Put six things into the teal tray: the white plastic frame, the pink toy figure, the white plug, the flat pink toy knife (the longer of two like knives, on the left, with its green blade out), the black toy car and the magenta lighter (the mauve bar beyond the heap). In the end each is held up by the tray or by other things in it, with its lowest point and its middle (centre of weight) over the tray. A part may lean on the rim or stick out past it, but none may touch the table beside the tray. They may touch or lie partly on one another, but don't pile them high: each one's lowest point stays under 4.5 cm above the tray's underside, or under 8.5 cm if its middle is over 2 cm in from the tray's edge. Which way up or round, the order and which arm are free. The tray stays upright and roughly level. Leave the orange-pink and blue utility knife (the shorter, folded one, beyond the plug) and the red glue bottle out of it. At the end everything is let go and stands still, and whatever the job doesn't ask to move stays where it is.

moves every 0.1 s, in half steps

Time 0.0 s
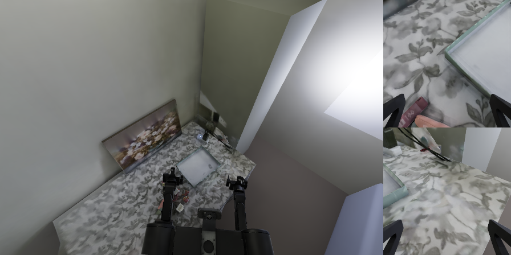C551 R582796370510535593600499490099e582793249 L467797376506562578600502490099e445793267

L503492488496516500468
L504486478490530503468
L488478471493534509480
L490480469492534507500
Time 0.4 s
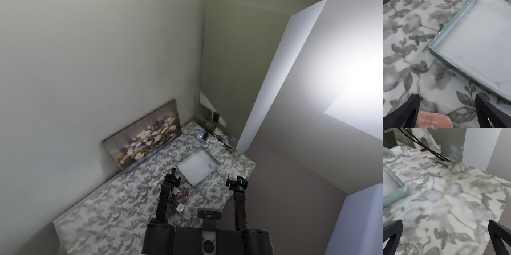C551 R582796370510535593600499490099e582793249 L470795371524567570595500468065e436791267

L491486465491534509500
L491492465491534509500
L493494464491536511500
L495496464491536511500
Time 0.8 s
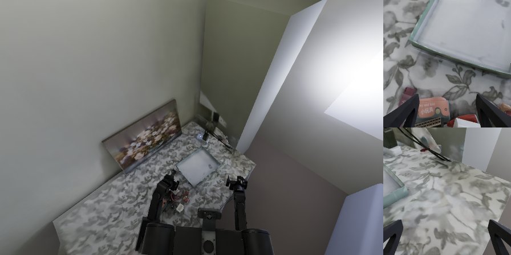C551 R582796370510535593600499490099e582793249 L470794364538573557583500445066e423786268

L498496466493536511500
L501498464493538511500
L502500466491538513500e428450527
L500500470493536515500e426444535
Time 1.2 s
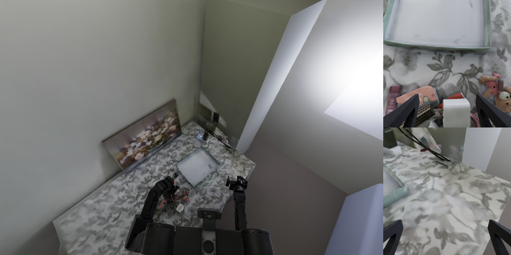C551 R582796370510535593600499490099e582793249 L472793356548578541565500424066e411778271

L498500468493538517500
L500502466493538513500
L500504470495538512500
L494506470495536516500e447440544
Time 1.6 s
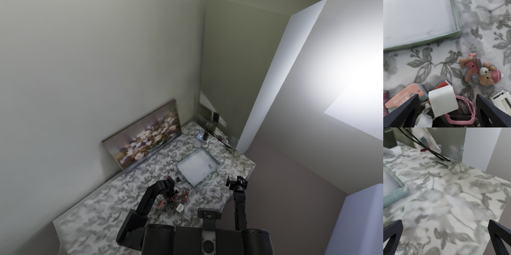C551 R582796370510535593600499490099e582793249 L473792348551582526544501410066e403771276

L496506470495536516500e449434548
L494504466495538518500
L500502468497536514500
L502504470497536514500e475450546
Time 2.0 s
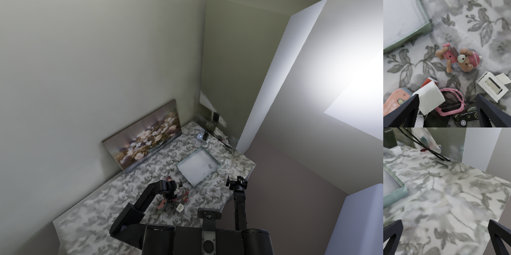C551 R582796370510535593600499490099e582793249 L474793340548587508515501401066e395761285

L496504470497536516500e474442550
L492502469499538518500
L500504466501538514500
L503504464501538514500e493460545
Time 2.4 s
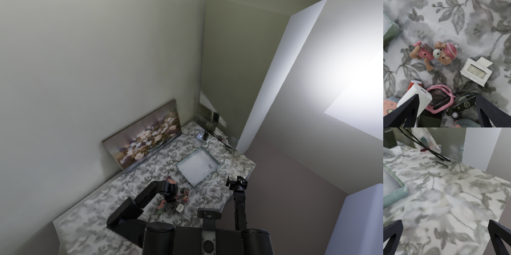C551 R582796370510535593600499490099e582793249 L475794333540592496489500401066e393753293

L504500468501538514500e492452551
L496496466505540516500
L501500464505538514500
L507502461505538512500e507470544
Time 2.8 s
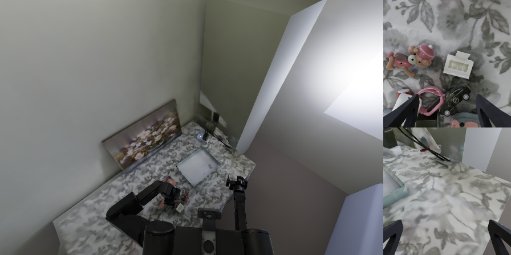C551 R582796370510535593600499490099e582793249 L475794326529595488463500407066e393747301

L512506467505540510500e512470551
L506510471509542513500
L506522477505524510500
L517522483502510502500e512498521
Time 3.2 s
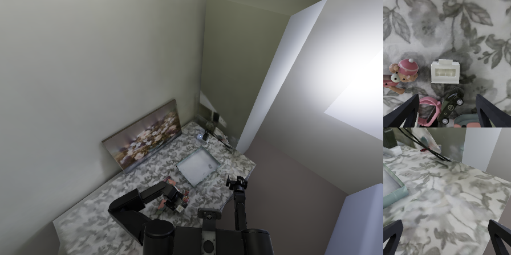C551 R582796370510535593600499490099e582793249 L476797320521597485445500417066e395745308

L515520487e507492518
L504508494
L502506500
L502510502
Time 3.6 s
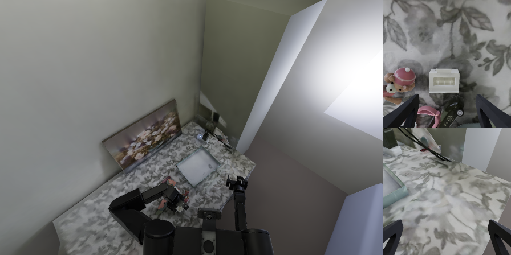C551 R582796370510535593600499490099e582793249 L478799319521597485444500417066e396744309

L504516500e505494510
L506518500e505496514
L502516500
L502510506
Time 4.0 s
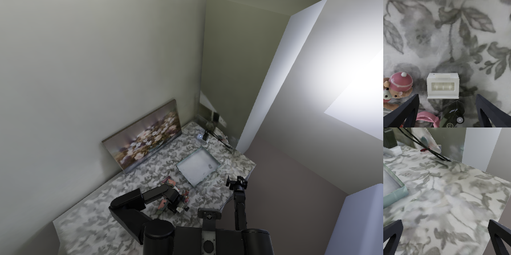C551 R582796370510535593600499490099e582793249 L478801318521597485443500418066e396744310

L502508504
L502506504
L500504504
L500504504
L500504502
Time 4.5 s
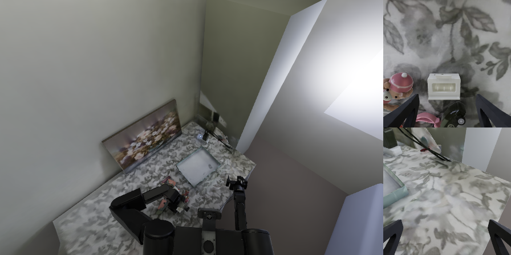C551 R582796370510535593600499490099e582793249 L479802318521597485443500418066e397745310

hold
hold
hold
L502528502
L502554504500498500500
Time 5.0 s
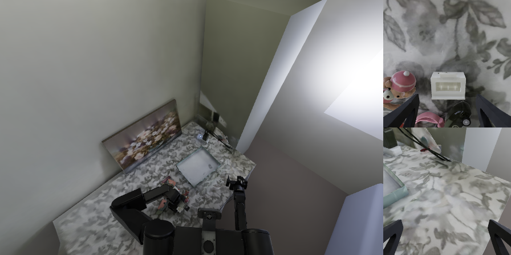C551 R582796370510535593600499490099e582793249 L479805320520597488443501418066e398746310

L504556496496496500500
L500542496
L500520502
L500512500
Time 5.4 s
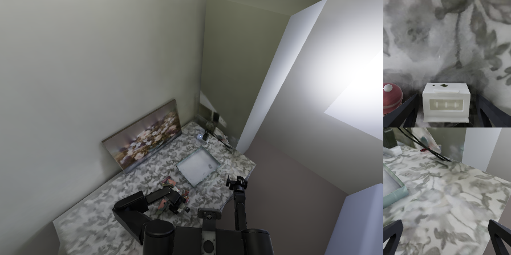C551 R582796370510535593600499490099e582793249 L479813319519597487444500417066e399750308

L500506500500498498460
L500502498498498498460
L498500500498500500460
L498500500500500500460
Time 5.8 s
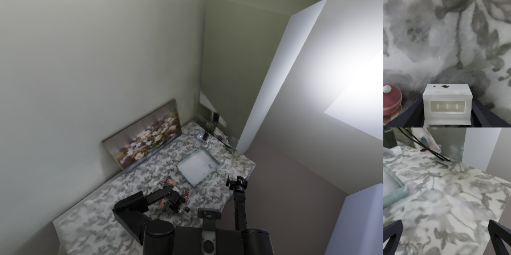C551 R582796370510535593600499490099e582793249 L479813319520597487444500417048e399751308

L498500500500498500460
L500500498498498498460
L494484502
L490470507
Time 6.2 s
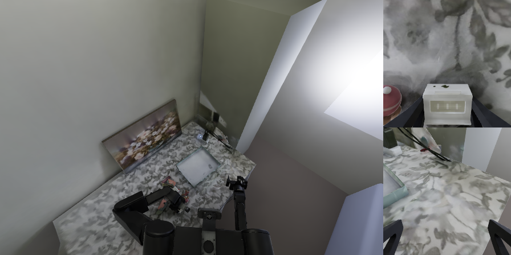C551 R582796370510535593600499490099e582793249 L479813318521597485444499417048e399750309

L493446513
L493424517
L513416537506504500490
L526422550504506500490
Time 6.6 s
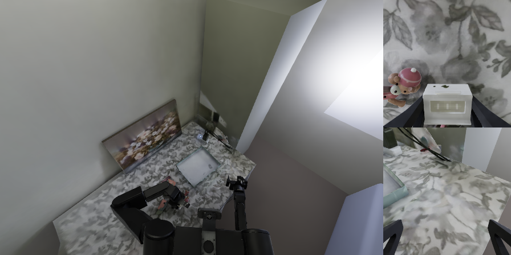C551 R582796370510535593600499490099e582793249 L479801322521596484445498417048e398744312

L533446568506504502490
L539472567
L537492564e543470561
L535498568e542466559
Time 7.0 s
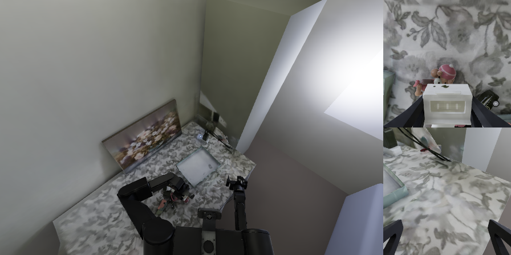C551 R582796370510535593600499490099e582793249 L487793334522596485443500418048e405739324

L529498574
L533502572
L535502570500500500490
L535500572
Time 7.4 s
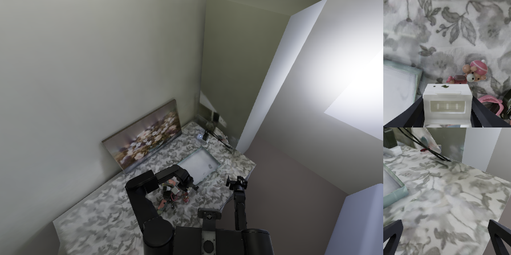C551 R582796370510535593600499490099e582793249 L494793348521597485442499418048e416736334

L533500574502500502490
L536498576e557480542
L536500576e559480540
L532502576
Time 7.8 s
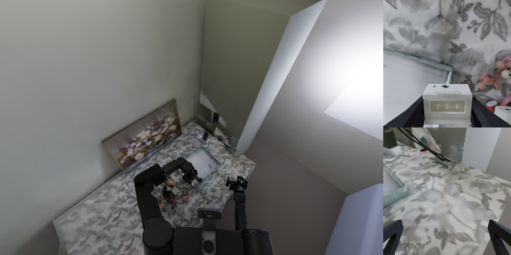C551 R582796370510535593600499490099e582793249 L502794361521597485441500419048e427734341

L531516570
L533524568
L528534556500498498490
L521540541e547518509
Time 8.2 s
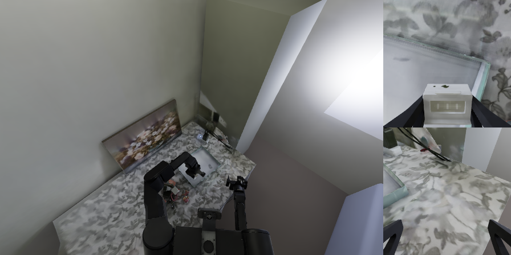C551 R582796370510535593600499490099e582793249 L507799374520597487440501420048e438737345

L517540515494496496490e530506506
L501536510
L502530506
L506524500
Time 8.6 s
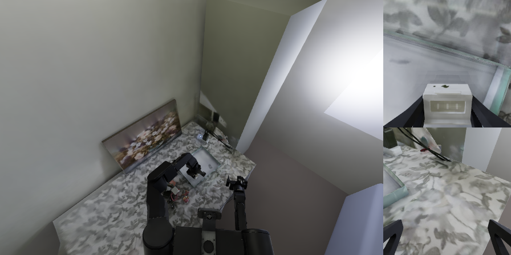C551 R582796370510535593600499490099e582793249 L508806376519597486441500419048e442738345

L506522496e507482510
L504514498e505470514
L486512503503504508490
L495506508
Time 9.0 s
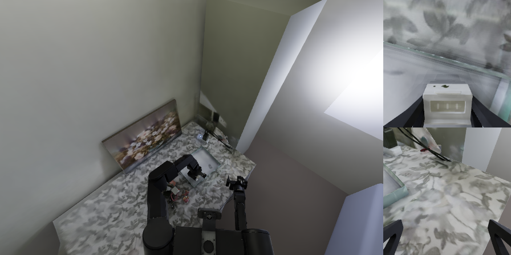C551 R582796370510535593600499490099e582793249 L509810374520597484441499419048e444737347

L494510506
L492508503e501480508
L494508502e503476510
L490504505
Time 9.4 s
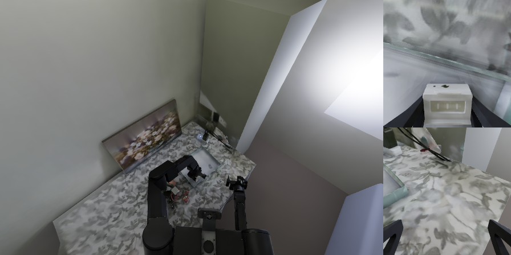C551 R582796370510535593600499490099e582793249 L510812374520597484441499419048e445735347

L496500506502500500515
L494500504502500502515
L492500505502500502514
L494500502
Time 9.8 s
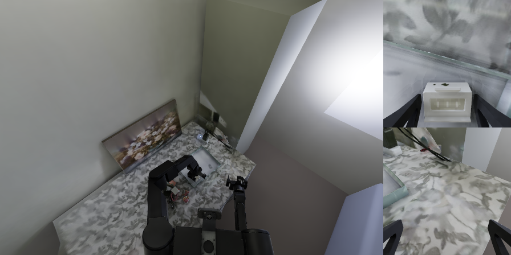C551 R582796370510535593600499490099e582793249 L509812375520597485441500419061e445735347

L494500502
L494500502
L496498502
L496498502
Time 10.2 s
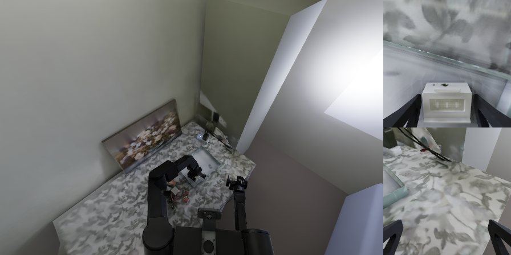C551 R582796370510535593600499490099e582793249 L509813374520597485441500419061e445735348

L496498502
L496498504
L496498504
hold
hold
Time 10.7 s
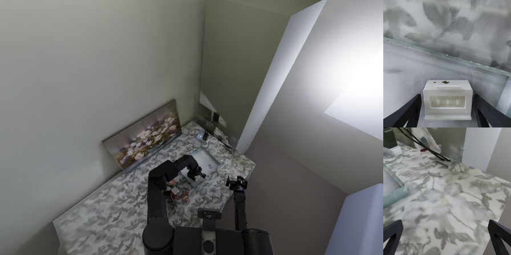C551 R582796370510535593600499490099e582793249 L509812375520597485441500419061e445734348

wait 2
L492488505
L485476511
L487448511500502500500
L496428502500506498500e483444511
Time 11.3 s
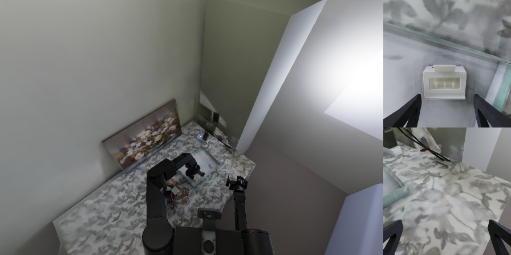C551 R582796370510535593600499490099e582793249 L506806376519597484441499419061e442730348

L497426482502524498510e479438512
L481434463504538502510
L478458441502542500506
L479472431500542500500e466466496
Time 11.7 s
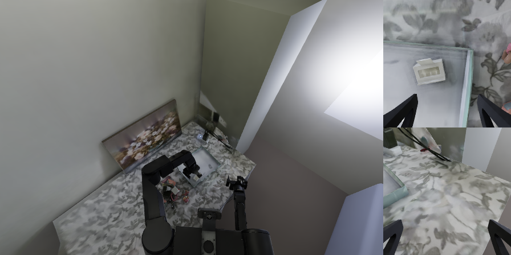C551 R582796370510535593600499490099e582793249 L502796372514598483427499432070e438722349

L482480423498542498500e468466496
L473486426504546502500
L474492418500542498500
L474500416498542500500e473468494
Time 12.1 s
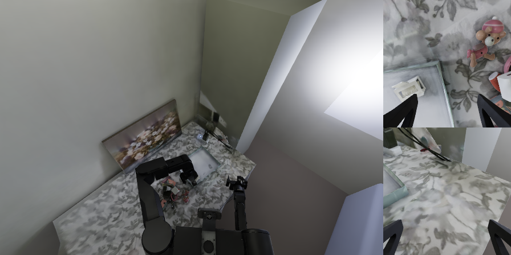C551 R582796370510535593600499490099e582793249 L496794357510597480410500457070e431716347

L474500414498544500500e484454499
L466496422502544502500
L470496420500542500500
L472502422498540500500e494464500
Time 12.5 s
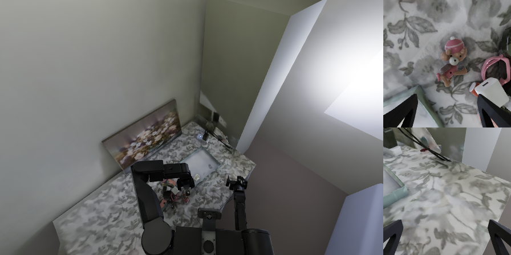C551 R582796370510535593600499490099e582793249 L490794346504598480402500480070e427710347

L486498441498528500500e504464504
L489508463500518502500
L500522468500514500500
L501526464498514500500
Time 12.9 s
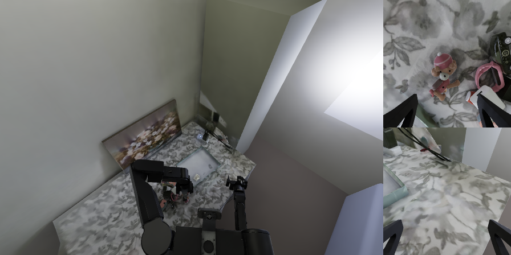C551 R582796370510535593600499490099e582793249 L487795338501598480400500495070e428706347

L505524462496512498500
L504518472496508500500e517500507
L509516479496506500500e521498509
L511514485
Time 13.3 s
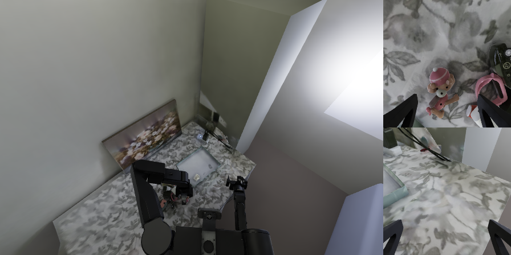C551 R582796370510535593600499490099e582793249 L487799334500598479400499499070e430708348

L516512495
L514516493
L514518493
L513518489
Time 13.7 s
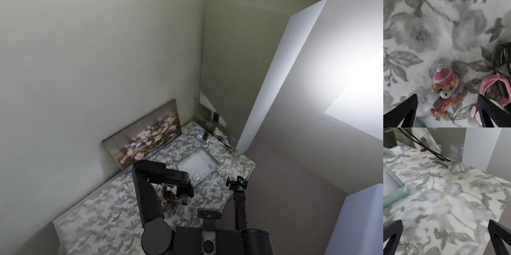C551 R582796370510535593600499490099e582793249 L488801334500598479400500499070e431709349

L511512491
L508508493
L508506493
L508506493
L508506493
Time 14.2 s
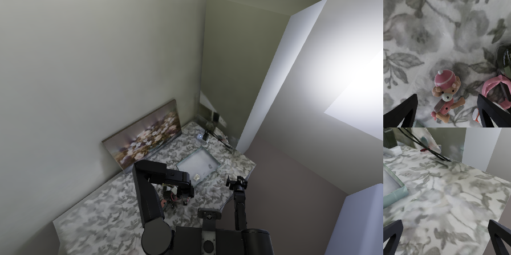C551 R582796370510535593600499490099e582793249 L489801334500598479400500499070e432709349

L506506494
L504502498
hold
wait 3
L500526500
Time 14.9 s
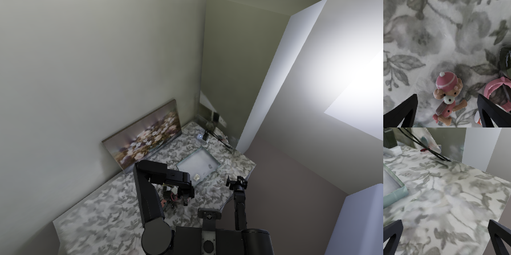C551 R582796370510535593600499490099e582793249 L490802334500598479400500500070e433711349

L498552500
L494558494
L494544494
L498524502
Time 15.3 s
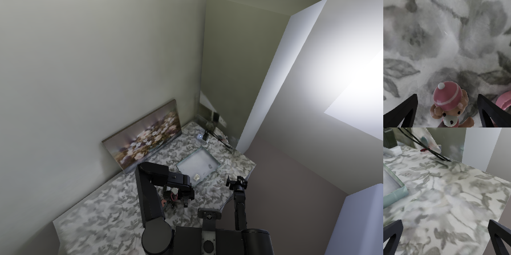C551 R582796370510535593600499490099e582793249 L490811333500598479400500500070e435716349

L498516500e494520494
L496508500500500500460e492516495
L502502496498498498460
L500496506502498498460
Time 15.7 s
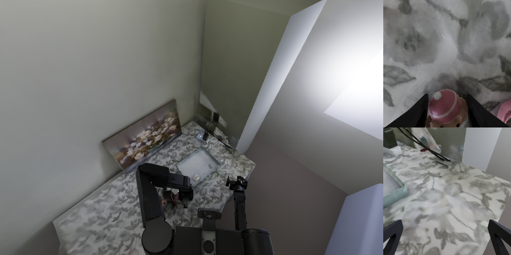C551 R582796370510535593600499490099e582793249 L489814332499597478400499501044e435719349

L501496508502498498460
L500496506502498500460
L498496506502498500460
L494482506
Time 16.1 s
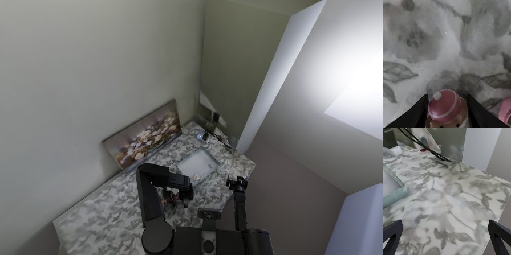C551 R582796370510535593600499490099e582793249 L490813333500598479400500500044e435719349

L489470509
L491444515
L501422514
L524416532504490496490
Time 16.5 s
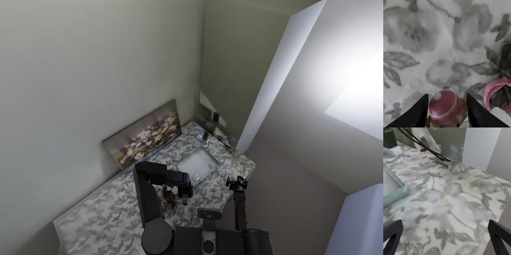C551 R582796370510535593600499490099e582793249 L488805335499598478400499499044e432713349

L538422551502476498490
L545448571504470498490
L546470581508468499490
L549486573504470500490e547478517
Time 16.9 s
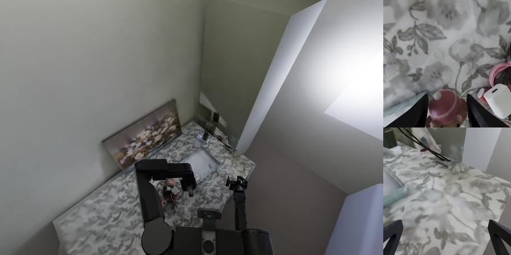C551 R582796370510535593600499490099e582793249 L494794344504598478402499480044e433709349

L551494570502472500490e553474518
L538498577504472506490
L540500575502470502490
L541500571502468502490
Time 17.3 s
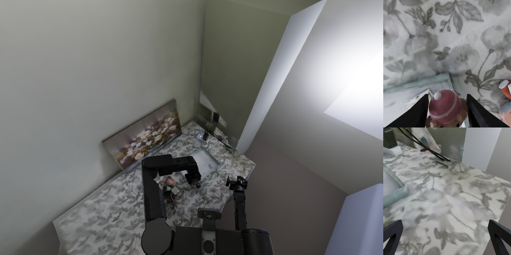C551 R582796370510535593600499490099e582793249 L505794358509598480409500458044e443707352

L547498571502468502490e557488512
L547498569502470500490e563486511
L539500571502472504490
L538500577504470504490
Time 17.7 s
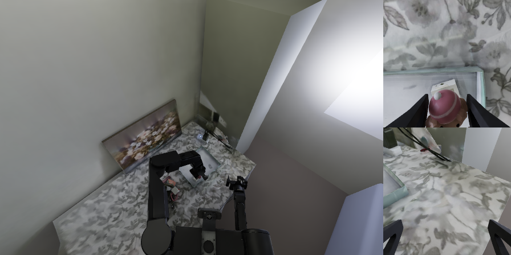C551 R582796370510535593600499490099e582793249 L514794370514597481420500440044e453706354

L540504575504468504490
L539514567502470504490
L537524566502470502490
L530546550500472502490
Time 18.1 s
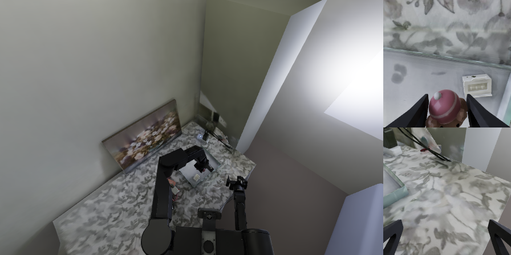C551 R582796370510535593600499490099e582793249 L522796383517598487433501425044e465708355

L518554533498476502490
L510546521498482504490
L507538512498490502490
L506532506
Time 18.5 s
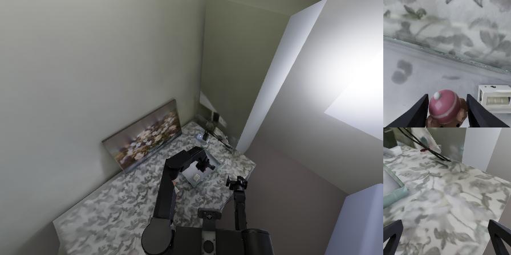C551 R582796370510535593600499490099e582793249 L525803387519597487442500419044e472714354

L500534500
L500530498
L502520498
L504516498
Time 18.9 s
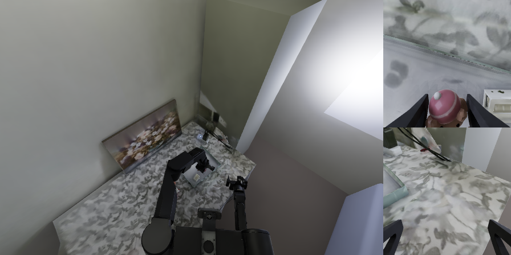C551 R582796370510535593600499490099e582793249 L525808388519597487442500418044e475717353

L504518496
L502522496
L502516494
L502512496
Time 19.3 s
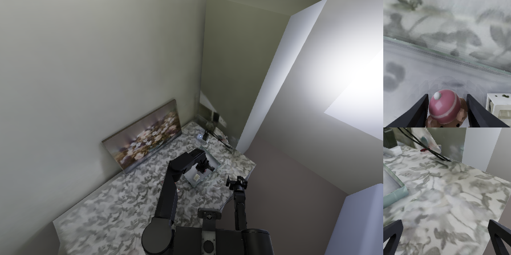C551 R582796370510535593600499490099e582793249 L525810388519597487442500418044e477718353

L502512496
L502512496500502504515
L502510494500502504515
L504504496500502502514
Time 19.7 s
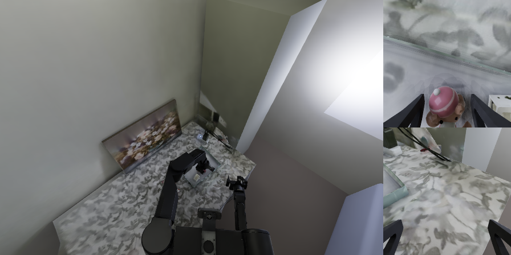C551 R582796370510535593600499490099e582793249 L525811388518597487443500418055e477719353

L504504494500502502505
L502504494
L504504494
L504502494
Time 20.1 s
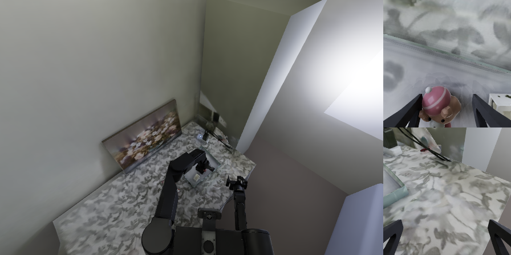C551 R582796370510535593600499490099e582793249 L524811388517598488443500418058e477719353

L504502494
L502502496
L502502496
L502502496
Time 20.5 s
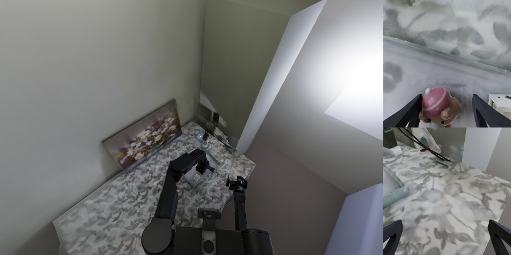C551 R582796370510535593600499490099e582793249 L524811388517598488442500418058e477719353

hold
hold
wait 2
L492488507
L485476513
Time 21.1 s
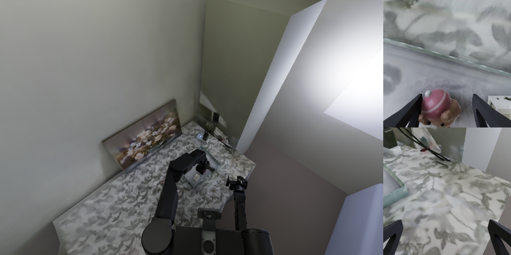C551 R582796370510535593600499490099e582793249 L525812387517598487442500419058e477719353

L481448515
L481422515502502500500
L464410497504508496493
L452414469504512496493
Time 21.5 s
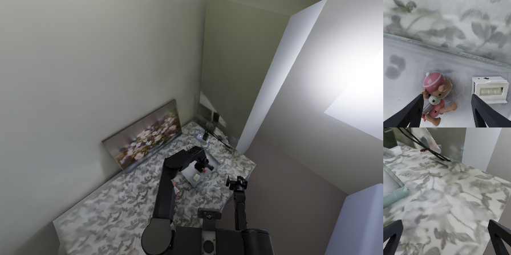C551 R582796370510535593600499490099e582793249 L520800385515598487438499421053e468712354

L444444448500516496495
L450466445500516496500
L456480443500514496500
L454480443500514496500
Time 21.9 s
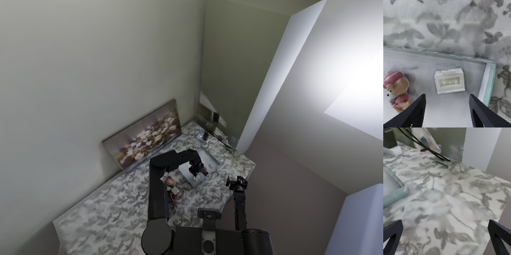C551 R582796370510535593600499490099e582793249 L510796373514598484430498428051e451708354

L448482450502512498500
L450484451502512498500
L450486447502512498500
L448488450502512498500
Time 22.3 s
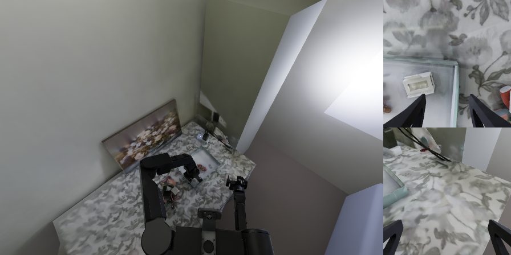C551 R582796370510535593600499490099e582793249 L502795364513598483425498433051e439707351

L444488450502512498500
L446490448500512498500
L446492446500512498500
L446492446502512498500e434506469
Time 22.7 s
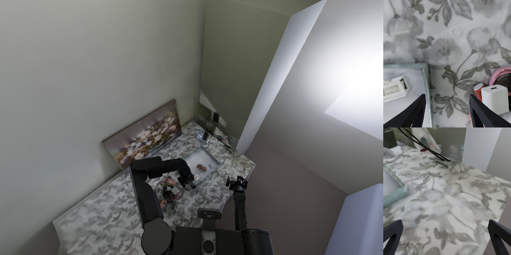C551 R582796370510535593600499490099e582793249 L490794353512598483419499441051e426707346

L446494446502512498500e433508467
L447496440498510498500
L450492443500512498500
L448492446502512498500
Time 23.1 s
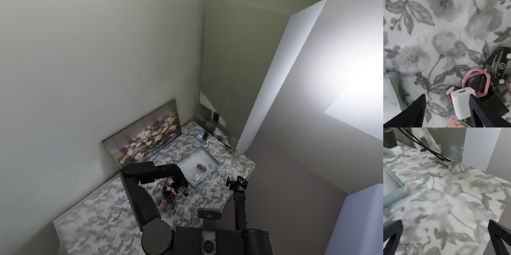C551 R582796370510535593600499490099e582793249 L480794342510598482414499449051e415708341

L448494442500510498500
L448496444500512498500
L450496443500512498500
L452494445498510498500
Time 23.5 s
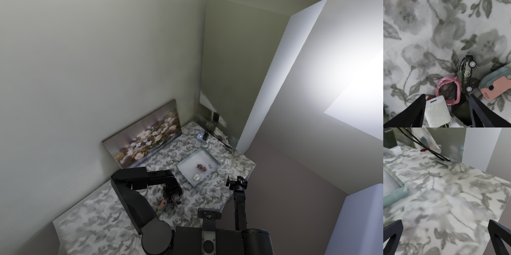C551 R582796370510535593600499490099e582793249 L471794332509598481410500456051e407708334

L467494464
L480508473500502500500
L484520479502502500500
L484524475500502500500
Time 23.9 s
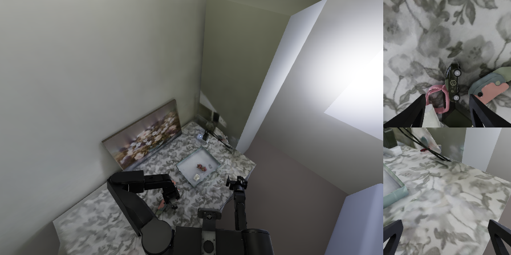C551 R582796370510535593600499490099e582793249 L467796325508598481408500460051e402710331

L482518477
L491516489
L496516498
L498516502e504502504
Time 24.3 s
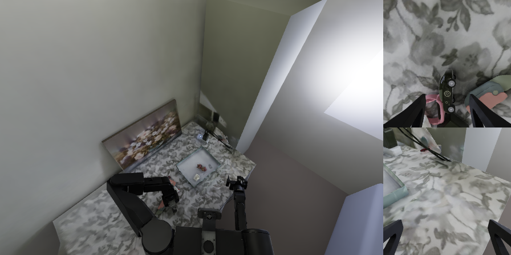C551 R582796370510535593600499490099e582793249 L466799323509598480408500461051e402712330

L498516504e506502506
L499516508
L501514512
L499512508
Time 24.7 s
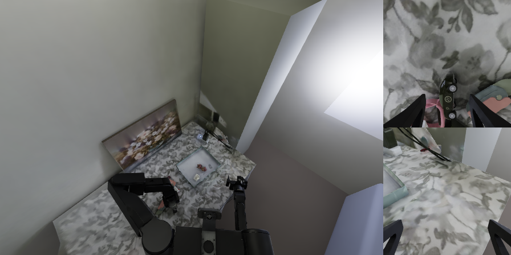C551 R582796370510535593600499490099e582793249 L467801322509598480408500461051e403713331

L496508506
L499504510
L499504510
L497504510
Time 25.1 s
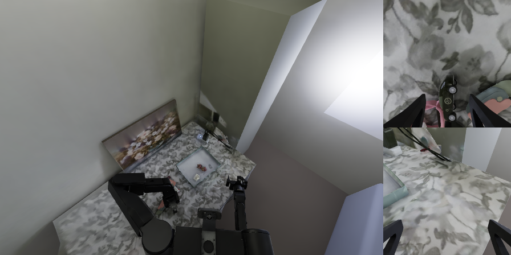C551 R582796370510535593600499490099e582793249 L467802322509598480408500461051e403713331

L497504508
L496502506
hold
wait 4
L498526500500502500500
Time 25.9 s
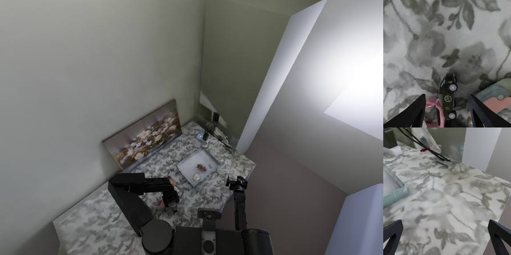C551 R582796370510535593600499490099e582793249 L467803323509598481408501461051e403714331

L496552500500506500500
L495554490
L501540492
L504524500
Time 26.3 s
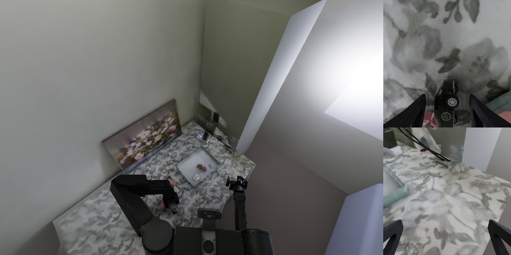C551 R582796370510535593600499490099e582793249 L466812323508598481407500462051e405718331

L502516500
L502508498500500500460
L502504498500500500460
L504502496500500500463
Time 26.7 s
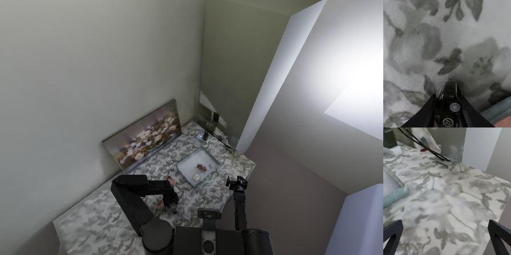C551 R582796370510535593600499490099e582793249 L466813323508598481408500462027e405719332

L504500498500500500475
L502502498500502500475
L504502498498502500475
L496488494
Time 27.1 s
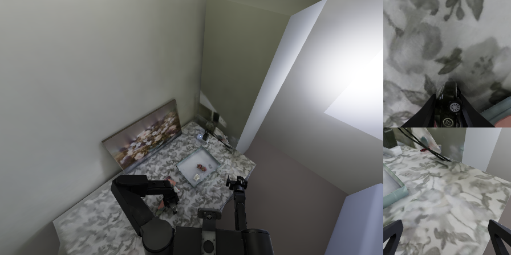C551 R582796370510535593600499490099e582793249 L466813323508598481408500462027e405719332

L486474497
L486446501
L493422509
L511414539506488496490
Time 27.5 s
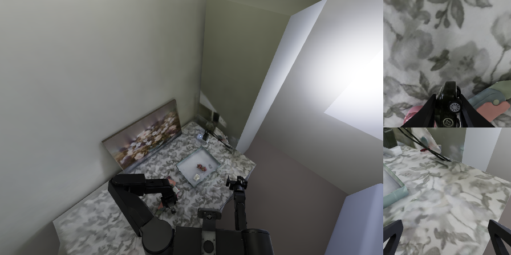C551 R582796370510535593600499490099e582793249 L464804322507597477408497460026e403714331

L527414564506476496490e490454497
L524440586508472497490
L525466592510472499490
L525484590506470502490
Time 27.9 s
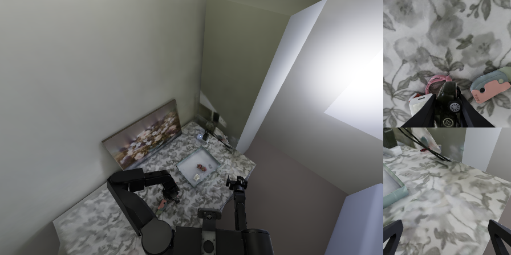C551 R582796370510535593600499490099e582793249 L468795333511597480417498444026e403709332

L530488588506474500490
L527490590506472500490
L527490590506470500490
L527490590506472500490
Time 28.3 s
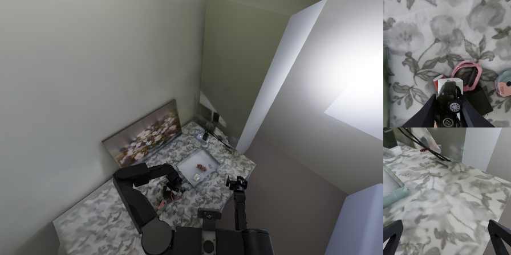C551 R582796370510535593600499490099e582793249 L474795348515597483430498429026e409708337

L526492588504472500490
L524492586504472500490
L524492588504472502490
L524490586504470502490
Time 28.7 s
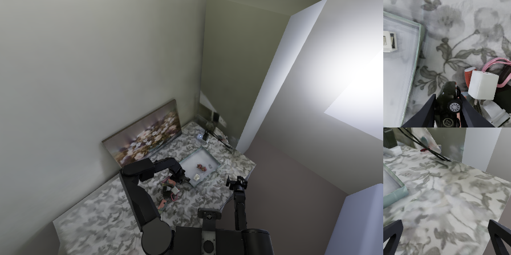C551 R582796370510535593600499490099e582793249 L479795360518597486443498418026e416707341

L522492587504472502490e538502521
L522492585504472500490e537504519
L526490584504470498490
L528498580502472500490
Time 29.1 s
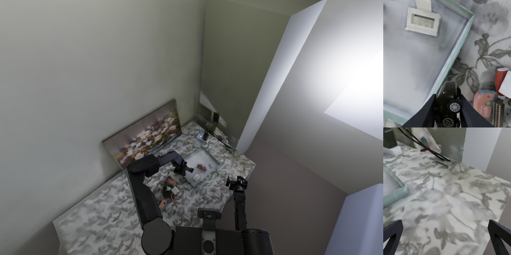C551 R582796370510535593600499490099e582793249 L485794377520598491462499408026e425708346

L526500580502472500490
L524510580502470500490
L519522575502470502490
L512542557500474502490
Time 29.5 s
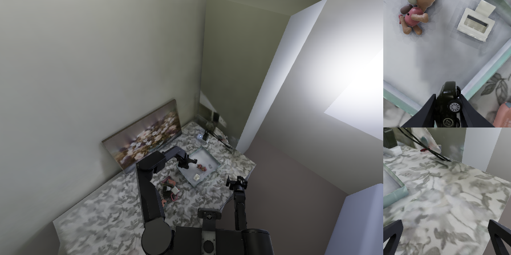C551 R582796370510535593600499490099e582793249 L490797391521598496480500402026e435710350

L509548541500478502490
L502540528500482502490e522536502
L501532516500492500490e514530501
L507524510
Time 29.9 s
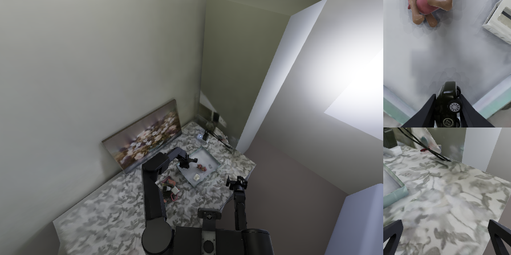C551 R582796370510535593600499490099e582793249 L490806395520598497490499401026e440717351

L507518508
L507514508
L506510506
L504510504
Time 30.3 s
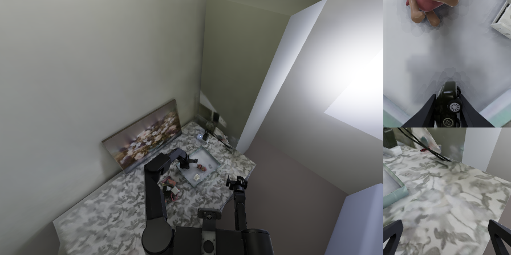C551 R582796370510535593600499490099e582793249 L491809396521598497490499400026e443719351

L504510502
L504512502
L504506502
L504504502
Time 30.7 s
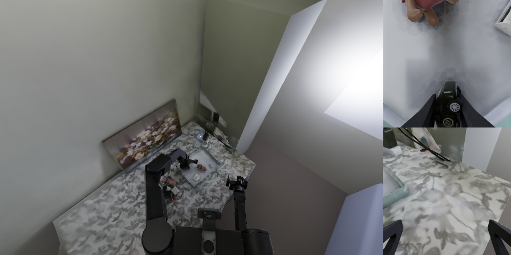C551 R582796370510535593600499490099e582793249 L491811396521598497490499400026e444720351

L502504504
L502504502500500500515
L504500502500500500515
L506496502500500498514
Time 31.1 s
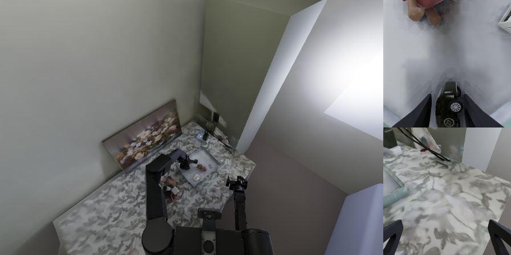C551 R582796370510535593600499490099e582793249 L491812397521598498491500400038e444721351

L504496500
L504498500
L504498500
L504498500
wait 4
L494486506
L487474513
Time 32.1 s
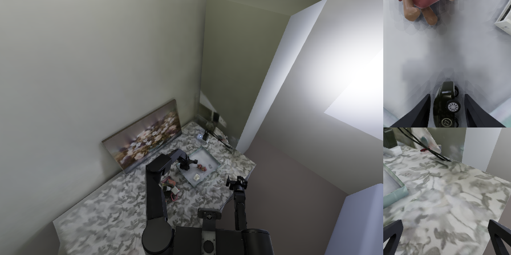C551 R582796370510535593600499490099e582793249 L491812396521598496489498401039e443720351

L483448515
L481422517504492500500
L469410488506480500532
L459418457504468498532
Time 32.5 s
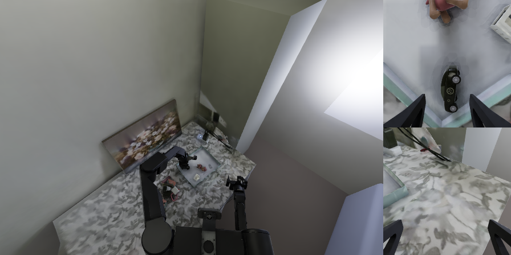C551 R582796370510535593600499490099e582793249 L487800396520598500502499400059e435715349

L456446423500474496520
L468468422500480496500e394502448
L478478421500482496500e412512448
L478490419500478494500
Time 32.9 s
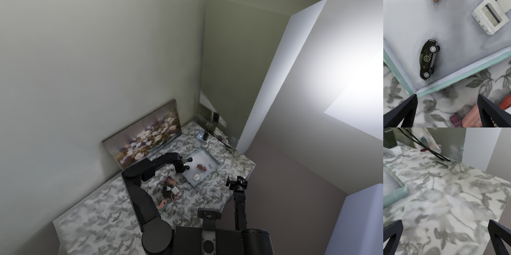C551 R582796370510535593600499490099e582793249 L480794384520598505522501402070e414714339

L466498416498478496500
L462496421498478496500
L466492424500478498500
L466494424500476498500
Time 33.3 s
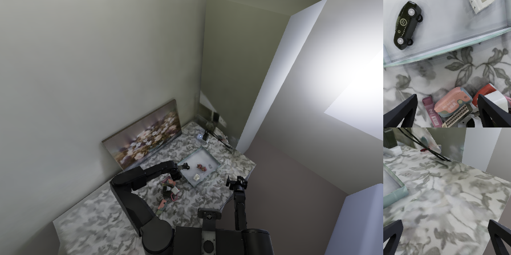C551 R582796370510535593600499490099e582793249 L472794371518598509540501408070e402715329

L468494422498476496500
L464494422498476498500
L464494422500476498500e447510438
L464494422500478498500e451510435
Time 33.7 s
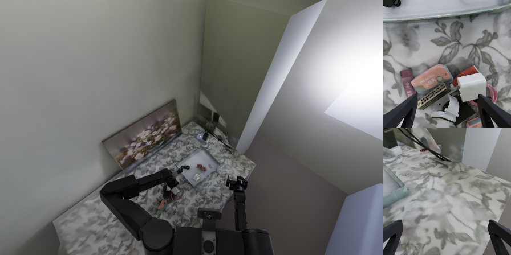C551 R582796370510535593600499490099e582793249 L465794357517598512557500418070e393716319

L464494424500476498500
L463492429500476498500
L465492428500476498500
L463494427500476500500
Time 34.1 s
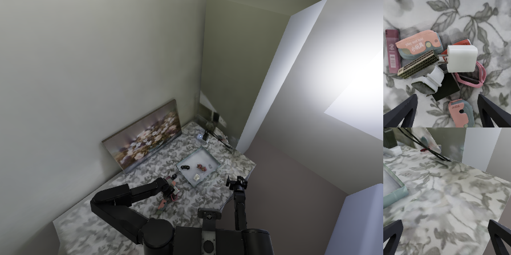C551 R582796370510535593600499490099e582793249 L457794345515598514572500430070e386716309

L465494426500476500500
L464494424500476500500
L462496423500476500500
L467498426498478498500
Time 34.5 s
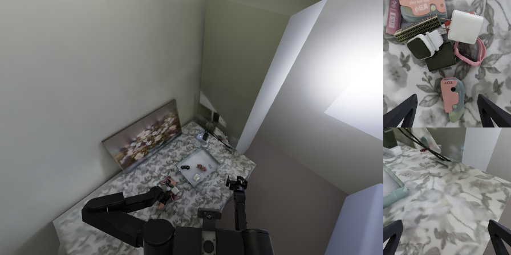C551 R582796370510535593600499490099e582793249 L450794333512597519583500445070e381715300

L476500446496486500500
L487512461496492500500
L494522468498492500500
L489528465496490502500e497520488
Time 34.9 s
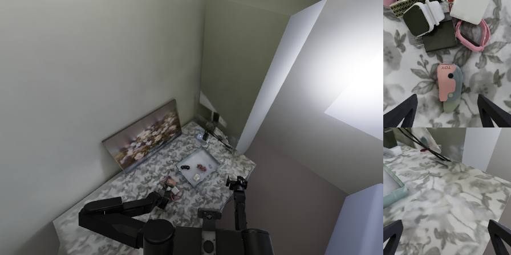C551 R582796370510535593600499490099e582793249 L448797326510598518587500451070e380715297

L496522470498494500500e497518488
L501516488
L504510502
L506512504
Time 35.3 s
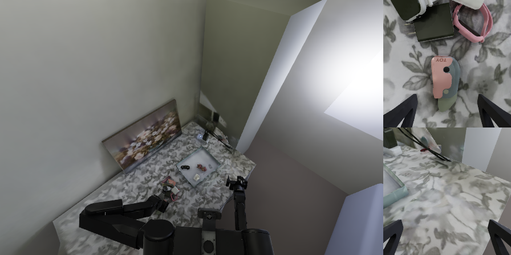C551 R582796370510535593600499490099e582793249 L448800323510598518588499453070e380718296

L504514502
L500516502
L498518502
L498514502
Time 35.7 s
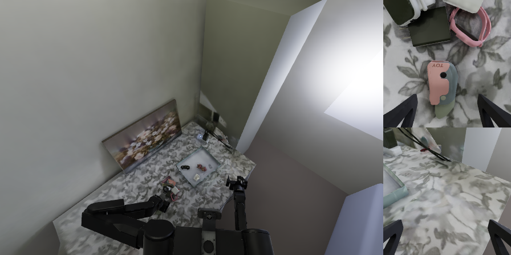C551 R582796370510535593600499490099e582793249 L450802324511598518588499453070e381720297

L494508500
L494504498
L494504498
L494504498
L494504498
L496502500
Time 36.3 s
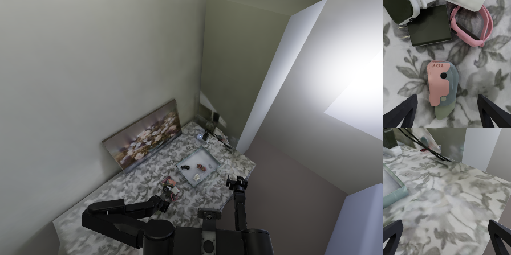C551 R582796370510535593600499490099e582793249 L449803324511598518588499453070e381720297

L496502500
hold
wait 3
L496526500
L494554500500504500500
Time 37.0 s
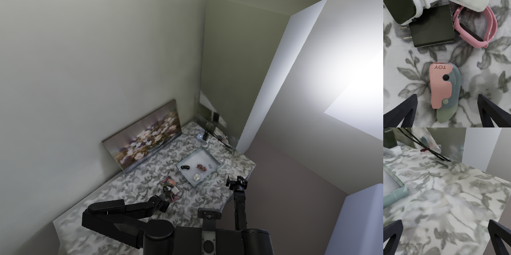C551 R582796370510535593600499490099e582793249 L448806324511597519588500453070e381721297

L494558498
L496546500
L500526502
L502518498
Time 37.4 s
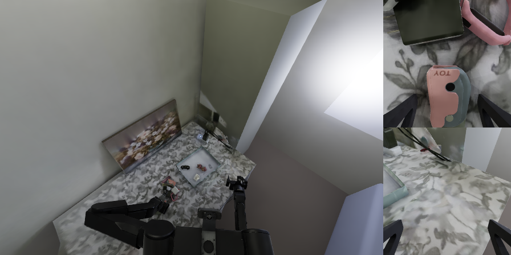C551 R582796370510535593600499490099e582793249 L447813324510598519588500452070e382725299

L506508500498500498460
L506502502500500498460
L506500502500500500460
L506500500500500500460
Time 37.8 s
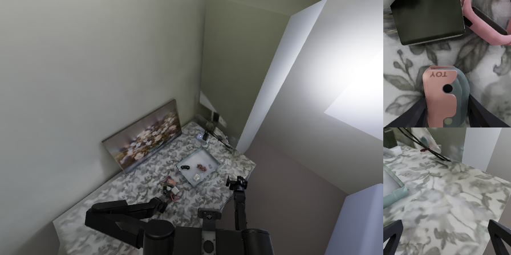C551 R582796370510535593600499490099e582793249 L447814324510598519588500452045e382725299

L508500499500500498460
L508500499500502498460
L502484502
L496470506
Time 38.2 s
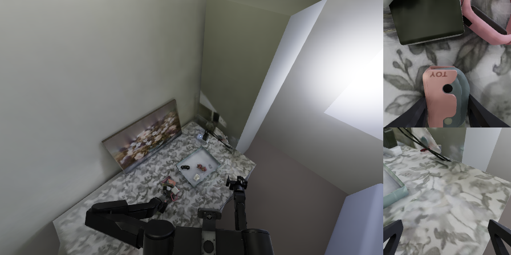C551 R582796370510535593600499490099e582793249 L447814323510598517587500452045e382725299

L497442512
L497418518
L519406541506500498490
L536406558506502498490
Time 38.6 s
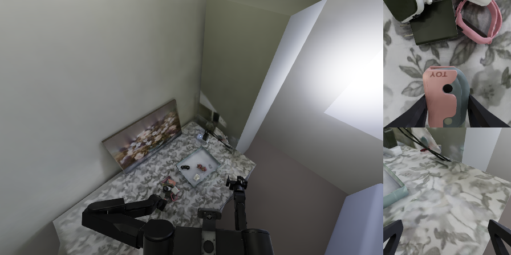C551 R582796370510535593600499490099e582793249 L448802326508599514587500451045e381720299

L545430573508502495490
L557454572508504493490e523524536
L551478570506502498490e529536542
L544486579508500497490
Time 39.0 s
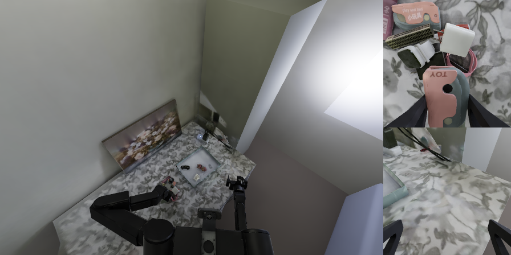C551 R582796370510535593600499490099e582793249 L458795337511598515586498449045e386723306

L539494573
L540488581
L542488581506500500490
L542490577
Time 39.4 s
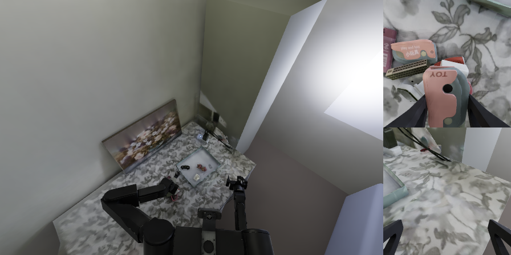C551 R582796370510535593600499490099e582793249 L466795348511598516585499448045e392728315

L540490577
L540490577504500500490
L542488577
L538488579
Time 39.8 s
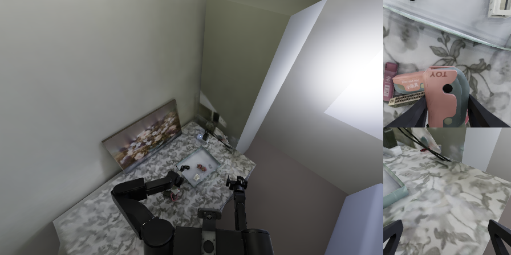C551 R582796370510535593600499490099e582793249 L475795359511598516584499446045e401730324

L540488579504498500490
L540488577
L540488577504498500490
L540486579504500500490
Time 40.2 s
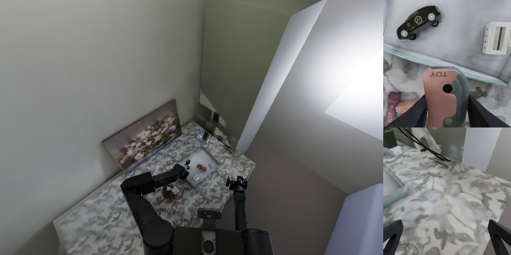C551 R582796370510535593600499490099e582793249 L485796373511598516583500444045e412731333

L538486579
L538486579
L538486577502498498490
L540486577
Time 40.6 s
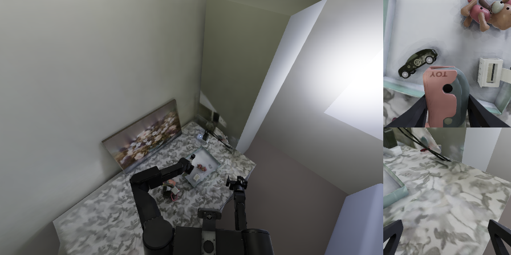C551 R582796370510535593600499490099e582793249 L494796385512598516582499442045e422731340

L536484580
L538486577502496500490
L538488577502498500490
L538490579
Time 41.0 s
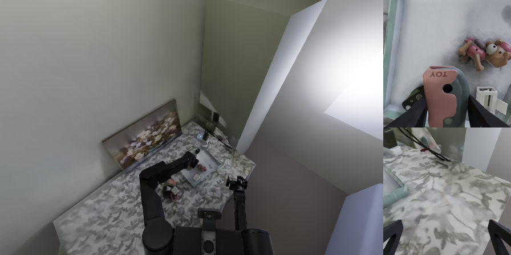C551 R582796370510535593600499490099e582793249 L503796397512598515581499441045e435730346

L534500578
L530508576504496500490
L523526563
L512534551500496500490
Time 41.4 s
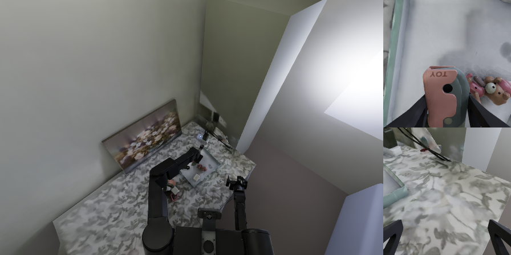C551 R582796370510535593600499490099e582793249 L511800408513598516580499440045e448730350

L501528536
L492530523500494502490
L491530515
L494534506
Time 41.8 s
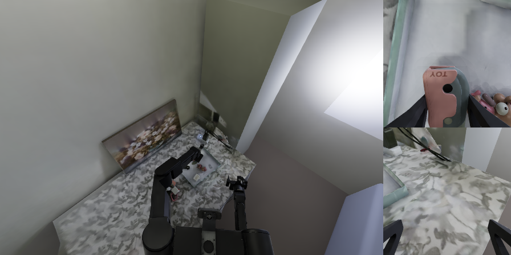C551 R582796370510535593600499490099e582793249 L511805412513598517581499441045e454731350

L496530502
L494522504
L494512504
L494512504
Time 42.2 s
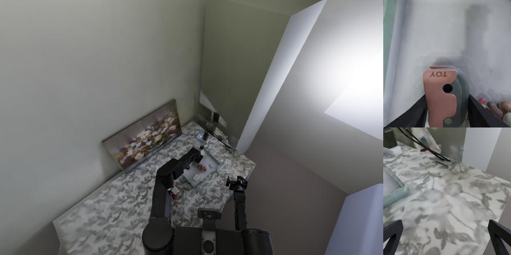C551 R582796370510535593600499490099e582793249 L512810412513598516581499441045e457733350

L496512502
L496516502
L494510502
L494508502
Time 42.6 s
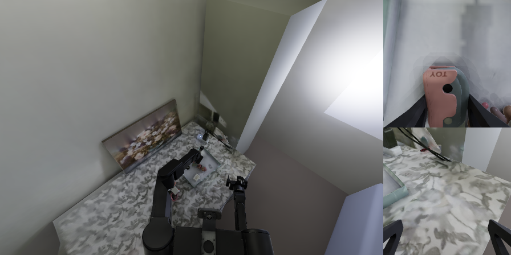C551 R582796370510535593600499490099e582793249 L512812412513598516581499442045e458734350

L496508502
L496506502500500500514
L496504500500500500514
L494500502500498502513
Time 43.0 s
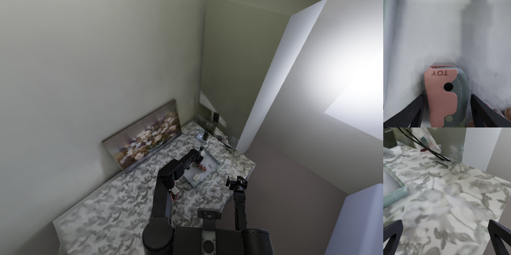C551 R582796370510535593600499490099e582793249 L512813412513598516581499441055e459734349

L494500502500500502505
L496500504
L496498504
L496498502
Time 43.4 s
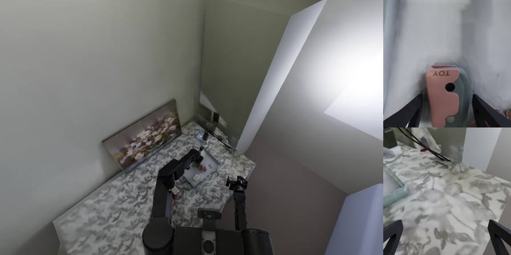C551 R582796370510535593600499490099e582793249 L511813412513598516581499441058e459734349

L498498502
hold
L500496502
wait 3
L490488507
L483476513
L485448513502502498500
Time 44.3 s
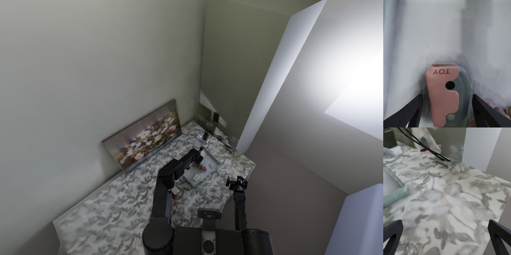C551 R582796370510535593600499490099e582793249 L511812412512598515580499440058e458733350

L483422513502504498500
L482418497502522498506
L489426483500534498506
L479444465498540500500
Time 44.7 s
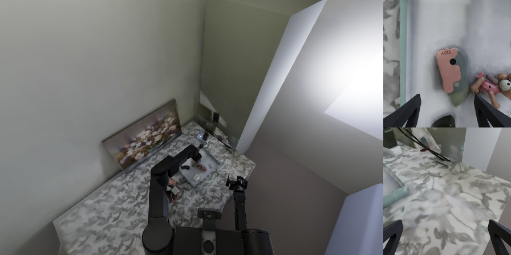C551 R582796370510535593600499490099e582793249 L507799410514598513569500427062e448727350

L473456458498540500500
L466472450498538500500
L464480446500538500500
L466486442500540502500
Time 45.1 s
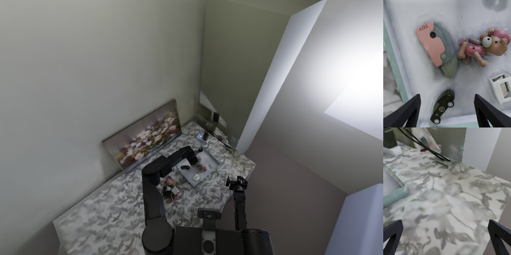C551 R582796370510535593600499490099e582793249 L501795400516599507546499411062e437723348

L464488442500542504500
L464490446500540504500
L464490446500540502500e453494481
L462492447500540502500e452496479
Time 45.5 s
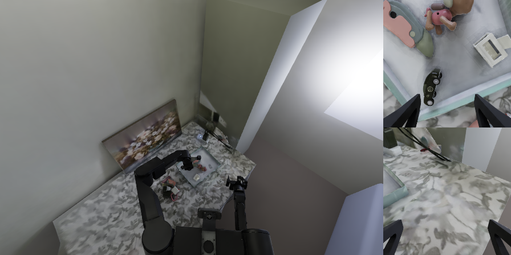C551 R582796370510535593600499490099e582793249 L493794389513599502517500401062e428721345

L464494444498538500500
L466496444500538502500
L466496444500538502500
L463498438498540502500
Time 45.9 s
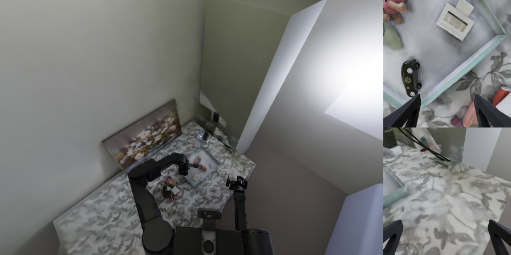C551 R582796370510535593600499490099e582793249 L487794378512599498489499401062e420720342

L462496441500540504500
L462494443502538502500
L466492442502538502500
L464492442500538502500
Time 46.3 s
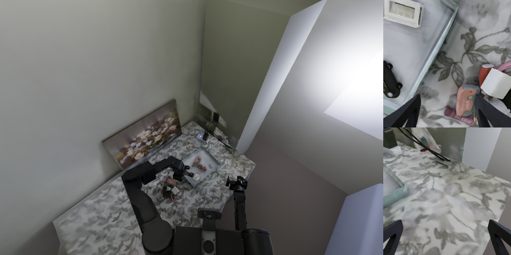C551 R582796370510535593600499490099e582793249 L480794368509600496465500406062e414718339

L466496440500540502500
L466496440502540502500e464510471
L468494440502540500500e462512469
L476496440500536498500
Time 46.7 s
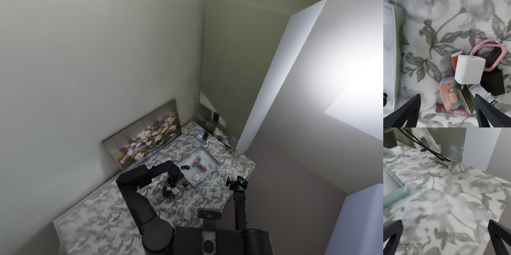C551 R582796370510535593600499490099e582793249 L471794356504600496436499423062e408719334

L478496449500530498500
L485496461500524498500
L494504466500512498500
L500508474
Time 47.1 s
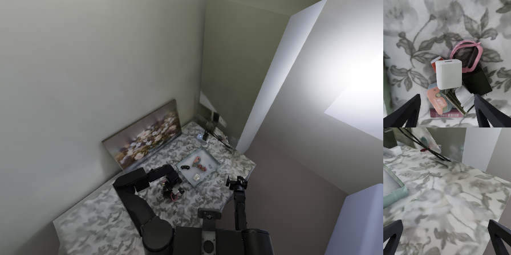C551 R582796370510535593600499490099e582793249 L469794350503600495426499433062e404721331

L502510476e494492496
L503510486e498486502
L499508490
L506504500
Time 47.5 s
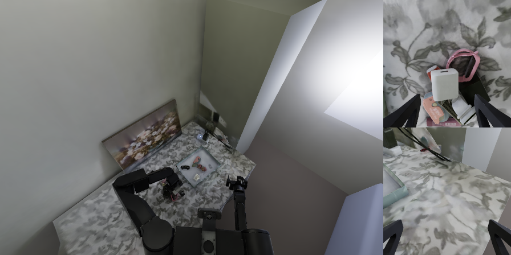C551 R582796370510535593600499490099e582793249 L469797346503600495426499433062e404721331

L510506499
L510510497
L510508497
L508506495
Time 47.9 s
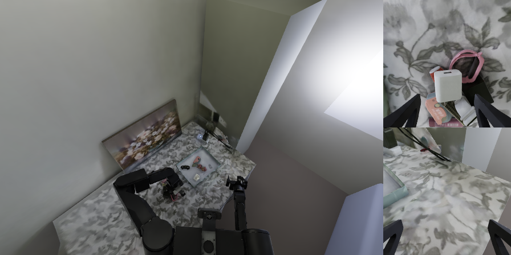C551 R582796370510535593600499490099e582793249 L470798347504600496426500433062e405721331

L504504496e504492506
L504504498e504492506
hold
L506494506
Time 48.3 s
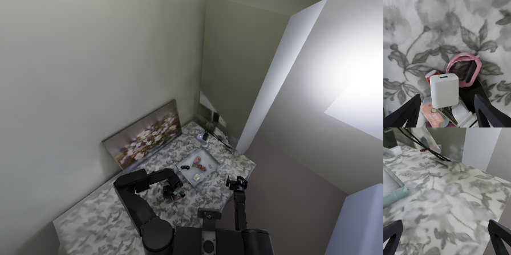C551 R582796370510535593600499490099e582793249 L470799345503600495426499433062e405721332

L506496504
L504496504
hold
hold
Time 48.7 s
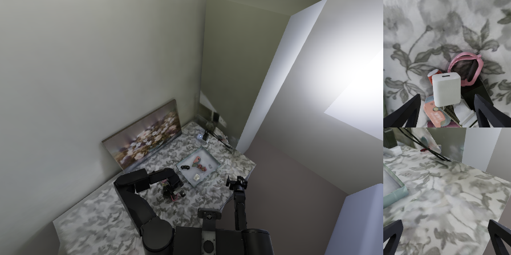C551 R582796370510535593600499490099e582793249 L471799346503600495426499433063e406721332

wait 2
L500516500
L500530500500502500500
L500534498
L498534494496500500500
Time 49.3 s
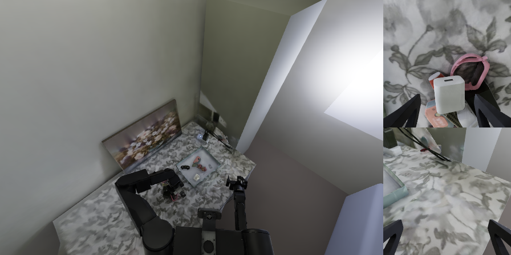C551 R582796370510535593600499490099e582793249 L471803347504600496425500434063e407723332

L498526500
L498520498
L498520496
L498522496e504500504
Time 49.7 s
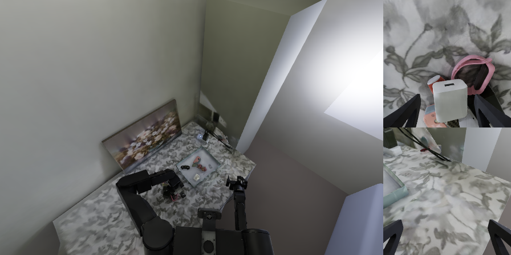C551 R582796370510535593600499490099e582793249 L472806347504600496425501434063e407725332

L498522496e506500504
L492524495
L494512502
L496510498
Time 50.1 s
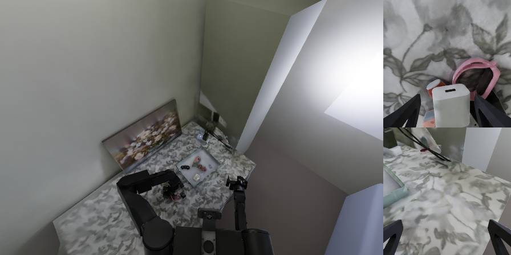C551 R582796370510535593600499490099e582793249 L471808347504600496425500434063e408725332

L496506496
L496506496
L496506496
L496506496
L496506496
L496506496
L498504496
L498504496
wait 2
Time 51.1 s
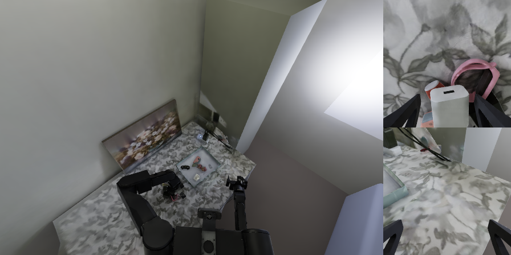C551 R582796370510535593600499490099e582793249 L471808347504600496425500434063e408725332

hold
hold
hold
L500500500500502500460
L500500500500502500460
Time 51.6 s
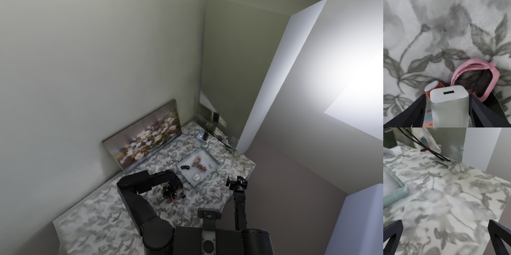C551 R582796370510535593600499490099e582793249 L471809347504600496425500434046e408725332

L500500502500500500460
L500498500500500500460
L500500500500500500460
L500500500500500500460
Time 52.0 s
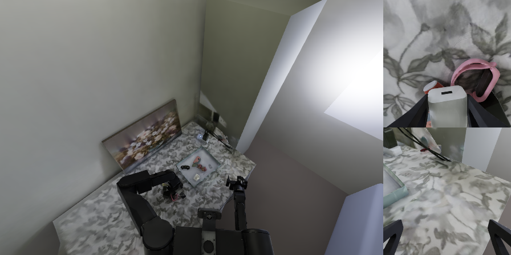C551 R582796370510535593600499490099e582793249 L471809347504600496425500434043e408725332

L500484504
L503468508
L507444516
L510424527
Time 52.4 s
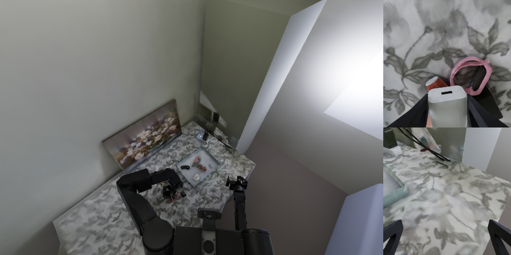C551 R582796370510535593600499490099e582793249 L472803347503600493426498433043e409722334

L523434542506500500490
L536452552504496500490
L548472559502492500490
L547480569504490500490
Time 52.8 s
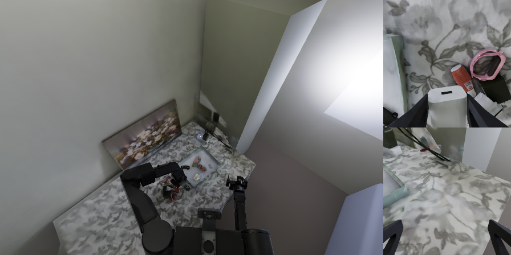C551 R582796370510535593600499490099e582793249 L479795355504600494427499431043e415716339

L543488571504488500490
L545492571504486500490
L547494571502486500490e565482535
L547494571502486502490e567480533
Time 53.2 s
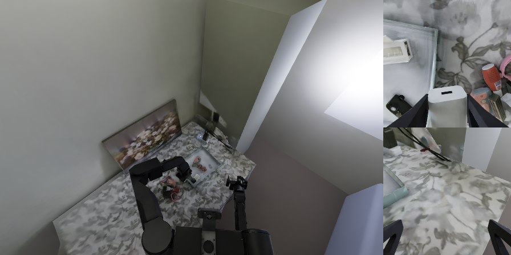C551 R582796370510535593600499490099e582793249 L488795367505600494433499426043e426715345

L545500573504486502490
L545508571504486500490
L537524562502486500490
L530530550502488500490
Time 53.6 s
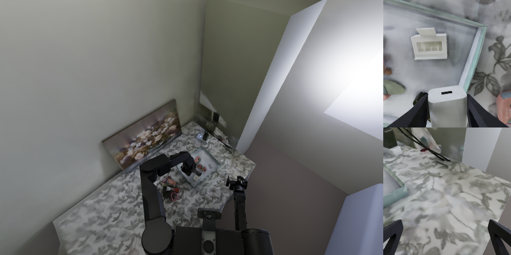C551 R582796370510535593600499490099e582793249 L496798378504600496439500421043e438716350

L520528531500490500490
L513528517
L507526514
L507524508
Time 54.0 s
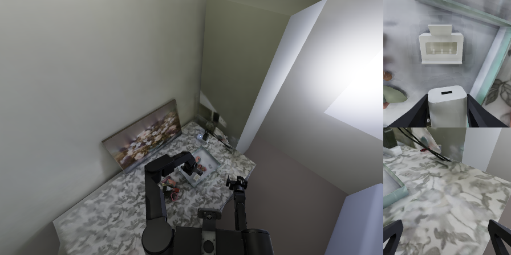C551 R582796370510535593600499490099e582793249 L498805381503600496441499419043e443720351

L508520505
L511512507
L508510505
L506510506e510498503
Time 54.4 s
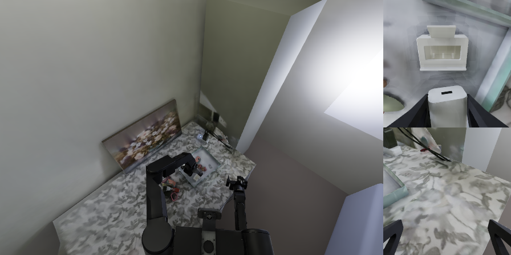C551 R582796370510535593600499490099e582793249 L498808381504600496441499419043e444722351

L504512506e510498503
L500506504
L500502506
L502502506
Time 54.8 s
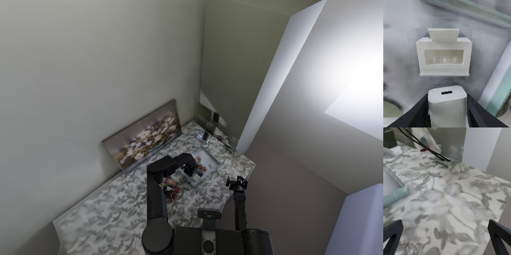C551 R582796370510535593600499490099e582793249 L499810381505600495442499419043e445722351

L502502506502500500515
L502500504502500500515
L502500502502500500514
hold
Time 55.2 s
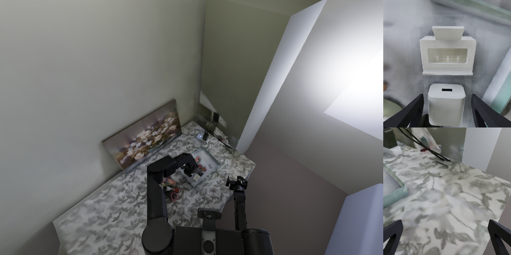C551 R582796370510535593600499490099e582793249 L499810382505600496442500419055e446722351

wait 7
L492488507
L485476513
L481448513
L479422516502500500500
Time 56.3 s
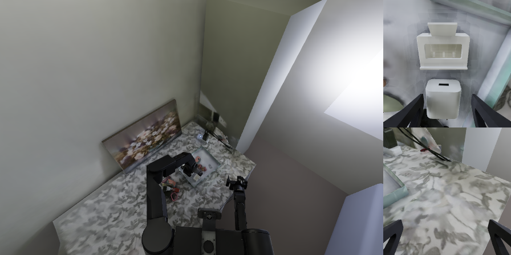C551 R582796370510535593600499490099e582793249 L497806382504600495441498419055e444720351

L463420509502504498540
L452432501504508498540
L437454491502510498532
L431464489502510498512
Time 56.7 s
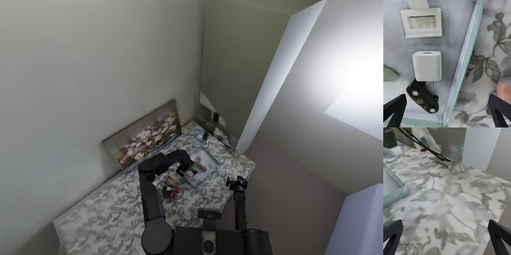C551 R582796370510535593600499490099e582793249 L487797381503600495437498423097e434713349

L431474489502508498500e438466478
L431480487502508498500e440464478
L425484485502510500500
L422490482500510500500
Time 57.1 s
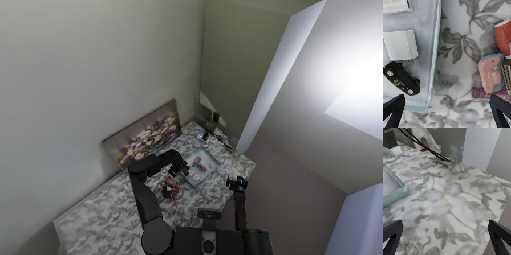C551 R582796370510535593600499490099e582793249 L473795379504600496432500427099e423709345

L424492479500508500500
L428490479500508500500
L426488481500510500500e454460471
L425488483500510500500e458456471
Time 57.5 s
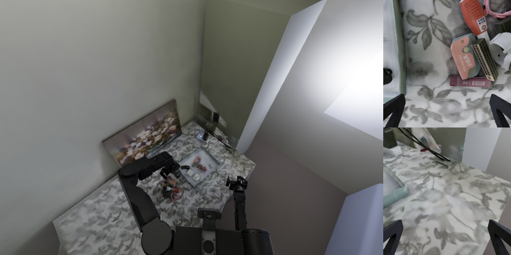C551 R582796370510535593600499490099e582793249 L459795375504600495427500432099e413706339

L449488490
L459494487500502500500
L461494489500506498500
L451492490
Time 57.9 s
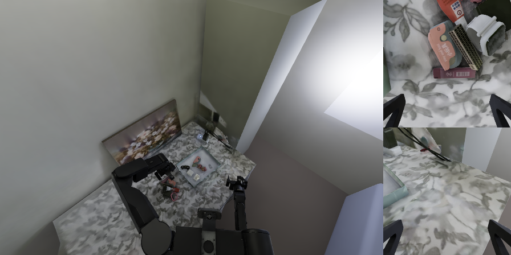C551 R582796370510535593600499490099e582793249 L452795373504600495424499435099e409702336

L462490495
L484502497
L494510500
L492514497500502500500
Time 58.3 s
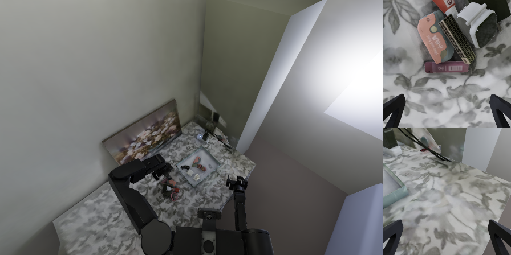C551 R582796370510535593600499490099e582793249 L447796373504600496424500435099e406702334

L496514496
L502514496
L506512500
L510510501
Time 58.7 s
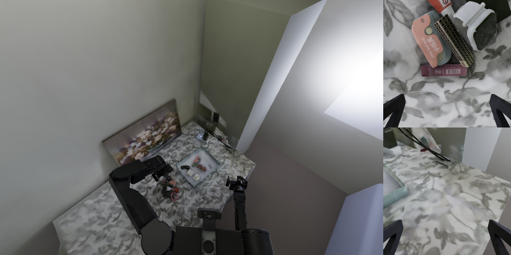C551 R582796370510535593600499490099e582793249 L447799372503600496423499436099e407703335

L512510505
L512508503
L506502504
L504498504
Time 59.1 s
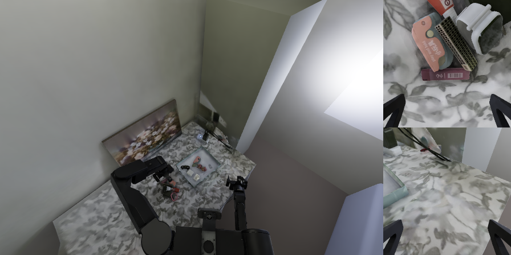C551 R582796370510535593600499490099e582793249 L448800372502600495423499436099e408704335

L502498504
L502498504
L504498504
L504498504
L504498504
hold
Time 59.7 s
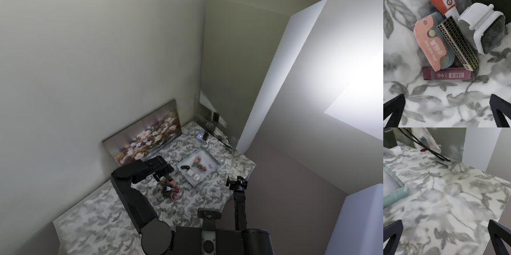C551 R582796370510535593600499490099e582793249 L448800372503600495424499436099e408704336

hold
hold
L500522500
L500540500500498500500
L498550494
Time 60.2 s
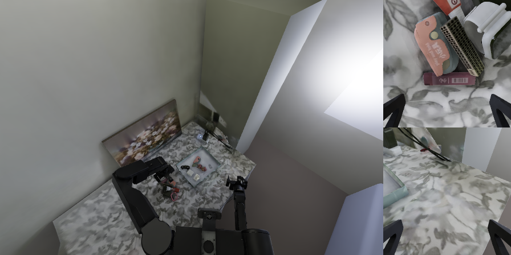C551 R582796370510535593600499490099e582793249 L449805372504600495424500435099e409706336

L496532496
L494524500
L492522503
L494526498
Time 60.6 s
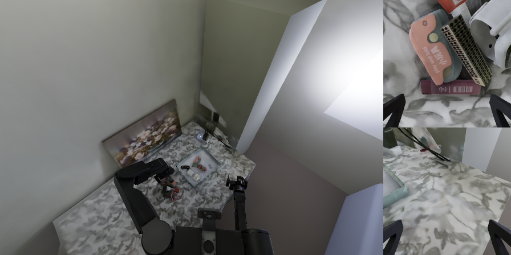C551 R582796370510535593600499490099e582793249 L450809372505600496425501434099e410710337

L494522498
L494520498500500502500
L494520496
L492522497
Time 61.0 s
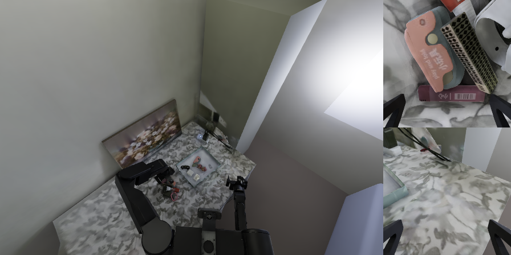C551 R582796370510535593600499490099e582793249 L450812373505600496425501434099e411712337

L494520498
L492514497
L492508495
L492506497
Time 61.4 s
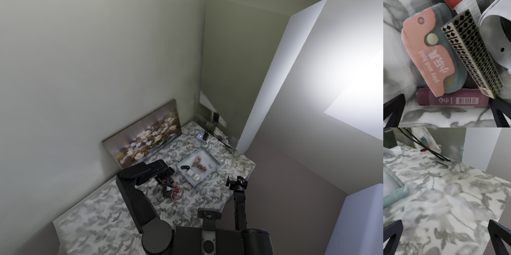C551 R582796370510535593600499490099e582793249 L450814373505600496425501434099e412713338

L492506497
L492504497
L494504496
L496504496
L498502498
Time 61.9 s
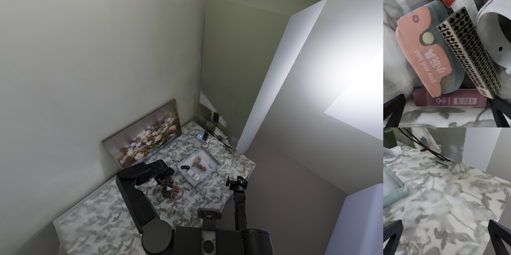C551 R582796370510535593600499490099e582793249 L449814373504600496425500434099e412713338

hold
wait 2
L500500498500500500460
L500500498500500500460
L500500498500500500460
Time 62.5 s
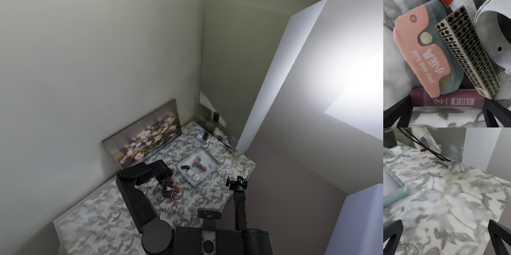C551 R582796370510535593600499490099e582793249 L449814372504600496425500434079e412713338

L500500500500500500460
L500500500500498500460
L500500500500498500460
L491490509
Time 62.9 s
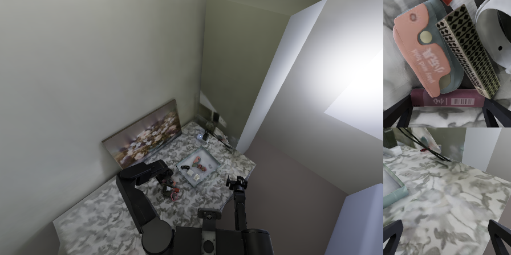C551 R582796370510535593600499490099e582793249 L449814372504600496425500434079e412712338

L481482517
L480454524
L482428525
L512406529504482500490
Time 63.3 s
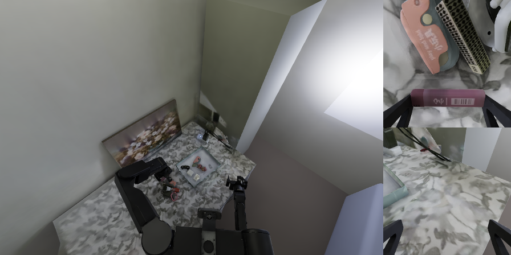C551 R582796370510535593600499490099e582793249 L446807374502600494427497432079e411709338

L538406523504466498490
L567426533508464495490
L569452537506464496490
L571480535502464498490
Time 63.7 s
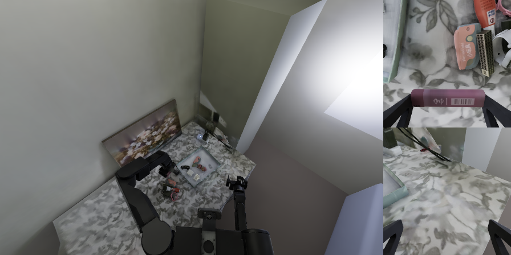C551 R582796370510535593600499490099e582793249 L458794378505600496447499415079e412707338

L569492533500462500490
L565496535502462502490
L562498532502464502490
L564498527500464502490
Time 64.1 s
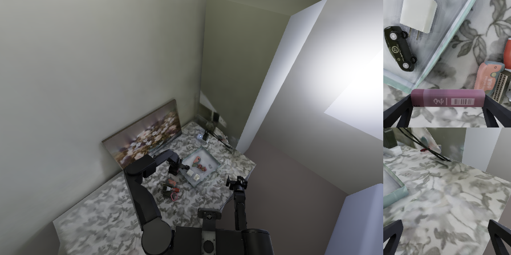C551 R582796370510535593600499490099e582793249 L471794382506600497469499405079e419709343

L564494529502464502490
L568494531502464502490
L570492527502464500490
L570496527502464500490
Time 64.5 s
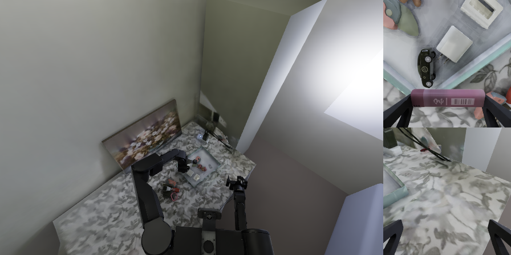C551 R582796370510535593600499490099e582793249 L486794388505600500500500400079e429711348

L572494525500466500490
L572500523500464500490e547530515
L578496524500464498490e549532512
L582494522500464494490
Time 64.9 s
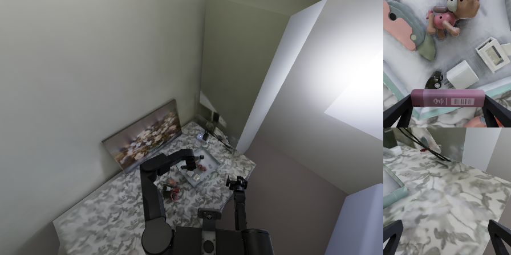C551 R582796370510535593600499490099e582793249 L497794391504600501523500403079e437715350

L578494528502464496490
L578492526500462496490
L576496525500462498490
L578498524500462498490
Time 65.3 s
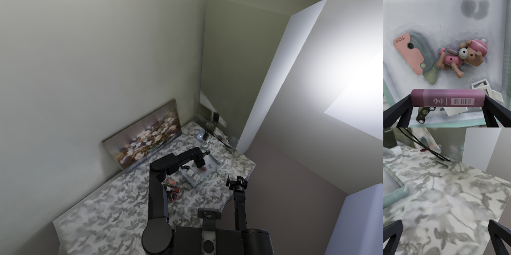C551 R582796370510535593600499490099e582793249 L512794397503600503548501412079e450718353

L578500522498462496490
L574512523500462496490
L568522525500462498490
L553540518498462498490
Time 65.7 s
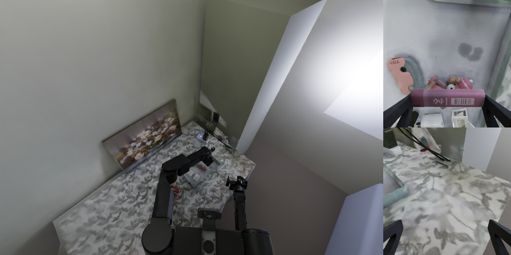C551 R582796370510535593600499490099e582793249 L527798401503600505571501430079e467722353

L541544515498464496490
L521536511498474498490
L505530510498486500490
L503526510500494498490
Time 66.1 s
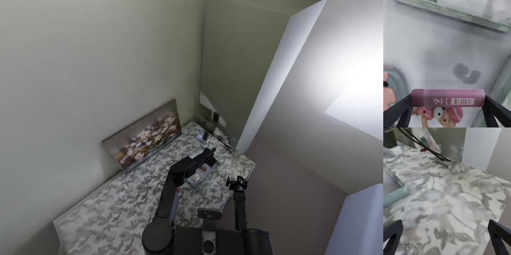C551 R582796370510535593600499490099e582793249 L532805402503600505580501440079e477727351

L502528506
L502524502
L502516502
L502512504
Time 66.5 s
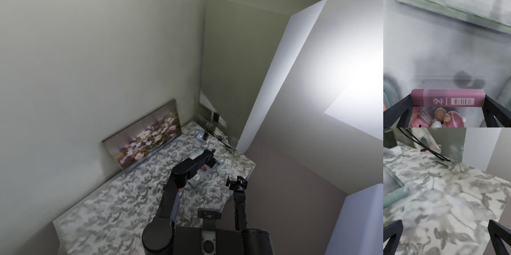C551 R582796370510535593600499490099e582793249 L532810403503600504581500441079e480729350

L502514502
L502514502
L502508500
L500506502
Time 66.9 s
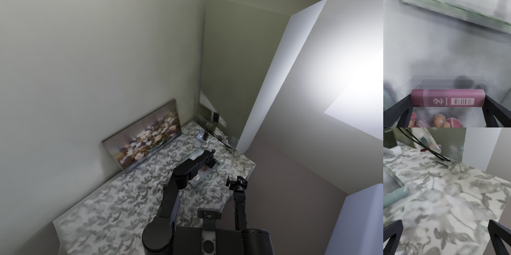C551 R582796370510535593600499490099e582793249 L532812403504600504581499441079e482730349

L502506502
L502506502500500500515
L502502500500500500515
L502498502500500500514
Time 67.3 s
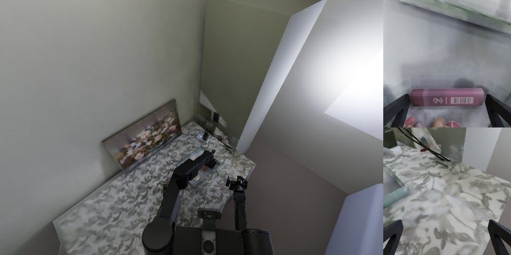C551 R582796370510535593600499490099e582793249 L532813403504600504581499441090e483731349

hold
hold
hold
hold
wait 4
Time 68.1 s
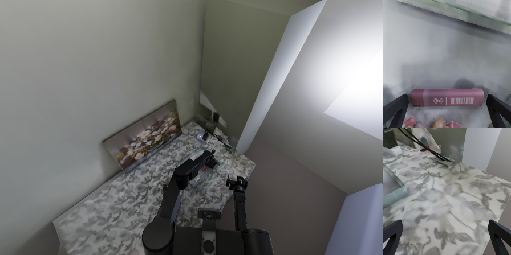C551 R582796370510535593600499490099e582793249 L532813403504600504581499441092e482730349

hold
L492488507
L485476513
L483448513
L485422515
L488402499
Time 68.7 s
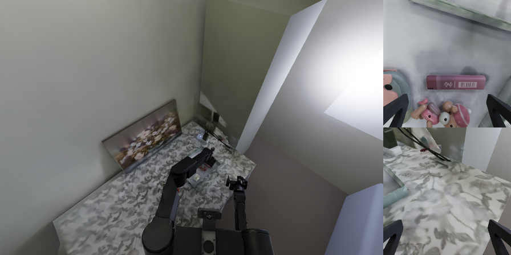C551 R582796370510535593600499490099e582793249 L529804404501600504582501442092e477726351

L496394476
L503410460502506494500
L505430456502506494500
L500444450500506496500
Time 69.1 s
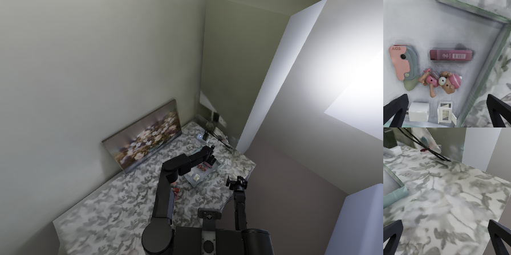C551 R582796370510535593600499490099e582793249 L528790397501600504582501442092e466720353

L496446450500504496500
L498458472
L501476490e486476503
L500490498e496482502
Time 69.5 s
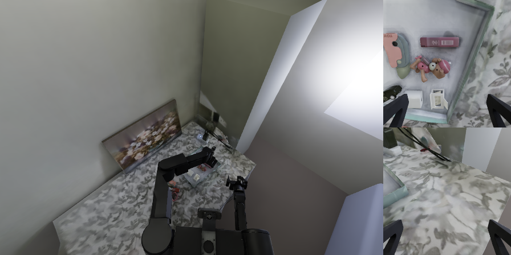C551 R582796370510535593600499490099e582793249 L529785392504600503581499441092e461717354

L492490507
L494494502
L494496502
L494498500
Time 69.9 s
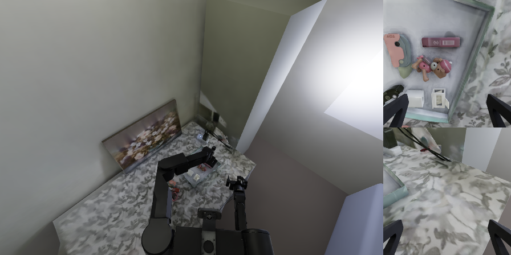C551 R582796370510535593600499490099e582793249 L529784392504600503581499441092e461716354

L494498502
L496498502
hold
hold
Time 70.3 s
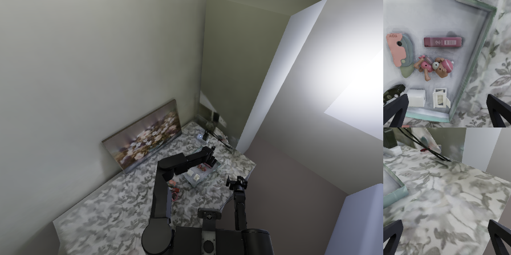C551 R582796370510535593600499490099e582793249 L528784392504600504581499441092e461716354

hold
hold
hold
hold
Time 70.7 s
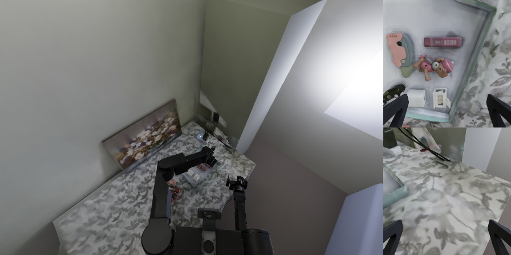C551 R582796370510535593600499490099e582793249 L528784392504600504581499441092e461716354

hold
hold
hold
hold
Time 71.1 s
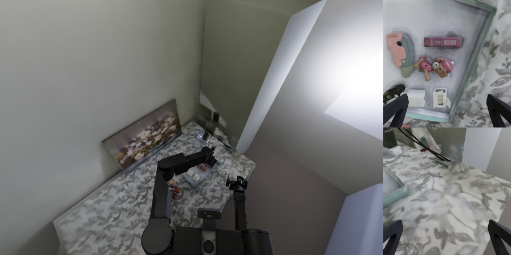C551 R582796370510535593600499490099e582793249 L528784392504600504581499441092e461716354

hold
hold
hold
hold
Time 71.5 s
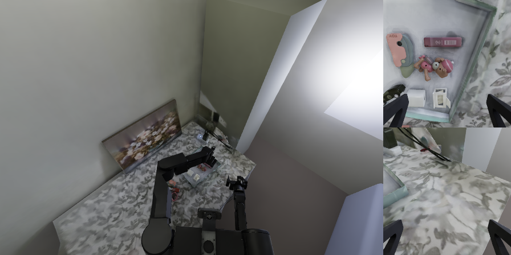C551 R582796370510535593600499490099e582793249 L528784392504600504581499441092e461716354

done
